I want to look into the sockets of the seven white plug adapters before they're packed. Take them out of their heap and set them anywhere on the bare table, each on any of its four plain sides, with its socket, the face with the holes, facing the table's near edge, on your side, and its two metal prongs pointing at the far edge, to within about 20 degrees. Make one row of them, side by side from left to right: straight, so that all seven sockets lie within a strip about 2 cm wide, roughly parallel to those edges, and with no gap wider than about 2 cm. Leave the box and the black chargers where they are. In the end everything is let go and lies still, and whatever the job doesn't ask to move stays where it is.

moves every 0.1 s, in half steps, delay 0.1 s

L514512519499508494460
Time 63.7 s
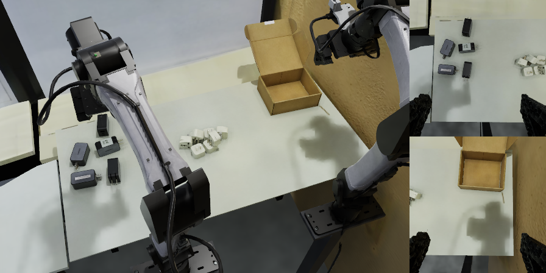C551 R580650435485589543595500532094 L449648391482587546594502533094

L528524539494516487460
L539544556493526481470
L544554565494530475489
L542550558498528478495
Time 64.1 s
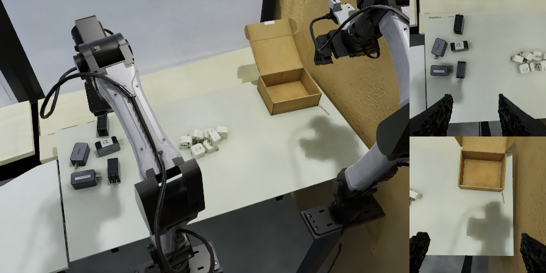C551 R580650435485589543595500532094 L452653396489590542596499527047

L544552557500532477500
L545554559500534477500
L543552556500534477500
L544558557499534475500
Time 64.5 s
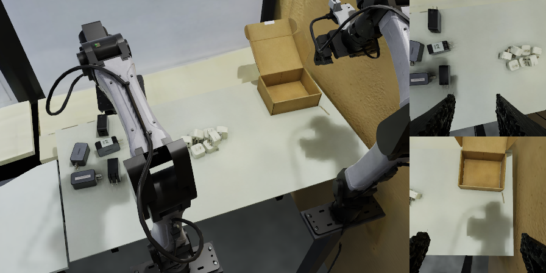C551 R580650435485589543595500532094 L457662404504592539598489516045

L549560557501536474500
L547556551501534474500
L547558551501536474500
L548560553500536472500
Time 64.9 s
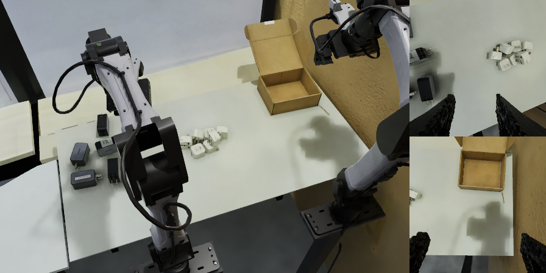C551 R580650435485589543595500532094 L461672411519592534598479503045

L548558548501536474500
L551560546500536472500
L552556548500536472500
L550550544500534472500
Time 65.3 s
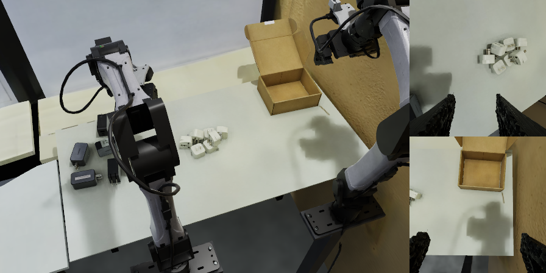C551 R580650435485589543595500532094 L466684418533591526594468491045

L550550547501534471500
L551544549503534470500
L550538547504532472500
L553542545500534469500
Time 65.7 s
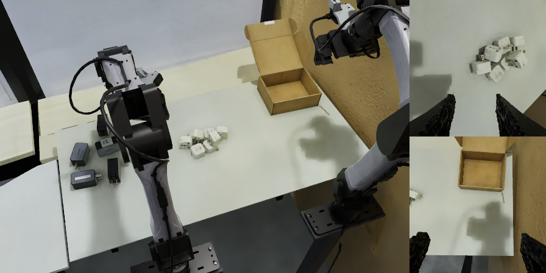C551 R580650435485589543595500532094 L470695425545587517588458479045

L557542540499534468500
L556540534497532469500
L548522510495522473500
L548510501493520474500
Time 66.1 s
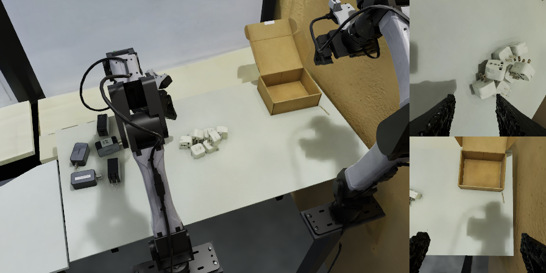C551 R580650435485589543595500532094 L475705434555583510581451466045

L547504500492518475500
L547508504492518475500
L546514495487516475500
L543508490487514478500
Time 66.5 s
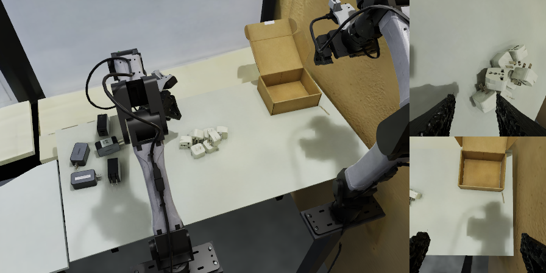C551 R580650435485589543595500532094 L478709438559580506575448460045

L539500488489512478500
L538496486490510480500
L540496485490508480500
L540498485489508481500
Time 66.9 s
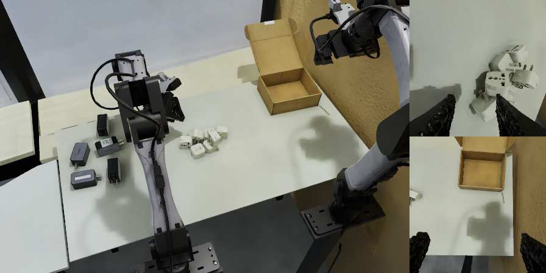C551 R580650435485589543595500532094 L480711439562579503572445457045

L538500486489508481500
L534496486489506481500
L530492484490504483500
L526488482490502483500
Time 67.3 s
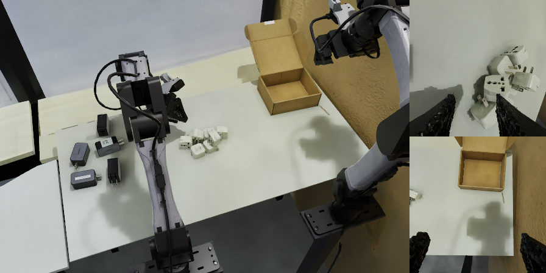C551 R580650435485589543595500532094 L483713439563578501570444456045

L525488483490502483500
L525488483489502486500
L524488481489502486500
L522490482490502487500
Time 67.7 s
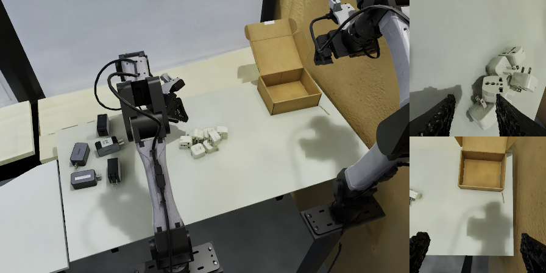C551 R580650435485589543595500532094 L483713439565576500568442456045

L517494485491502489500
L510496489494502494500
L503498493
L501498497
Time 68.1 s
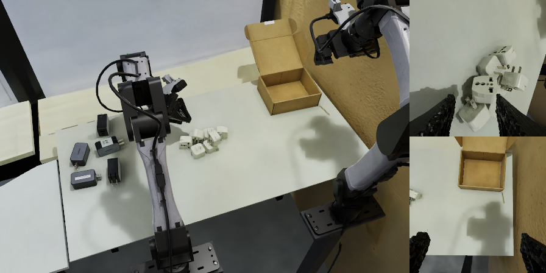C551 R580650435485589543595500532094 L486712437568573497565437458045

hold
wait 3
L509508495497502499500
L519518489493504500500
L525522483490506499500
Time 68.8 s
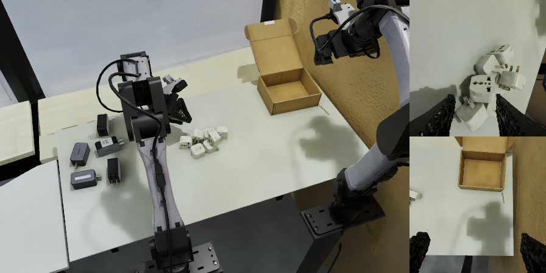C551 R580650435485589543595500532094 L486712437569573496564436458045

L527528479487506498500
L515526479487502498500
L506522480490500499500
L500518484492498498500
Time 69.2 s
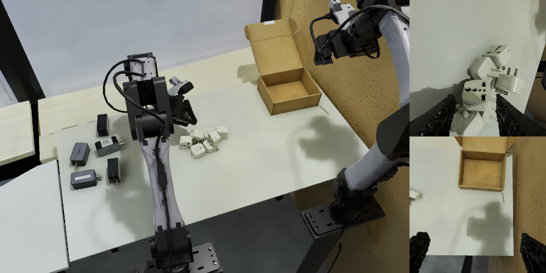C551 R580650435485589543595500532094 L490713436569572492563435457045

L499514487493498500500
L498512492
L498512492
L510524485490502499500
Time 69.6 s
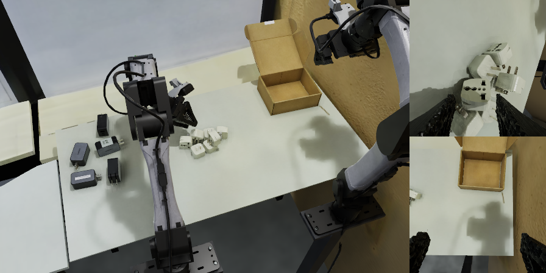C551 R580650435485589543595500532094 L490714435569572491562434458045

L523536479487504498500
L530540480485506498500
L532538483487508498500
L522522494493506500500
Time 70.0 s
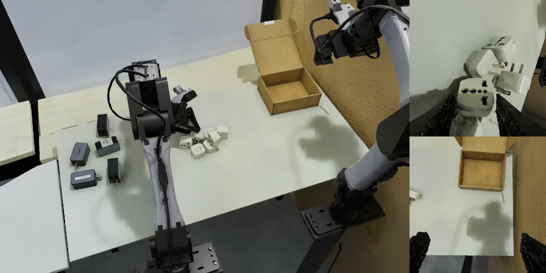C551 R580650435485589543595500532094 L493719432570570484561431461045

L510510497
L501502502500500500460
L498500501501500502460
L499500503501500502464
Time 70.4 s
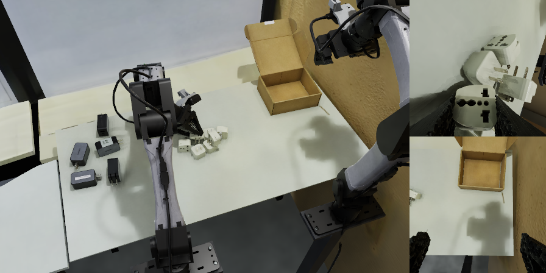C551 R580650435485589543595500532094 L496721431570569482559429462037

L498500501501500502464
L498500501501500502464
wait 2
L501488497
L500474493504500502490
L500448493511500503490
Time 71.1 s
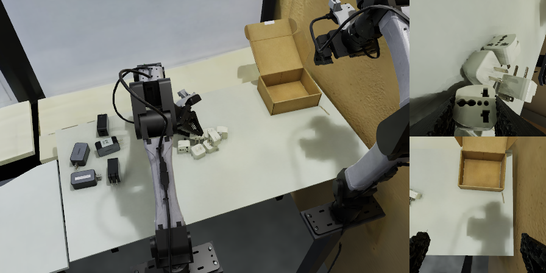C551 R580650435485589543595500532094 L496721431570569481559429462037

L500422496518500506490
L498408504529514508490
L498404508534528514490
L504416500535540516490
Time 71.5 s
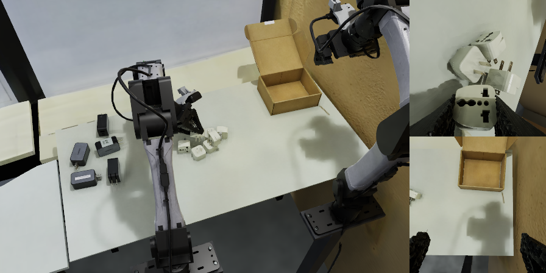C551 R580650435485589543595500532094 L496715429569570483559431458037

L509422488533548520490
L512424477533550520490
L512422474533550520490
L514424473536552520490
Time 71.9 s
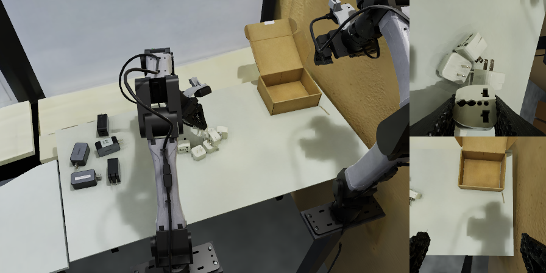C551 R580650435485589543595500532094 L499709429561577479552442438037

L516428472536552520490
L517436471536552520490
L517442466533550520490
L516452460531550521490
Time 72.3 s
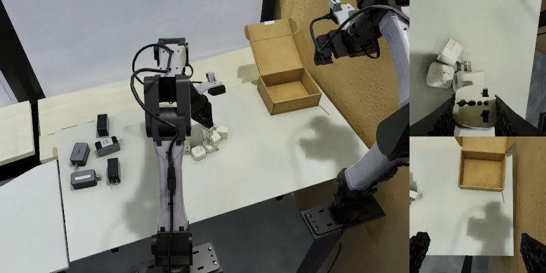C551 R580650435485589543595500532094 L503703426551583478541454421037

L517460462533550520490
L517464466536550520490
L518466475540550520490
L519468481542550519490
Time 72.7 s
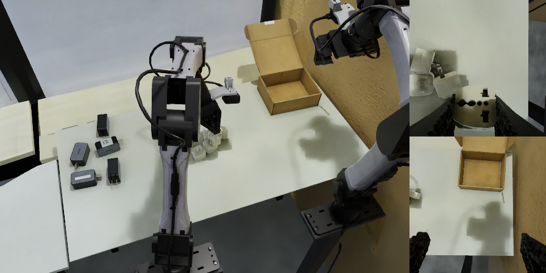C551 R580650435485589543595500532094 L509699417537589475520466408037

L520470483542550519490
L519474486542550519490
L519478486542550519490
R475506497495510503460 L519480489544548518490
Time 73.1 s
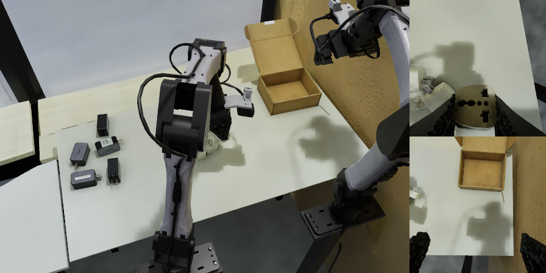C551 R580650435485589543595500532094 L515698411524595479498479402037

R451514492490520506460 L520480490543548516490
R431528490483532510473 L520480495544546515490
R431538490478542511492 L521480499544546515490
R456536494482542509500 L511480507538534512490
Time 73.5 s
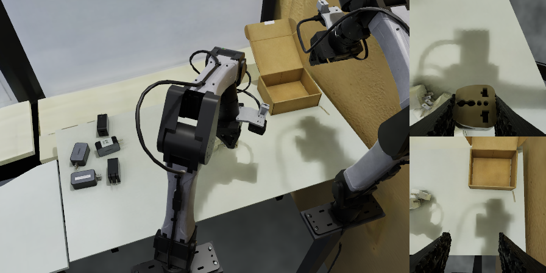C551 R571652434483590540596506528049 L520698405514598486475490404037

R459538494484546508500 L512482509537534510490
R455540495484548508500 L514484508538536512490
R458534500488540507500 L511484507534530510490
R453540503488542507500 L516482507537532510490
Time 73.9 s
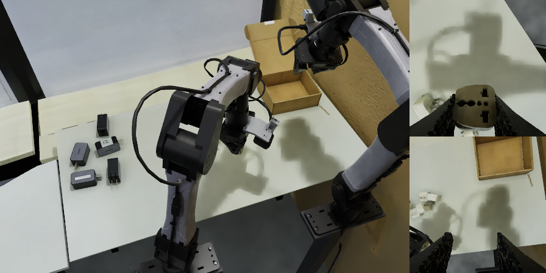C551 R562658431486594532599511510047 L523700401506600493458497409037

R451542504486546508500 L517484508538534509490
R455534504490538506500 L513484511536530509490
R451540504488540507500 L520484509537534508490
R448546503488544507500 L519486512540534508490
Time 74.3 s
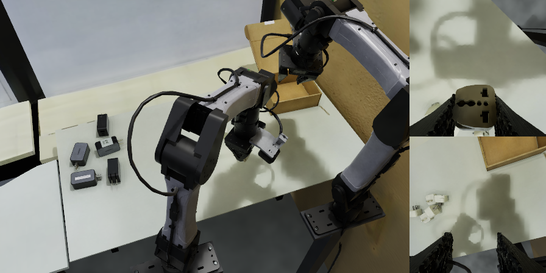C551 R554665430487596525599515493047 L526701397502600501444501417037

R454538502491536508500 L515484514535530507490
R452544501488540507500 L519486516537532508490
R447546502487542510500 L520490518539534507490
R452540501488536507500 L517490516536530506490
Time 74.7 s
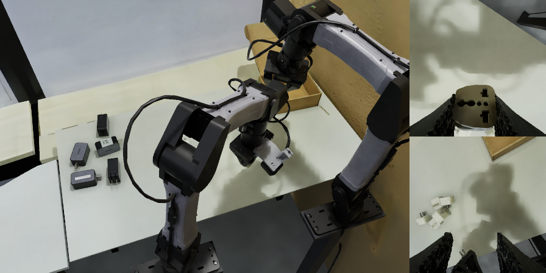C551 R546671429488597521596517476047 L529704394498600509431505428037

R445546498486536508500 L519490519538532505490
R439548495484540512500 L520492525541534506490
R446542493486534511500 L517490525538528505490
R441548491484536512500 L518494526540532504490
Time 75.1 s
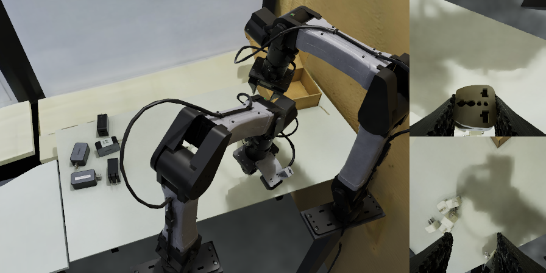C551 R538678429488598516590517460047 L531708391495598517419506441037

R435552490482538513500 L519496531542534503490
R444544489483532510500 L516492530539528502490
R442550489481534511500 L517492536538528501490
R436552487479538512500 L518494541538526501490
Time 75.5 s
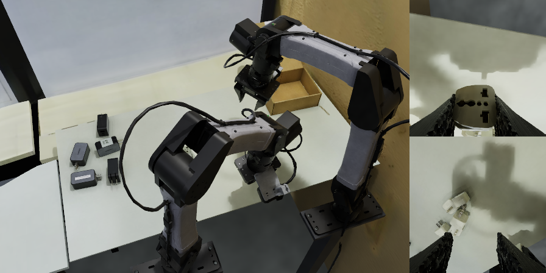C551 R530685428486598512582518445047 L532714389495597525411507455037

R446544488481534511500 L514490538535522500490
R440550485479534512500 L516478537531514497490
R440548485479536512500 L517466539527508495490
R444546485480532510500 L516464537525504494490
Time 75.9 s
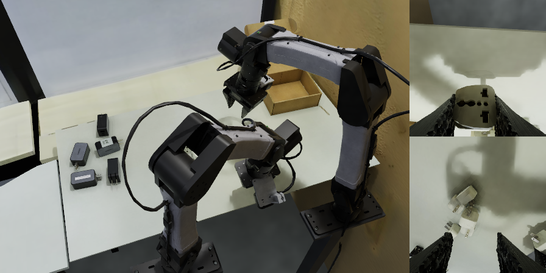C551 R522691428483598507571517432047 L532717389495595531407507465037

R448544484482528509500 L511464533522502494490
R456536485484526508500 L510466532520502495490
R461530486485524507500 L508470525517500494490
R466528486485520507500 L506480517512500497490
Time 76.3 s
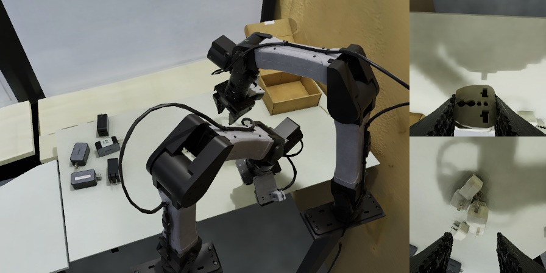C551 R514697427480598503561515422047 L533715392497593537406510467037

R473526486487516506500 L503490510506500499490
R477522488489512505500 L502498503
R480524486489510502500
R482526485488508500500
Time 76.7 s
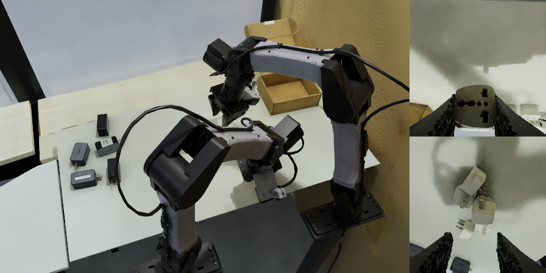C551 R511699427477597502554515417047 L534713394498591541406512467037

R483526484488508500500
R485524486491508501500
R487518487491506501500
R492516486493504500500
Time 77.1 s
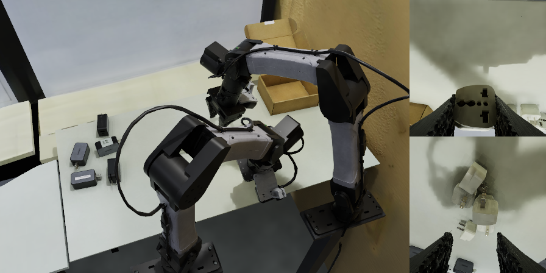C551 R509701426476597501551514415047 L534713394498591541406512467037

R496516486492502498500
R499514487492500498500
R499514487492500498500
R499514487492500498500
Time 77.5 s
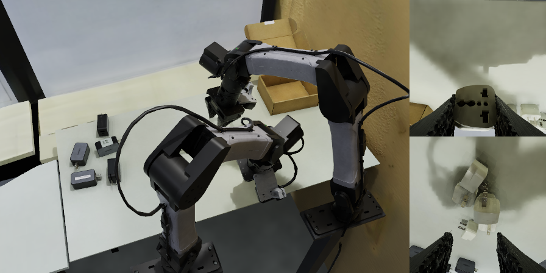C551 R508702426475597501550514415047 L534713394498591541406512467037

R499512487493500497500
R500508488
R500504493
hold
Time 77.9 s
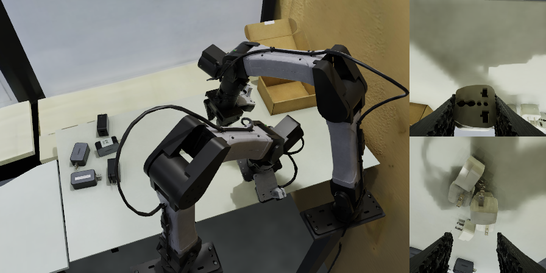C551 R507703425476597499550512414047 L534713394498591541406512467037

hold
R504502500
R504502500
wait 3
R495522496497498495500 L499518510496496505490
R490546492492496491500 L500534519491494508490
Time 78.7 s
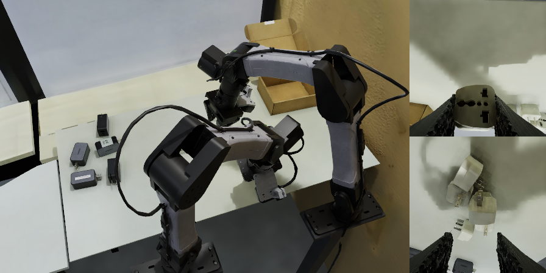C551 R508704425476597499550511414047 L534713394498591541406512467037

R489562490490496487500 L499550517488494512490
R489562493490496487500 L497558511485496514490
R487542498493498492500 L492550507488496512490
R484526505498498497500 L496540509492496510490
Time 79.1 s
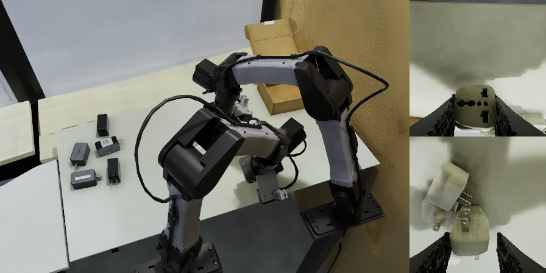C551 R508715422485598491552500414047 L535719395493593536406505467037

R482504509 L495526508494496506490
R482490509 L495516508497496502490
R482484509503498505460 L495510508498496501514
R482484509503498505460 L495510508498496501507
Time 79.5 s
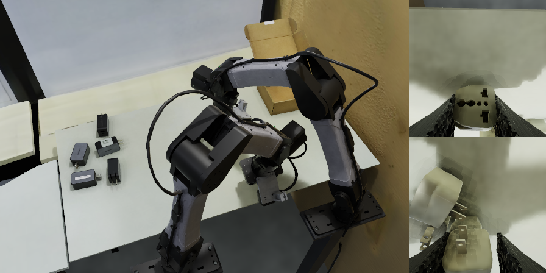C551 R508719422488599489552497415042 L535722395490594534406502467037

R484486508503498505464 L495510508498496501505
R487488506503498505464 L494510506
R490490503502498503464 L496508505
R492492502 L497506502
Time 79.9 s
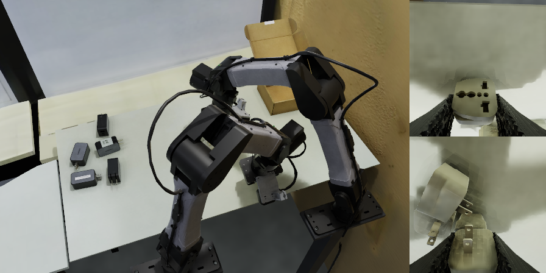C551 R507718423487599490552498415037 L534723396490594534406502466043

R494494501
hold
hold
R505488497501500502490 L494488494502500499500
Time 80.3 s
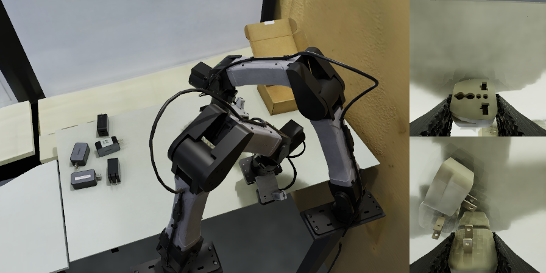C551 R506717423486598490552499415037 L534723396489594533406502465043

R511478491 L489474490504500495500
R510452494507500508490 L491440489512500486500
R510426494511500514490 L492406491522500478500
R532418495513484513490 L471410494514488473500
R550420498512468512490 L446436495500476472500
R571440494510454505490 L423472493485466476500
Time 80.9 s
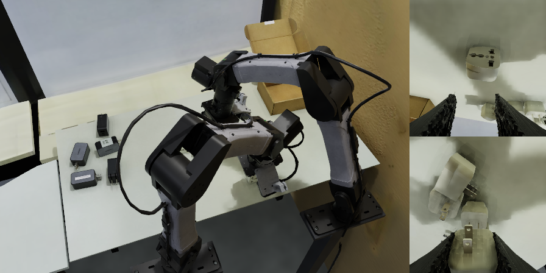C551 R507710423481598494555506417037 L534710398500590543409518464043

R590458490506448499490 L416492485477466477500
R596468481507444496490 L423494481474468473500
R593468472507440496490 L427490484475468471500
R590470459508438498490 L430490481474468469500
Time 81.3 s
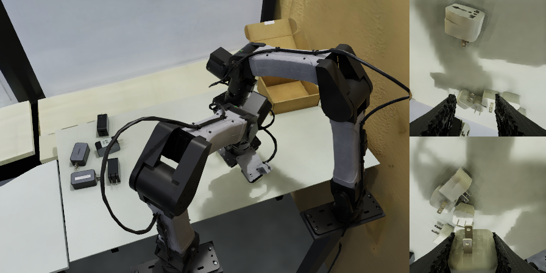C551 R516705423481598493573509432037 L520706402503593537421525444043

R590474455506438499490 L435492481476468468500
R586484445506440499490 L439490483477470465500
R578490439506440499490 L442484489478470464500
R562500429508440498490 L446482495480470463500
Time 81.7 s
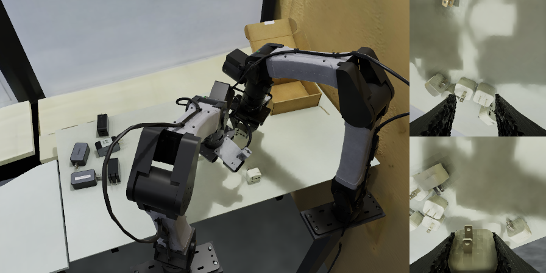C551 R527703416483598491589511456037 L506706404509595528439528426043

R546506425508440498490 L450478502483470464500
R522514424509440499490 L454486505480472463500
R501518429510440501490 L454496502475472463500
R481520441513442502490 L455500504475472463500
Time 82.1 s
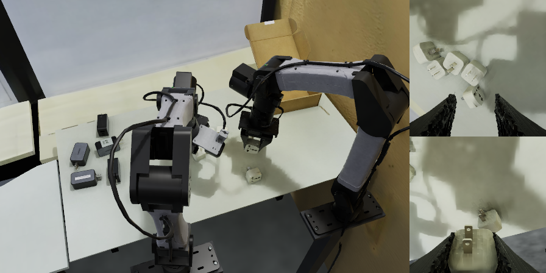C551 R532705403488598486598509483037 L493704408518595526462531413043

R465520454515444505490 L458498504477472462500
R452520464516446507490 L461498509478472460500
R456526473514450503490 L470498511479472461500
R470526490512464500490 L488498503483480468500
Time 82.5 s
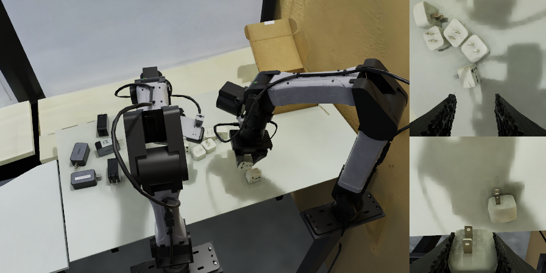C551 R526708392490598485598512513037 L481704413528593522483528405043

R476520503513474502490 L504500502482482471500
R477510512515480505490 L509502504483484473500
R476508515515482505490 L508504509484484474500
R479508515514486503490 L508506505485484476500
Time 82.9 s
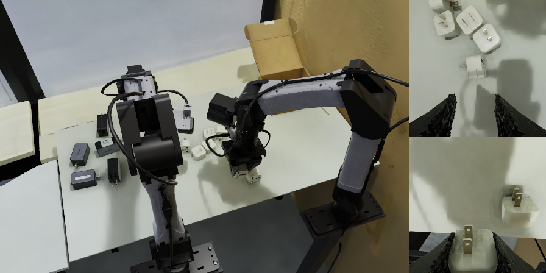C551 R523711388493598484596511526037 L477706417535591521495524403042

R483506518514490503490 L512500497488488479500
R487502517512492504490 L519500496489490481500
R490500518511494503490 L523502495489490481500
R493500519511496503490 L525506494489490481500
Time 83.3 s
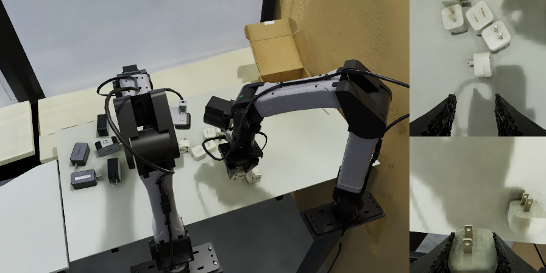C551 R522712388493599485595511530037 L476707420538590520502521402042

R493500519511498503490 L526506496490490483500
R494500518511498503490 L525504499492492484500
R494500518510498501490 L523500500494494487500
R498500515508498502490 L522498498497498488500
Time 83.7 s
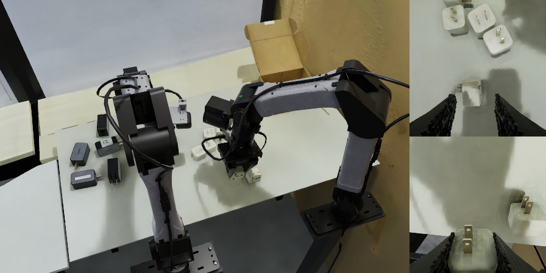C551 R521713389493599486594511531037 L477709420541589519507517402042

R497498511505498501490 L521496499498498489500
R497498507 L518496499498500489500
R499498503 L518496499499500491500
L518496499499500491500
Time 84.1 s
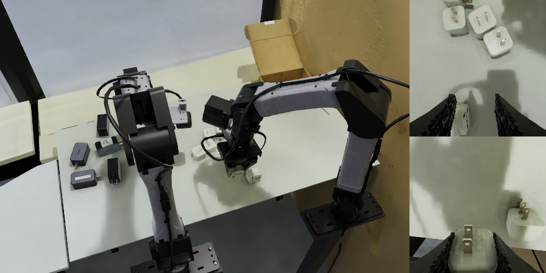C551 R521713390493599489594511532037 L478709420542589518509516402042

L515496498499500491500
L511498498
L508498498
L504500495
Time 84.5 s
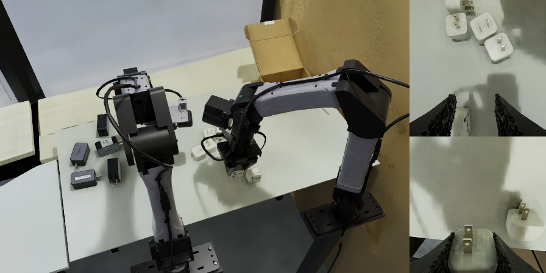C551 R521713390493599489594511533037 L479708420545587519510517402042

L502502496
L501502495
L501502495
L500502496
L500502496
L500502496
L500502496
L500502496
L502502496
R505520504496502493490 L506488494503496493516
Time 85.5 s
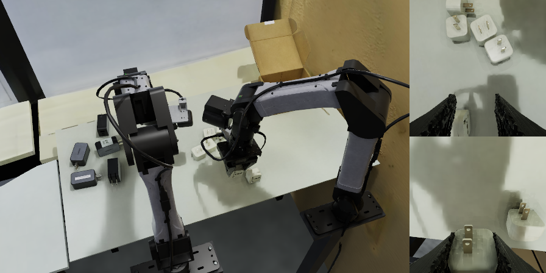C551 R521713390493599489594511533037 L479708420545587519510516402042

R511542507493504485490 L512472493506490487516
R510558505490504480490 L524476485509484473508
R511568503488502477490 L536480483513478464500
R507556503490502480490 L536486490519472458500
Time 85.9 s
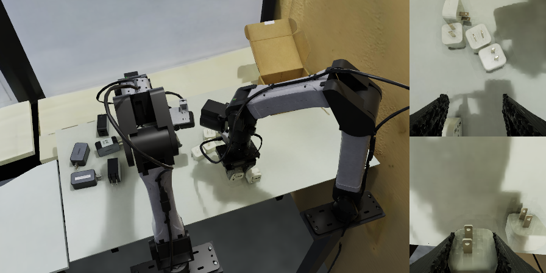C551 R521718391499599486595505532037 L483709417552584518514513402058

R504544502493502485490 L531488505525470457500
R505526501495502491490 L528490516527468456500
R507516500497502495490 L527490521530468456500
R505512501497502495514 L529490525531470455500
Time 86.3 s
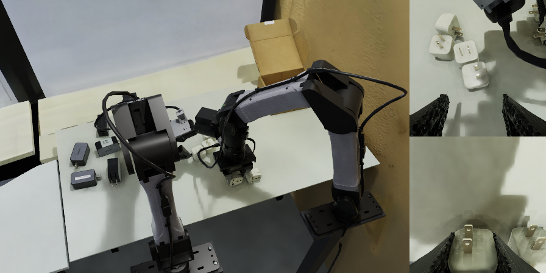C551 R521723391505598484595500532037 L488713412565571528532507406058

R505510501498502497507 L528488527533470454500
R507512500497502495505 L523488535533472459500
R509512499497502495500 L517486539534472463500
R516496495499502498500 L504478542532480476500
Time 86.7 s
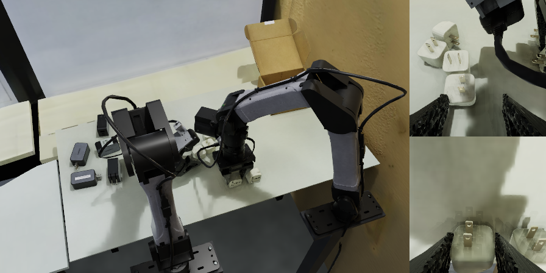C551 R521724391505599484595500531043 L495718410574554541548501412058

R519478493501500506500 L498474539527488486500
R516446492508500516500 L492474533522494494500
R512416493512500528500 L493478523518498499500
R503416498512500528500 L497484514513498499500
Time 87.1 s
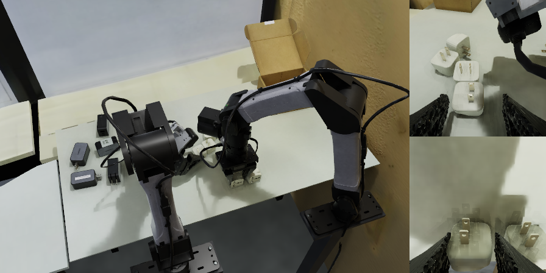C551 R523721391503599485595502531043 L495717413575545549554503416058

R502436508517490527500 L496488512512500500500
R509460515521480523500 L496490509512500500500
R510472529526472524500 L505510511504502500500
R503466543534468529500 L510530513496506498500
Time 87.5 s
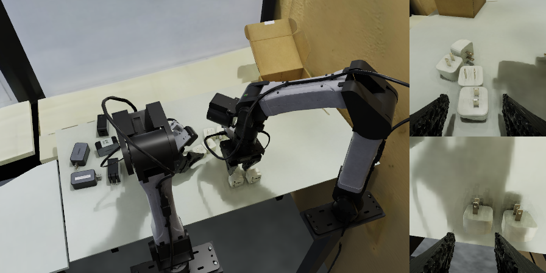C551 R523712392489599491592513536043 L495715415575542551554506416058

R494466553538466531500 L514540512489506497500
R492466556539464533500 L514534515492506498500
R490470557541462533500 L510512517498506501500
R489470558541462533500 L506500517
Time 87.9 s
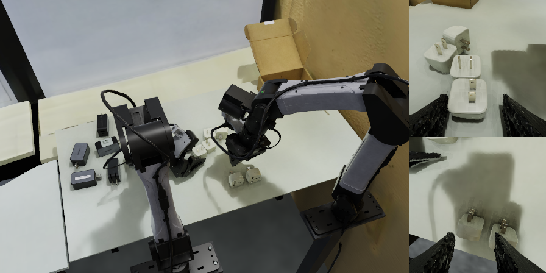C551 R524708398477597502584519551043 L497722414577543547553498415058

R486468558542460535500 L502494515504502502460
R484466559543460537500 L503494512504502502460
R482466555542458538500 L502496511504502502462
R478464553541458541500 L502496511504502502464
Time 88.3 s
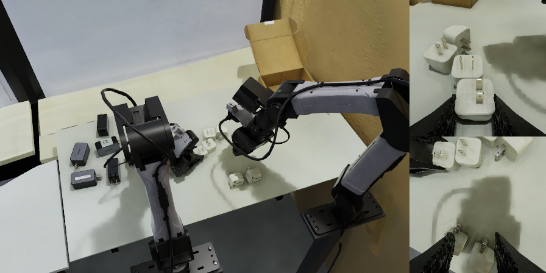C551 R525707407465593513572518566043 L497723415577543547553498415036

R472462550542456542500 L505486504507502503464
R471462548542454542500 L504476495508502505464
R468460547543452544500 L503452493516502507490
R465456547544452546500 L502426492524500509490
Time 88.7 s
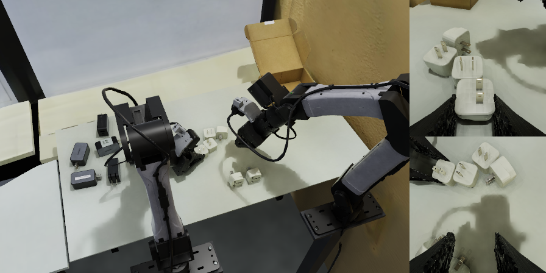C551 R526707415451585519559516579043 L497722416577543547552500414036

R466456544544452546500 L505430485507492512490
R465458542546450545500 L506450480486482511490
R465464542546450545500 L508478474465472512490
R467472541545450543500 L505498466451466511490
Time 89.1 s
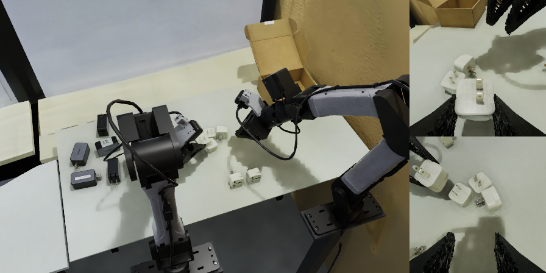C551 R526705423435572522542511590043 L498709416574542552553510416036

R466478537544450541500 L501508462444462513490
R465476535545450543500 L496510463443458514490
R464482526544452541500 L495510461441458515490
R465486519542456538500 L493508462444456515490
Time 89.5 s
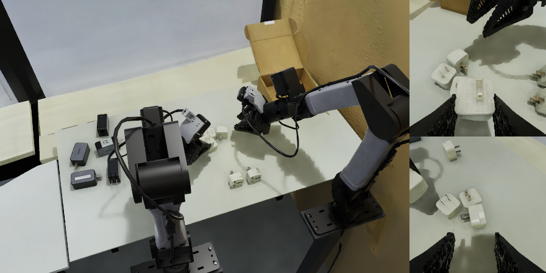C551 R524708431422559518524502597043 L501707412565556550564494423036

R470480504533466531500 L490504464445456517490
R475472494526476524500 L489500470450456518490
R482466490519482519500 L487496471451456520490
R487472489514486515500 L486498469451456520490
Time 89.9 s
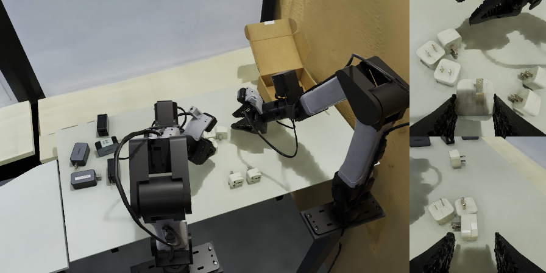C551 R521709434414550515513493599043 L504708408555571543575480437036

R490478487509490511500 L485498467451456520490
R491480489508490509500 L484496465454456521490
R494484490507492508500 L484496463454456521490
R496486493504496507500 L485498460454458521490
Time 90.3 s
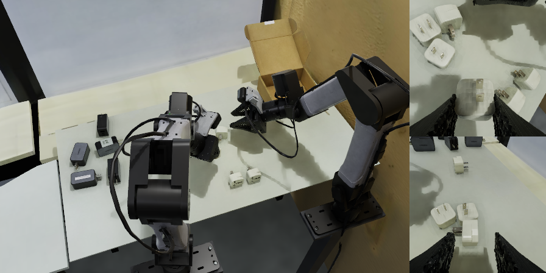C551 R520707433412546513510491599043 L506707404544583533585472456036

R498490497 L485500460452458522490
R499492498 L484506458451458523490
R498492501 L484512454449458524490
R500494500 L483514452449458524490
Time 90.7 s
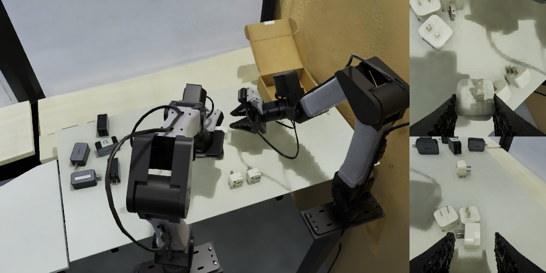C551 R520706433411544512508489599043 L508706401535591521592470476036

R500496500 L482512450449460524490
R500496500 L483512452450460526490
L484512451450462526490
L484514451450464526490
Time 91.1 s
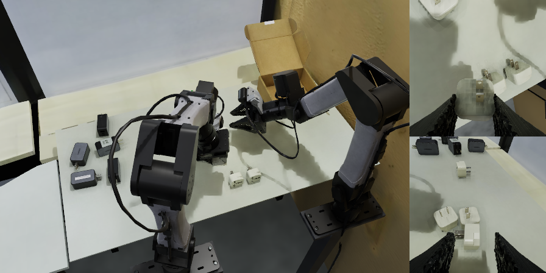C551 R520706433411544512508489599043 L510708397528596505596472499036

L483514452452466525490
L479512454458468523490
L479510457462474523490
L479508461469478521490
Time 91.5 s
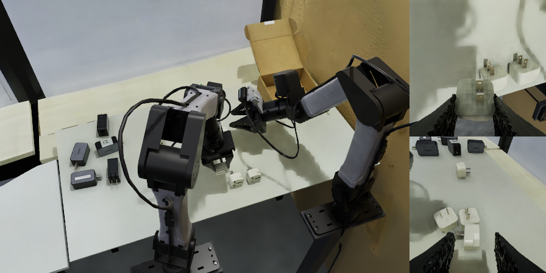C551 R520706433411543512509489599043 L512710393524596489596479519036

L480510468472484519490
L480512468474486518490
L480510470477488516490
L479504473482492516490
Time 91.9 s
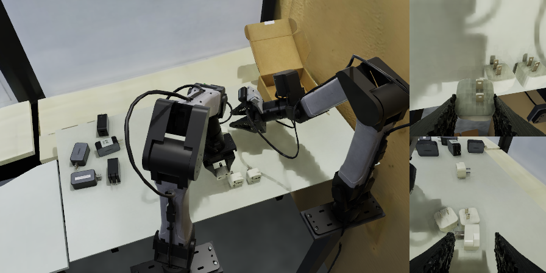C551 R520706433411543512509490599043 L512712391522596481595484528036

L481496476487496513490
L482494478488500512490
L482494478490502511490
L481496476488502512490
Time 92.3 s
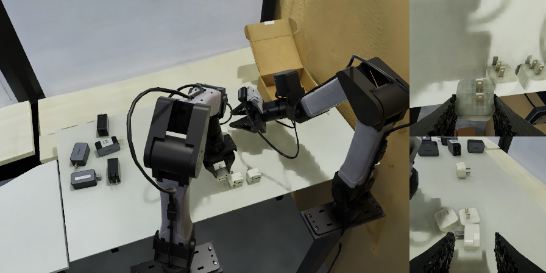C551 R520706433411543512509490599043 L512713391521595479594486532036

L480498479490502511490
L483498484494502509490
L487500489495500508490
L492500495
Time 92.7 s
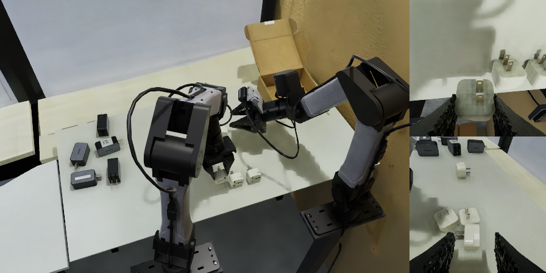C551 R520706433411543512509490599043 L510713388519595475594490533036

L495500499
hold
hold
hold
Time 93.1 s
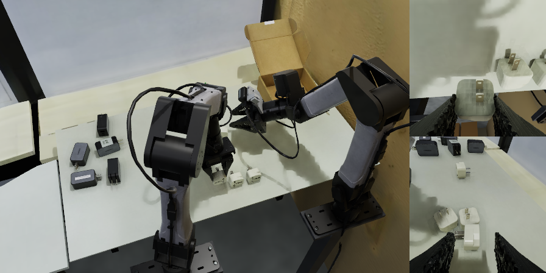C551 R520706433411544512509490599043 L509713387517595474594492532036

hold
R488524503495496496500
R476546503489492493500
R470564504485492490500
R465576505482490490500
R471564502485492490500
R476552503489494493500
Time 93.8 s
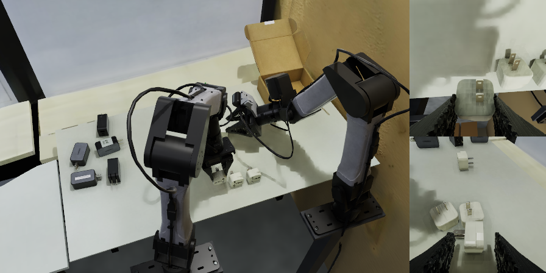C551 R517714433412548507506496600043 L509713387517595474594493533036

R483534503492494495500
R488526503493496497500
R492518502496496498460
R493518500496496498460
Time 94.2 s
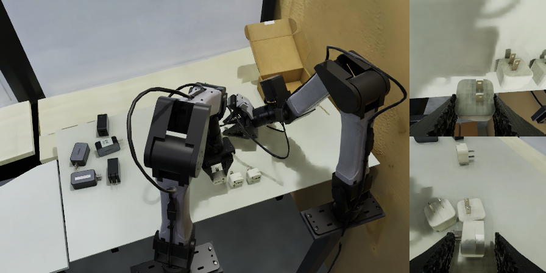C551 R515717433413549505505498600033 L509713387517595474594493533036

R493518500496496498478
R493518500496496498478
R495518496496496498478
R498518492496498498490 L505516501496504500490
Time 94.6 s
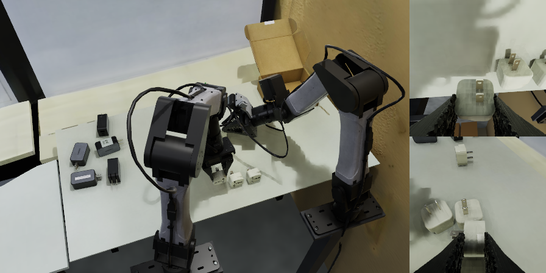C551 R514717435413549505504498600023 L509713387517595474594493533036

R501518490495498496490 L512530500489506502490
R505506485496498498490 L510540501484506505490
R510496478499500498490 L510542501484504505490
R511470479504500502490 L505534501488502503490
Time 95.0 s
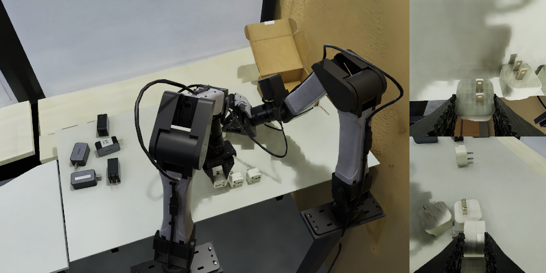C551 R514717435413548504503497600023 L510717387514593467595497532036

R511444479510500505490 L504528502492502502490
R514440480499512505490 L504516502
R515434486488522507490 L505508504
R517442490475532506490 L505504504502502499514
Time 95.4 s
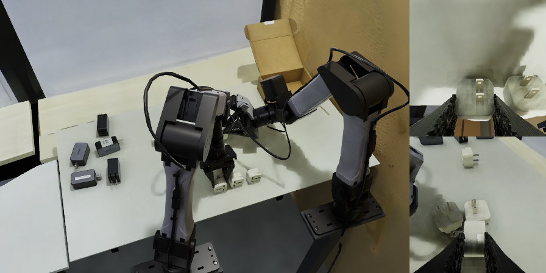C551 R515714431413549505504498600023 L510721387513591462595500532036

R521452492466538506490 L505502504502502499507
R523458491464540506490 L505502504502502499505
R523460488461542505490 L505504504
R523460488461542505490 L500490496505500497500
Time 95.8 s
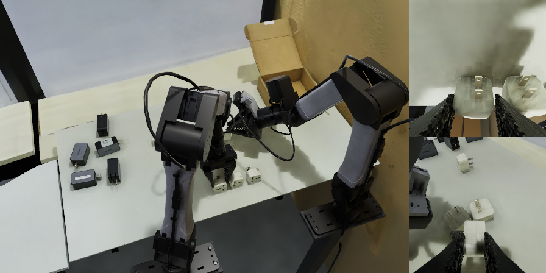C551 R518711428414550510520514597023 L510721387513592462595500531043

R524460490460542508490 L497476488510500497500
R524464490460544508490 L495446489522500494500
R526468489459544506490 L495420489533500492500
R526468489459544506490 L497422502543498497512
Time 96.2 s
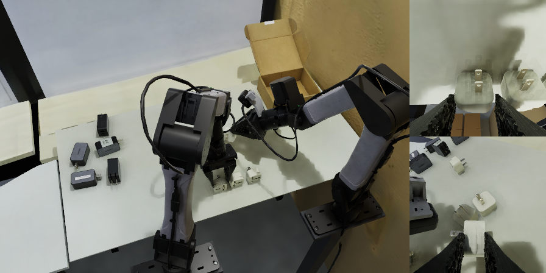C551 R521709425416553515537533587023 L511718387514593467595496531042

R527468491461544505490 L495442508545494508512
R528472488461544505490 L493470516543490516507
R528476485459544506490 L491482527545486520500
R530478484459544506490 L487484541549484519500
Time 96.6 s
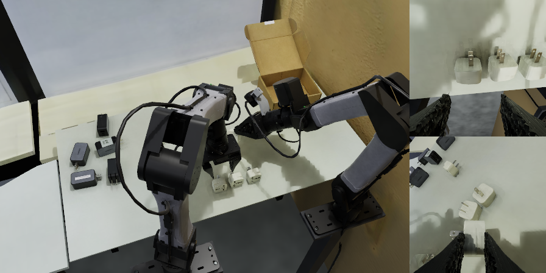C551 R524706423420557519551549570023 L511708388513599488595491530054

R530480484459544506490 L487482548555484521500
R530480484461544505490 L487482555556484520500
R532482483461544505490 L487482559559482520500
R532484483461546505490 L486482562561482519500
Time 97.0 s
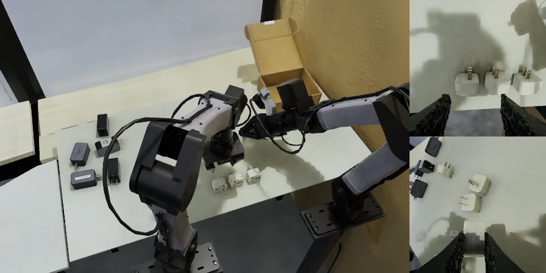C551 R527706420424561521562561548023 L511707393502599510594494533054

R534486482461546505490 L487482567563482518500
R532486480460544503490 L488480568564482517500
R532488480460544503490 L487476571564480517500
R532488480460544503490 L486476569567480518500
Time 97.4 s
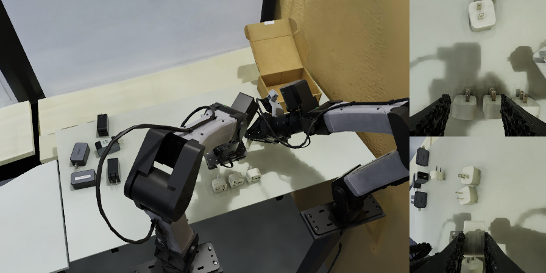C551 R531705416428566522570568522023 L510707398491594532593497536054

R531486481461546505490 L486472569569480517500
R530484484462546507490 L485474568569480517500
R530484484462546507490 L486470569570480516500
R530486484463544504490 L486472569570480516500
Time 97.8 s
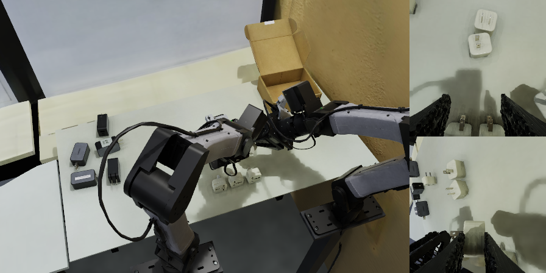C551 R535706412433571520571570494023 L510708405480582553592497539054

R530486484463544504490 L484480566570480516500
R529484487464546506490 L485484563569480517500
R529480490464546506490 L485482560569482517500
R527480491466546506490 L488478557565484514500
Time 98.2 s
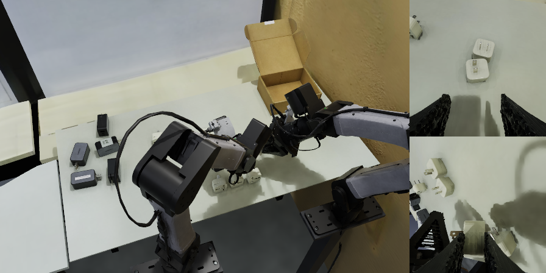C551 R539708407437576515569564467023 L508711411469564571590496543054

R528480492465546505490 L486478550561486512500
R529480494466548506490 L488468538550488505500
R527480495466548506490 L491460527539490502500
R526482493466546506490 L494454518529492498500
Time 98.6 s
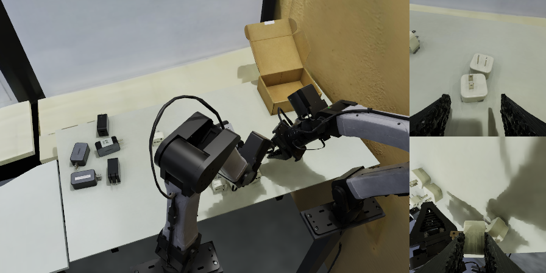C551 R543709404441580512561554442023 L508714417463547580589494545054

R524484490464546506490 L492464510521494499500
R516480495476534507490 L490476503513494502500
R510478494477532509490 L489482502511496503500
R509478495480530510490 L491484501508496502500
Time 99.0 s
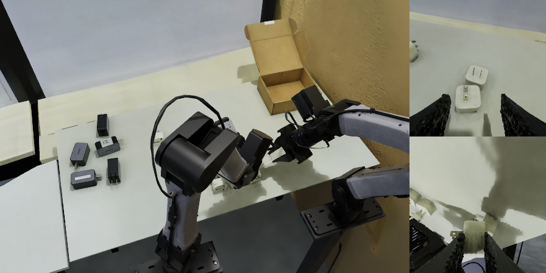C551 R547711402445583508550541424023 L508710419462541583588489546054

R509478495478530511490 L493488500507498500500
R507482496481526511490 L497492499
R504486495483524510490 L498494501
R504490495485522509490 L501496502
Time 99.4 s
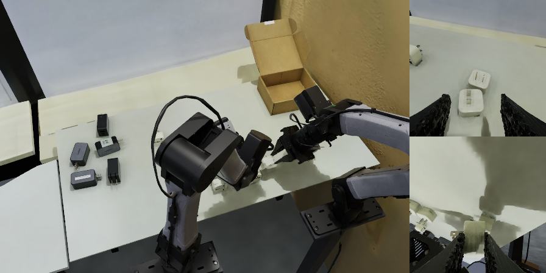C551 R548711401445583506541533415023 L507709419460538584588489547054

R503492493486520508490
R502492496491516508490
R501492495492512507490
R501492495495508508490
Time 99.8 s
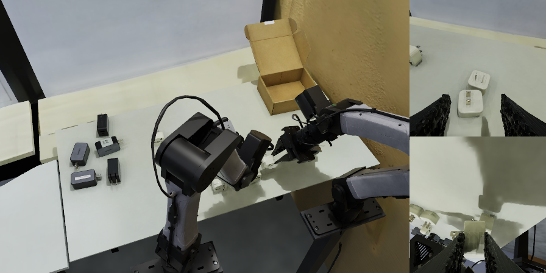C551 R549711401445583506535530411023 L507709419460538584588489547054

R501492495495508508490
R502492496495506508490
R501494495497506507490
R501494495
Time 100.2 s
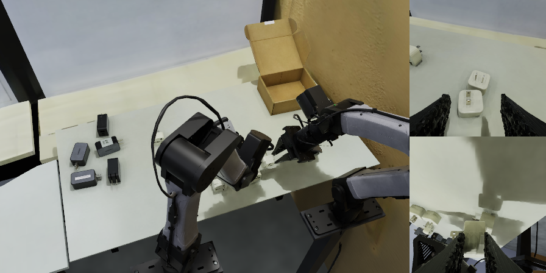C551 R549710401443582506532529410023 L507709419460537584588489547054

R500496496
hold
hold
hold
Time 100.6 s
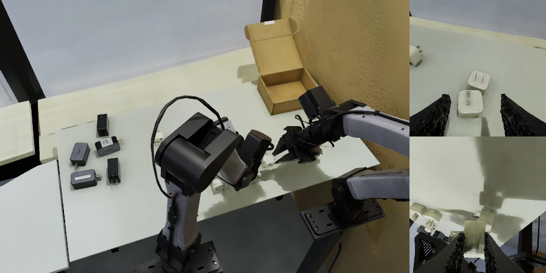C551 R549710401442581506531529409023 L507709419460537584588488547054

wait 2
R509516506490504495490 L499518503486498497500
R515532514479510489490 L494534506473496493500
R514544512470508485490 L496544509464496491500
R505546509467502485490 L494552509462494491500
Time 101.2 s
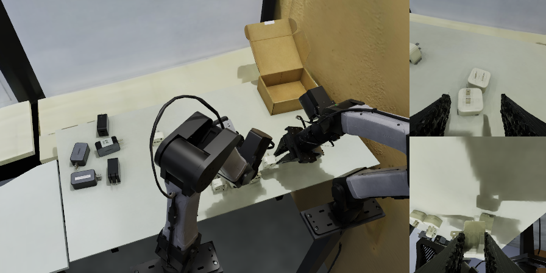C551 R551713401445583502528521406023 L507710420460542582587490548054

R496532512475498489490 L495550499468498494500
R492520514481498493490 L495546491476500498500
R492508514491498496490 L495542489481500500500
R494502513 L498534492485500502500
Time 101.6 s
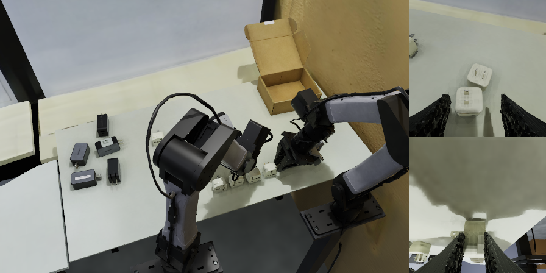C551 R551720401451586488527502404023 L506712421461551577586491550054

R498502508501498497514 L497530495488498503500
R498500508501498497509 L496526498489498502500
R498500508501498497506 L497520499493498500500
R498502508 L497510499
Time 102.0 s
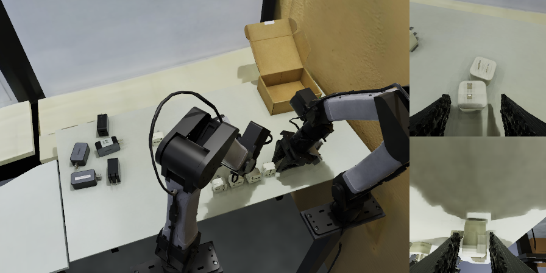C551 R551720401451586487527501404032 L506715420461555574586494550054

R498500508
R500500507
R500500504
L498516508496498505500
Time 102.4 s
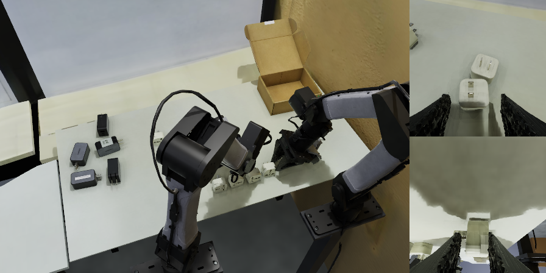C551 R551720402451586487527501404030 L506716420461556573586494551054

L492534514492496507500
R505494497508498502500 L490542515491496508500
R508486490516498504500 L487538510491496508500
R506472491526498508500 L495518508
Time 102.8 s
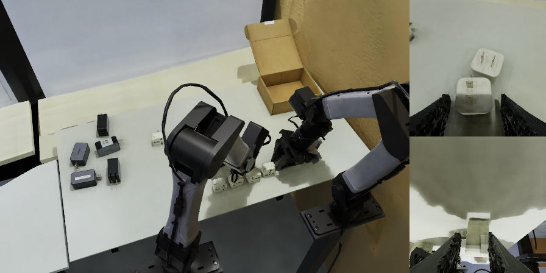C551 R551720402451586488527502404030 L505722422457558569585499553054

R505464490532498511500 L501504506
R505464492533500513500 L501498502501500502460
R505468490531500512500 L500498500501500502460
R500470500528492497515 L500498500501500502464
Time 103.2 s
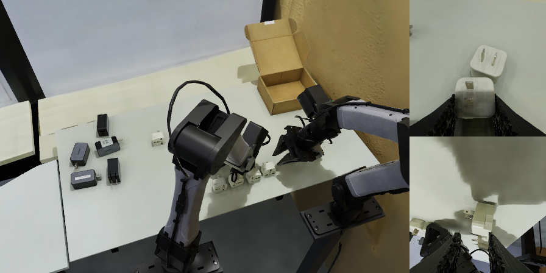C551 R551713403445583503526521406030 L504723423456558569585500553036

R494470513525484483515 L497498499501500502464
R486474527525478471507 L494488494503500501464
R485470544530478468500 L491478489503500498490
R485480549532478464500 L491452489510500494490
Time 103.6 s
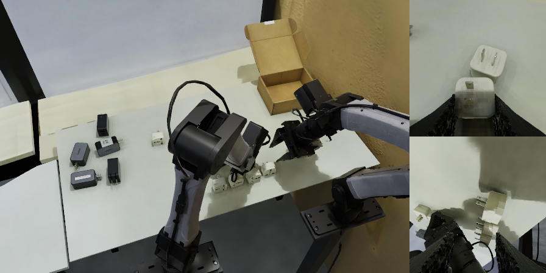C551 R548707405449585509536531412045 L504723423456558569585500553036

R486486550532478464500 L491428489519500489490
R487490555534478463500 L492426479502502485490
R486490558534476463500 L492440472481506481490
R486490558535476462500 L491462459464510480490
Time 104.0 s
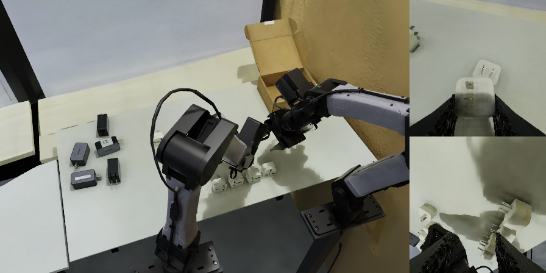C551 R544705411460590515550535421045 L504716422459556572585494553036

R486492558535476462500 L495474454456512478490
R488494557535476462500 L499482444450514476490
R489494558535476462500 L500488439448514476490
R488494557537476464500 L500488434448514476490
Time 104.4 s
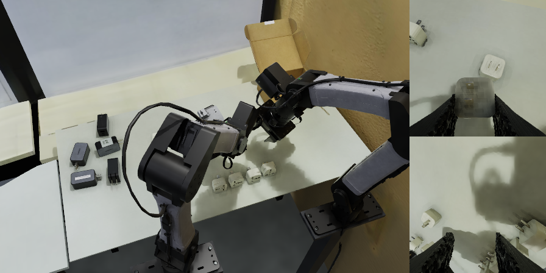C551 R540704419475594524567535435045 L502710417469574560586495551036

R488492557535476465500 L501488432448516476490
R494494541527484474500 L501488429448518476490
R498490532519490486500 L504486430448520476490
R501490521515496493500 L503486428448520476490
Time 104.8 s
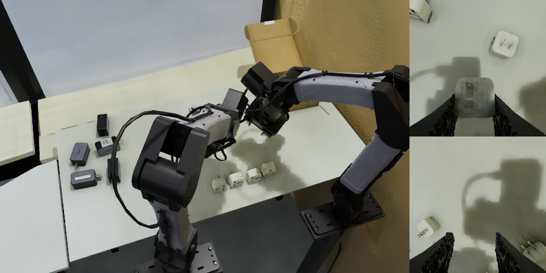C551 R538705424486594532579530446045 L501709411480589540587497550036

R499490517512496497500 L505486427448522473490
R498490515511498498500 L504490422448522473490
R497490514511498498500 L505494420447522474490
R494490513509498499500 L507498419446522472490
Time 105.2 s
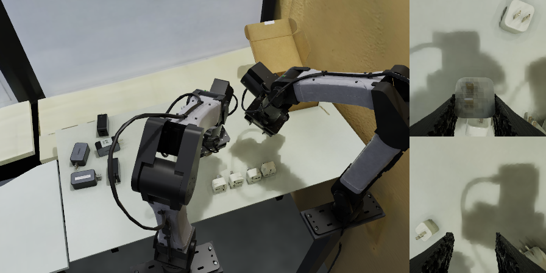C551 R539705425488593534580529448045 L499707404493598520589497546036

R493492511508498502500 L507502419444522473490
R492494510507500503500 L507506419443522471490
R494496506 L507504419443522471490
L510500435458518477490
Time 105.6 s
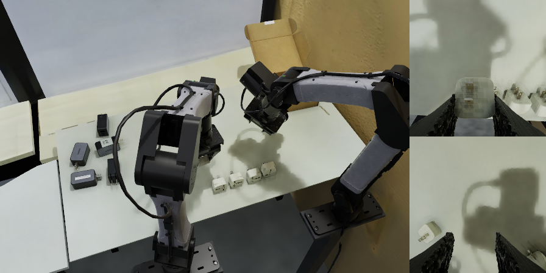C551 R538704427488592537581531450045 L498708396503600496591498541036

L511498437461516479490
L511498442466514479490
L509498445464512480490
L508498451470510481490
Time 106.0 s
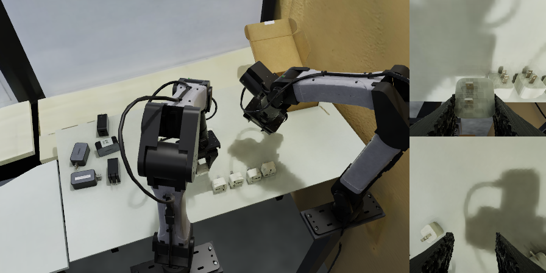C551 R538704427488592538581532450045 L498710390510597480593498537036

L509498457474510483490
L511498461476508484490
L509502462476508484490
L509502462475508485490
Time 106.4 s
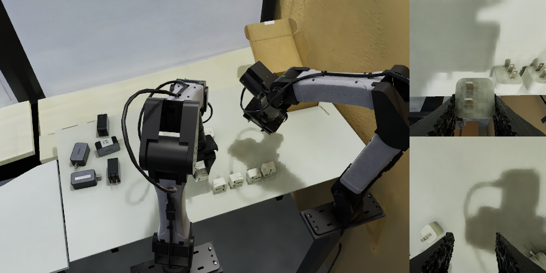C551 R538704427488592538581532450045 L497711388513595471594497534036

L509500464477506486490
L510494466481504488490
L510488470486504488490
L510486470487502489490
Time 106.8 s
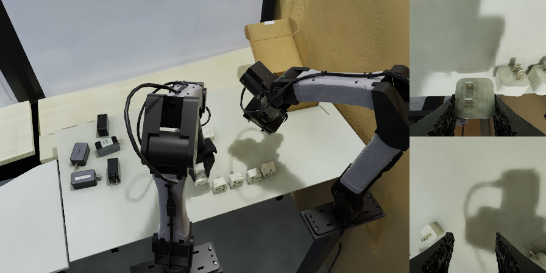C551 R538704427488592538581532450045 L497713386515593466594497533036

L511486472487502489490
L511488472488502491490
L509488476489502493490
L506492482492502495490
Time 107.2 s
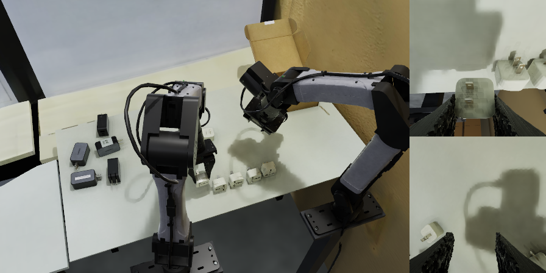C551 R538704427488592538581532450045 L498713385517591463595495532036

L503494489
L501498495
hold
hold
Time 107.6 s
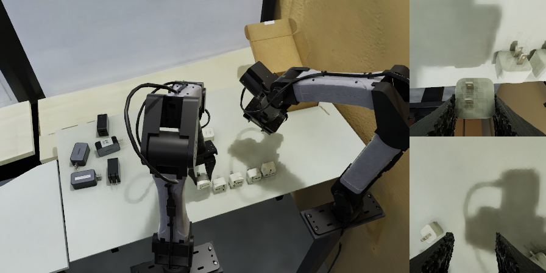C551 R538704427488592538581531450045 L499712383519590460595494532036

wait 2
L499518503492498502490
L499536505483498503490
L498548504478498502490
L497550502478498502490
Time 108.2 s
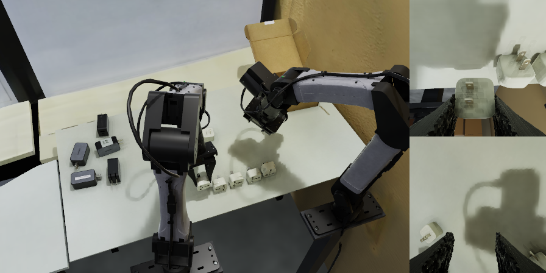C551 R538704427488592538580531450045 L499715383518588456595496532036

L498538501483500503490
L500530507489500502490
L501520506
L500512504
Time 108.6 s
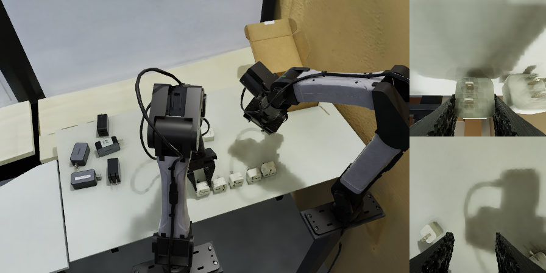C551 R538704427488592538580532450045 L498721383518583447595500533036

L499506503500500500514
L500506504501500502507
L500506504501500502505
L500506504
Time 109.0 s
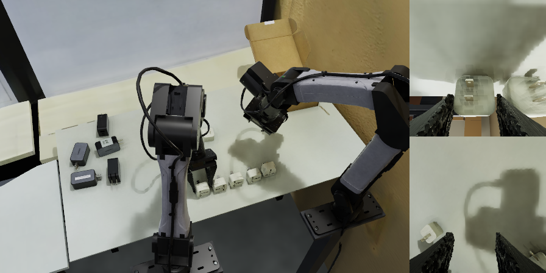C551 R538704427488592538580532450045 L498721383518582446595501533044

L499506503
L499506503
L499504503
L499504503
L499504503
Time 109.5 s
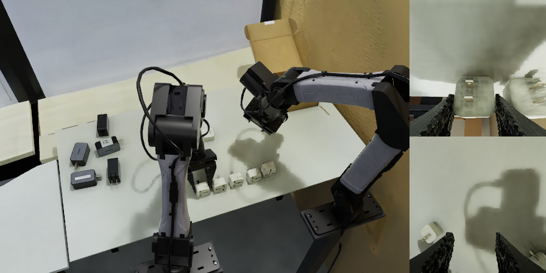C551 R538704427488592538580532450045 L498721383518582446595501533043

L498488497507500500500
L498472489512500500500
R481500500510492494513 L498442489525500499500
R462498499522484489513 L498416489538500498500
R453498503531480486507 L484418517538502501515
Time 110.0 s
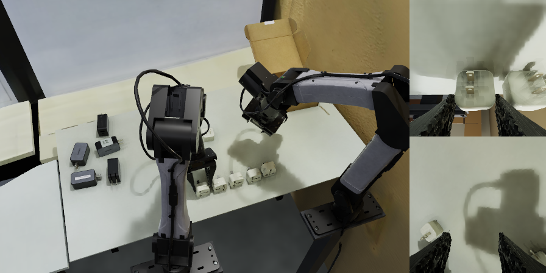C551 R536703426487591539582532452054 L498718382518586452595498533043

R453500515537480484500 L469434538528504504515
R467504522533486485500 L463460536513504506508
R469508526534486482500 L451468543511506510500
R468508524532486480500 L445476545509508511500
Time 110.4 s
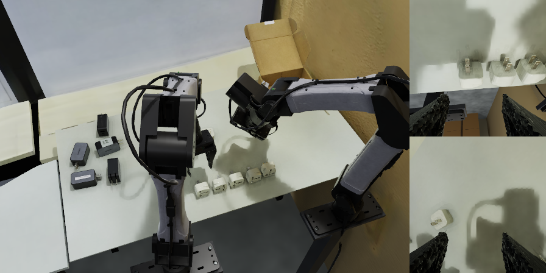C551 R528702424485586550587535466057 L496708390519593469594491533057

R467508522532484480500 L443480549507510512500
R464508522532484480500 L438482552510510513500
R462508523535484481500 L436484553510512513500
R464508522535484481500 L437486550510512513500
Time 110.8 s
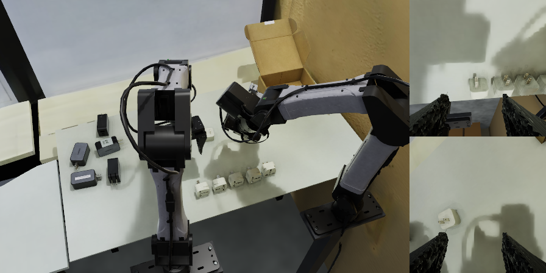C551 R523702424485579559592533478057 L489705401516596475595492531057

R461510521535484481500 L436490553511512514500
R460508522537484480500 L434494554511512514500
R460506522535484481500 L438494552511512514500
R461508521535484481500 L434498557513512513500
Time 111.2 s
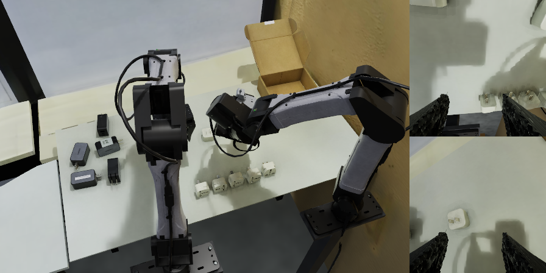C551 R516703424484571568595529492057 L481704411511598482596494528057

R462508523536484483500 L436500557513512513500
R464510522535486481500 L439504558513510513500
R473508521528490485500 L455502541510510513500
R473508521527490486500 L460506538511508510500
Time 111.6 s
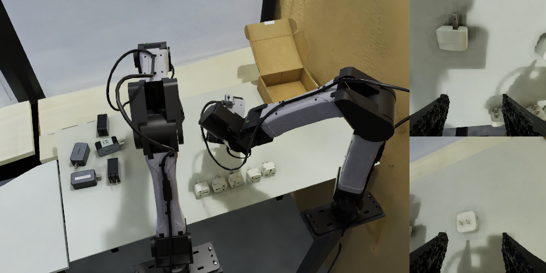C551 R511705425481563575597524504057 L473704420507599487597496525057

R473510521528490488500 L463506536511508510500
R474514518528488485500 L462508542513506511500
R474516516527490486500 L463508539513506511500
R479510515523492488500 L468504536513506511500
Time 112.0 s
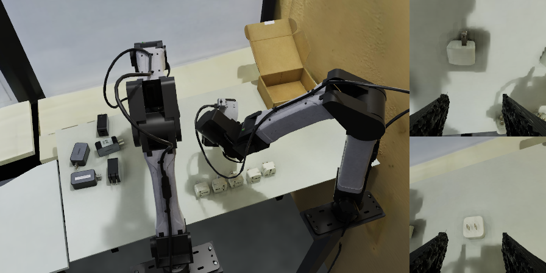C551 R507706426478556580597519513057 L470706423505599489597498523057

R483508518520494490500 L470504532512506509500
R485512518518496491500 L474506530512504509500
R487518517517496490500 L474510527510504508500
R487524517519496489500 L474512527510504508500
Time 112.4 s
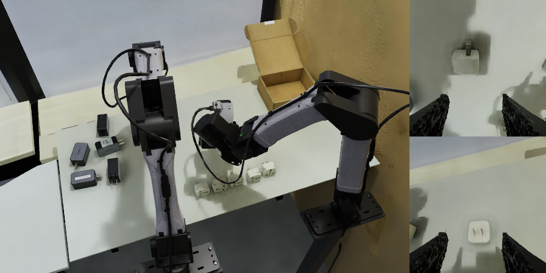C551 R504706427476551582597517518057 L468707425504600491597498522057

R489522516517496490500 L474512527510504508500
R492516514514498492500 L477506523510504508500
R493508511510500494500 L478502522510504508500
R496506509509502495500 L481500519510504508500
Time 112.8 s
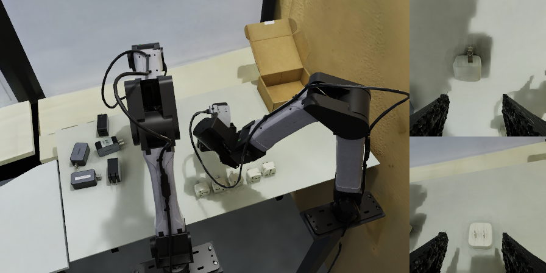C551 R503708428475548584597513521057 L467709427504600492598498522057

R499510510509502495500 L483500518510502508500
R498510508509502495500 L482500516507502508500
R500512507508502493500 L482500513507502508500
R501512506506502494500 L485498509506502506500
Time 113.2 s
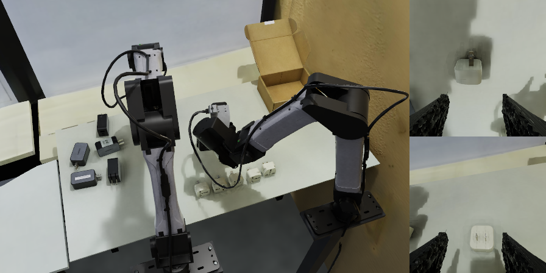C551 R503708429475547585597513522057 L466709428503600493598499521057

R500504504 L489498509505502504500
L495498503
hold
hold
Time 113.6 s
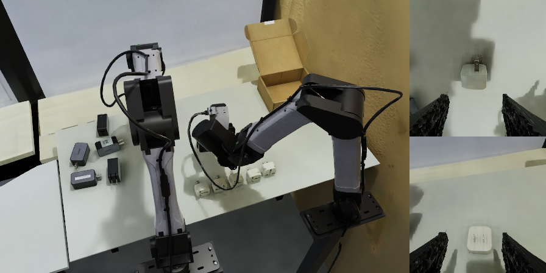C551 R503709429476545586597510521057 L464709429500600496598501520057

hold
hold
hold
hold
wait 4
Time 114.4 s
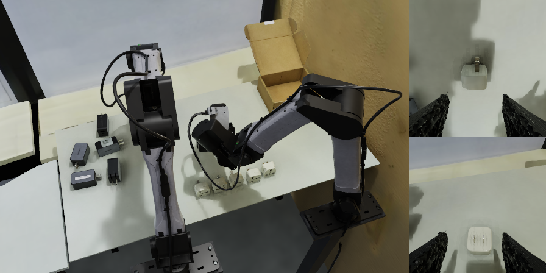C551 R503709429477545586597510521057 L464709429500600495598501520057

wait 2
R498524513497502495500 L498522501495498499500
R495548526495506489500 L497548499486498497500
R494560532494508487500 L496568498482498497500
R493558535495508489500 L496584498478498495500
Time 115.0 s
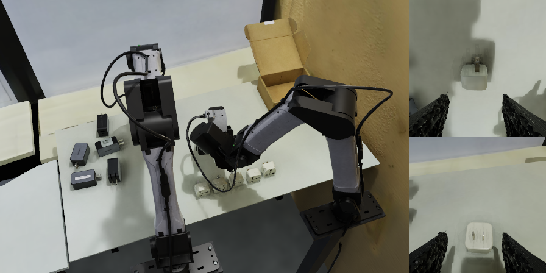C551 R502715430479547586598506521057 L464711428501600493598501520057

R498540532496508493500 L497574499482498497500
R500530528497506495500 L498556504487498498500
R501514521 L496532509495498499500
R499504514 L496520512
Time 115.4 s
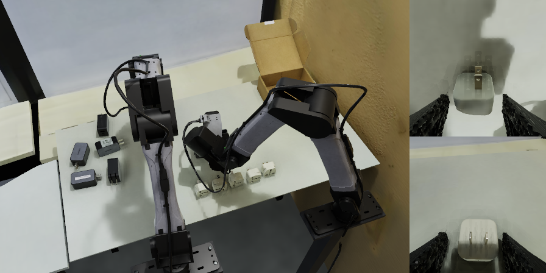C551 R502723433484550585598500518057 L465721426503599483598501520057

R498496513498502501460 L496516512498498501460
R498494513499502503460 L496514512498498501460
R500496512498502501463 L497516511497498499463
R500498512498502501465 L499516505497498499464
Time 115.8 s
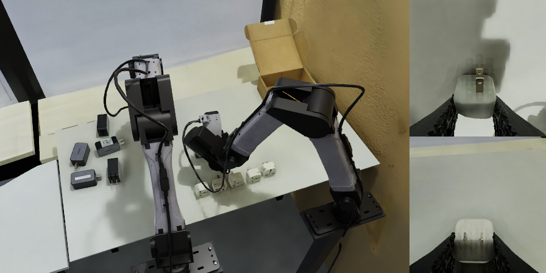C551 R502723434485550585598500518035 L464721428502599484598501520036

R499498510498502501465 L500514500497498499464
R499500503498500501465 L499514498497500499464
R502504499 L499514498
R501506497 L499514498
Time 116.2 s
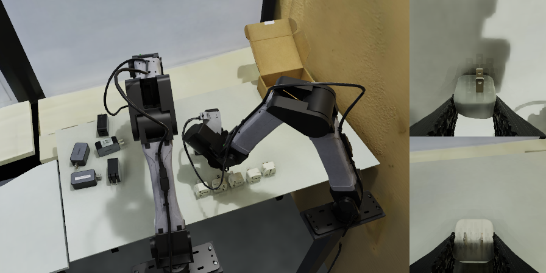C551 R501722435485550586599502516035 L464721428502599484598501520036

R509494495 L500502493
R515484493501500502490 L502490487500498500490
R515456493502500508490 L502464487508498502490
R515430493504500514490 L502438487514500503490
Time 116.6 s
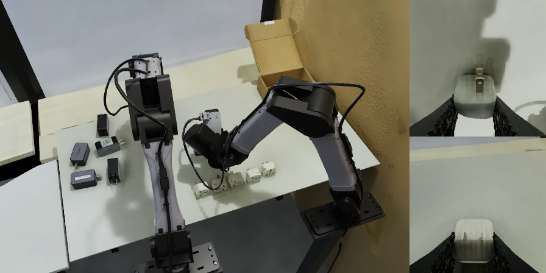C551 R502723435485550585599501517035 L464721428502599484598501520036

R520418490494498513490 L513428464515498502490
R528424485484496508490 L525418445517496501490
R539450479475496501490 L531414439522494501490
R549476473468496494490 L536422440523492500490
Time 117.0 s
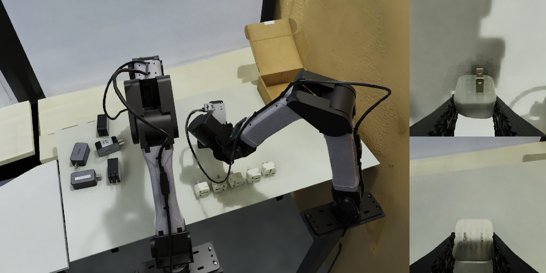C551 R504712434481552584598506518035 L466717421502599485598501521036

R550492467464494491490 L540438438523492500490
R551492464463494490490 L547450432520492498490
R539488472474496495490 L540460455518496499490
R536484471473496498490 L540462457520496498490
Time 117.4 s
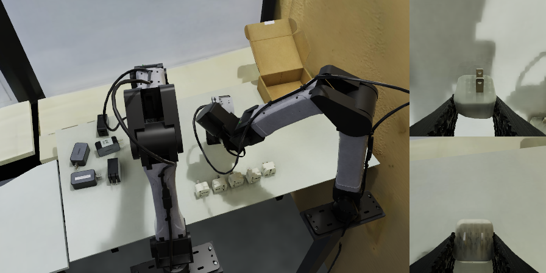C551 R510711431483565574598503519035 L469712409501599490597501525036

R536482471471496499490 L544468450520494495490
R541476471468496498490 L551470429520494495490
R528474476477498500490 L543466451520494495490
R527474474477496500490 L543470455520494495490
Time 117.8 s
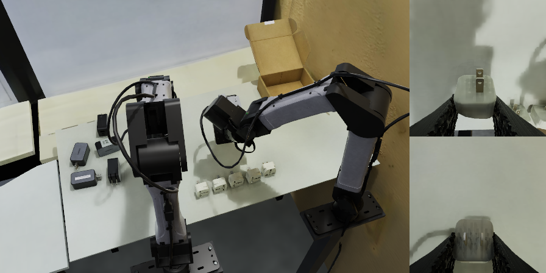C551 R516711428485576564598502520035 L474710399501600493596501527036

R531476470474494499490 L544480450519494493490
R541474468468494498490 L552488428518494491490
R529472475478496502490 L542482449516496492490
R537474468473492498490 L540488455519494493490
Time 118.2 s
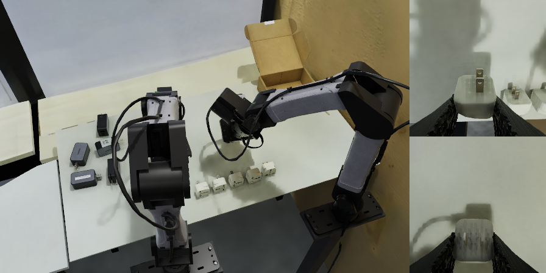C551 R522711425487584553598502520035 L479710389501600498596499529036

R548478459464490494490 L543498448518494491490
R540478466469490495490 L538502451514494492490
R544476461466488495490 L532500469515494493490
R553480452461486493490 L526508482515496493490
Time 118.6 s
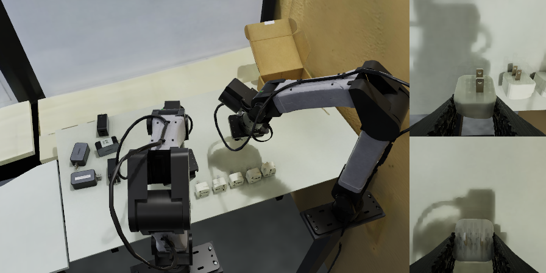C551 R527710423489590541598502520035 L483711381502600501595498531036

R566482446454486490490 L523508484512498493490
R571482443450486491490 L518498491512498493490
R569486437448482492490 L515488505513498494490
R572488433445482491490 L516486504513500494490
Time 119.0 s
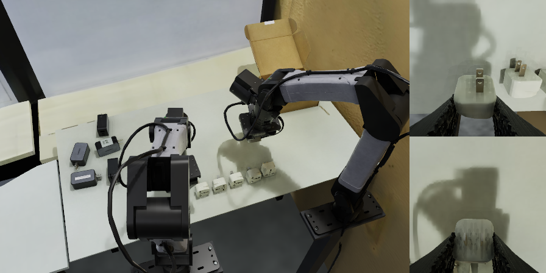C551 R537710419494598520597502523035 L484714378502600502594497533036

R571490431445482491490 L514486501510500494490
R566492432447482490490 L514488501510502494490
R548494440458484493490 L512488500509500495490
R543500444460484492490 L509494499505500497490
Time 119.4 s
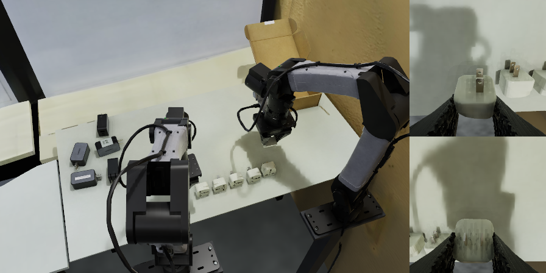C551 R547709414498600498597502526035 L485713379504600506594495533036

R539502448461486493490 L506498499
R538502451464488494490
R533502454468490494490
R525498457474492495490
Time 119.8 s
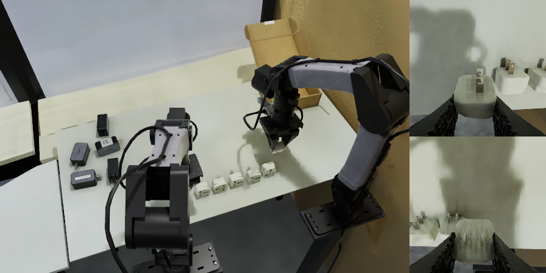C551 R553711410502599485595503530035 L486712379505600507594493533036

R523500460475494497490
R522502463476496496490
R522504463476496496490
R521506461476494496490
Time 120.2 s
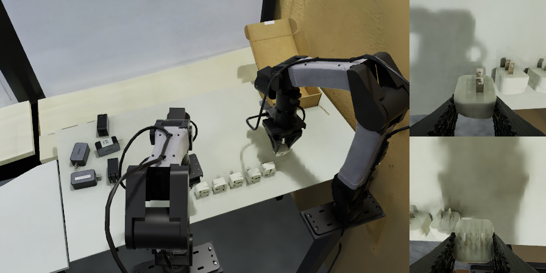C551 R555712409503598479595503531036 L486712379505600507594493533036

R520504460476496496490
R518500461479496496490
R516498460479498496490
R514496461482498497490
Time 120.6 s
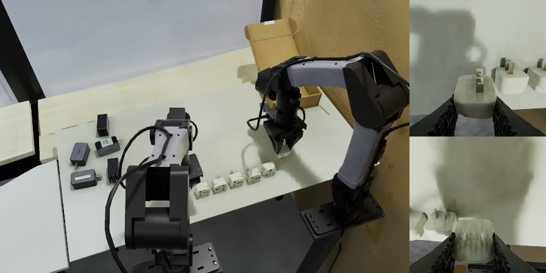C551 R556713409504597476594504533036 L486712379505600507594493533036

R514496461482498497490
R513496464484498496490
R513496464484500496490
R513496467485500498490
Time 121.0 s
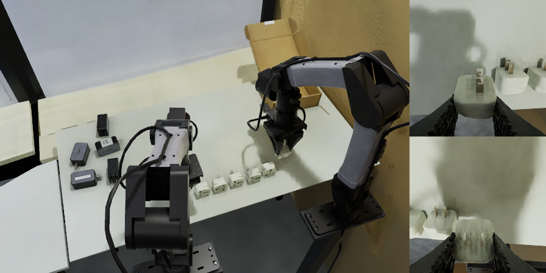C551 R556713408504597475594504533036 L486712379505600507594493533036

R511498472489500497490
R507498481492500498490
R504498491
hold
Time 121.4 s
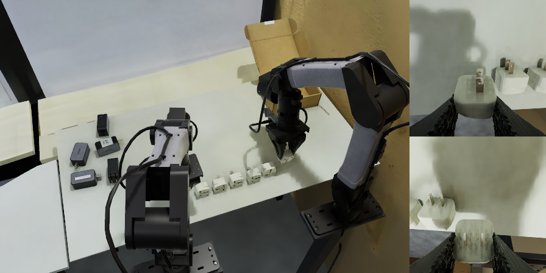C551 R558713404506595468594505533036 L486712379505600507594493533036

hold
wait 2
R499516503494500494490 L503520501487502501490
R500532500487498489490 L504542500472504500490
R500544500480498486490 L503552501465504500490
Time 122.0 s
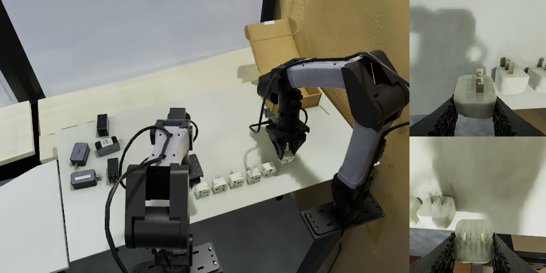C551 R558714403507594466594505533036 L486714378505600504594494533036

R496542505483498487490 L500544507469502500490
R491530512489500493490 L499518517487500501490
R490524515492500495490 L500504519
R491514512 L499498514500500500514
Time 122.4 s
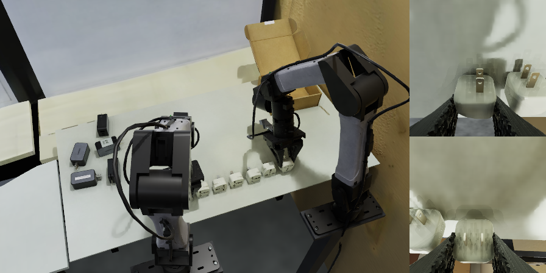C551 R559721402514588455595501533036 L487721377505599488595499533036

R491508512 L499498510498502501507
R491502512 L499498510498502501506
R491502512 L499498510
R491502512 L499498505
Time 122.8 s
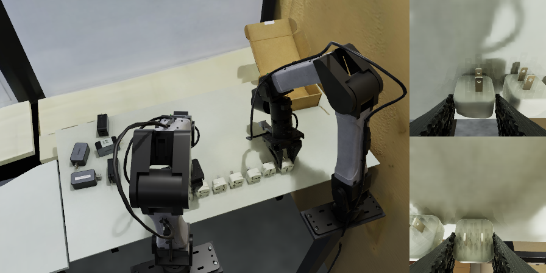C551 R559722402516587454595501533036 L487721378505599489595499533043

R491502512
R494502509
R497502507503500501514 L500500496
R498502504503500501507 L500500496
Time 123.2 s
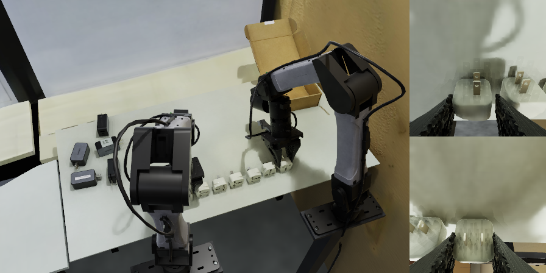C551 R558722403515587454595501533036 L487721379505599489595499533043

R498502504503500501505 L500500496
R498502504 L500500496
R498502504 L500500496
R498502504 L500500496
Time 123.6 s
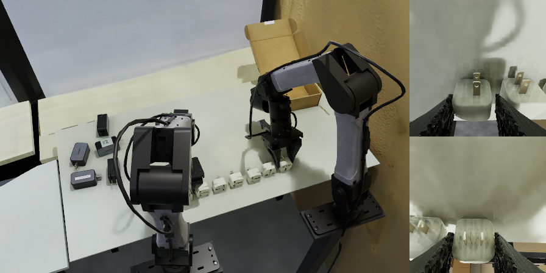C551 R558722403515588454595501533042 L487721379505599489595499533043

R498502504 L500500496
R498502504 L500484488509500499500
R498502504 L500470484518500499500
R503484498509500504500 L499450487534500498500
R506464491515500510500 L500442484541500498500
R506440491526500517500 L497452483533510504540
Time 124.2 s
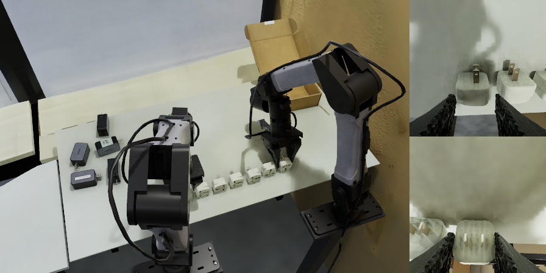C551 R558722403514588455594501533042 L487715379505600501595495532043

R506426494534500521500 L496468481520516506540
R504438495530500519500 L496486481508518509531
R511446484504500502540 L492486479507522512512
R520450471479500485540 L488476479512526516506
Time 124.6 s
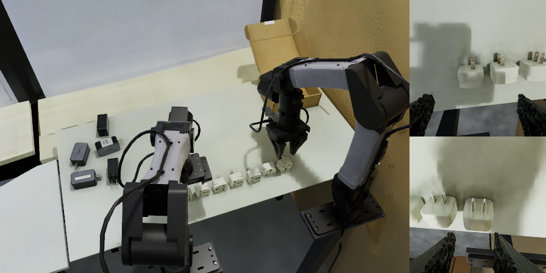C551 R557712404504595470594507533052 L487708378505599513597492525090

R526450461468500478532 L483472480516526518500
R528452453463500473513 L483474480516526518500
R531466451470500478506 L485486486511518514500
R526476458478500483500 L488496491506512510500
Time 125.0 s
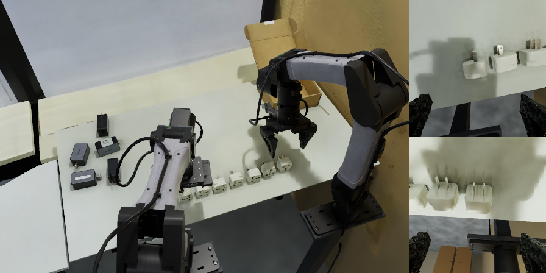C551 R558706403509592462594504533093 L487703375501598519599497512093

R520482467486500488500 L489502497502506508500
R515486475489500490500 L490504499503504505500
R513488478490500492500 L492502502505502504500
R512488481490500492500 L492502502505500504500
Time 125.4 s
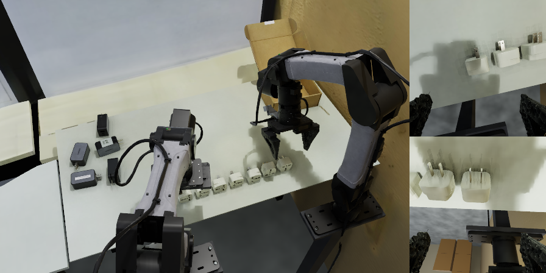C551 R560705400512590458594503533093 L486703374499598518600499508093

R511490484493500492500 L495502503505500504500
R507492489495500496500 L495504503
R504496495 L498502504
L498502504
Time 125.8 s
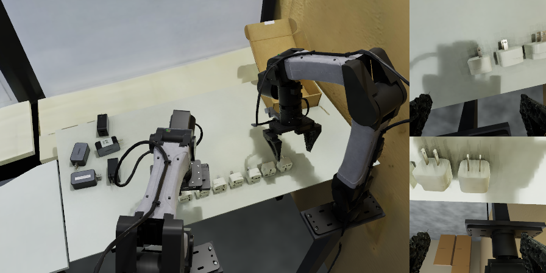C551 R561704398515588455594501533093 L485703373498598519600501508093

L500500504
L500500504
L501498506
L501498506
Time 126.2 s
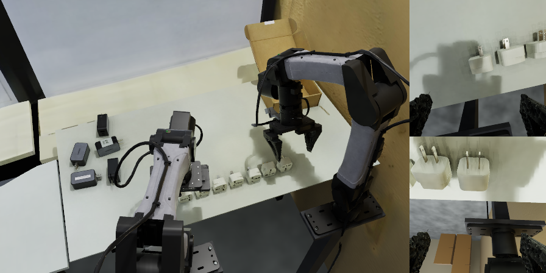C551 R561703398515588454594501533093 L485704373497598519600501508093

L500498504
hold
hold
hold
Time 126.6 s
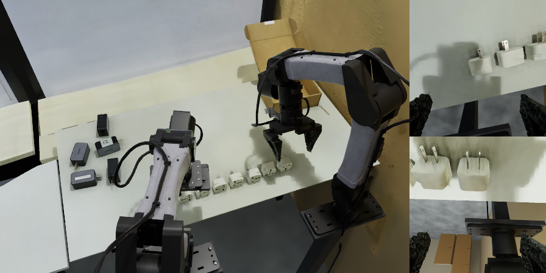C551 R561703398515588454594501533093 L485704373497598520600501508093

hold
hold
hold
hold
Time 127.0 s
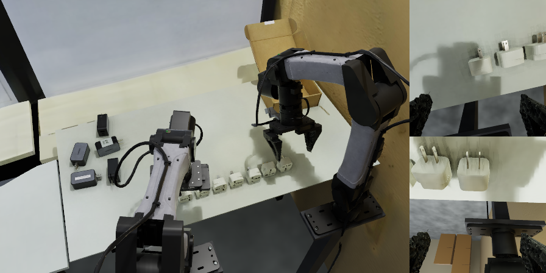C551 R561703398515588454594501533093 L485704373497598520600501508093

hold
hold
hold
hold
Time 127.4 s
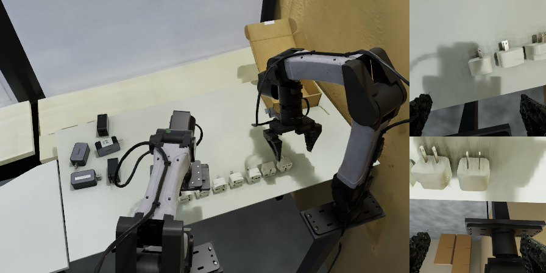C551 R561703398515588454594501533093 L485704373497598520600501508093

hold
hold
hold
hold
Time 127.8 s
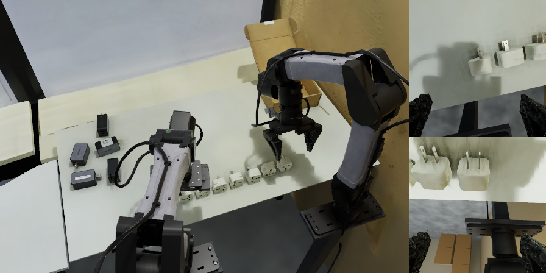C551 R561703398515588454594501533093 L485704373497598520600501508093

done
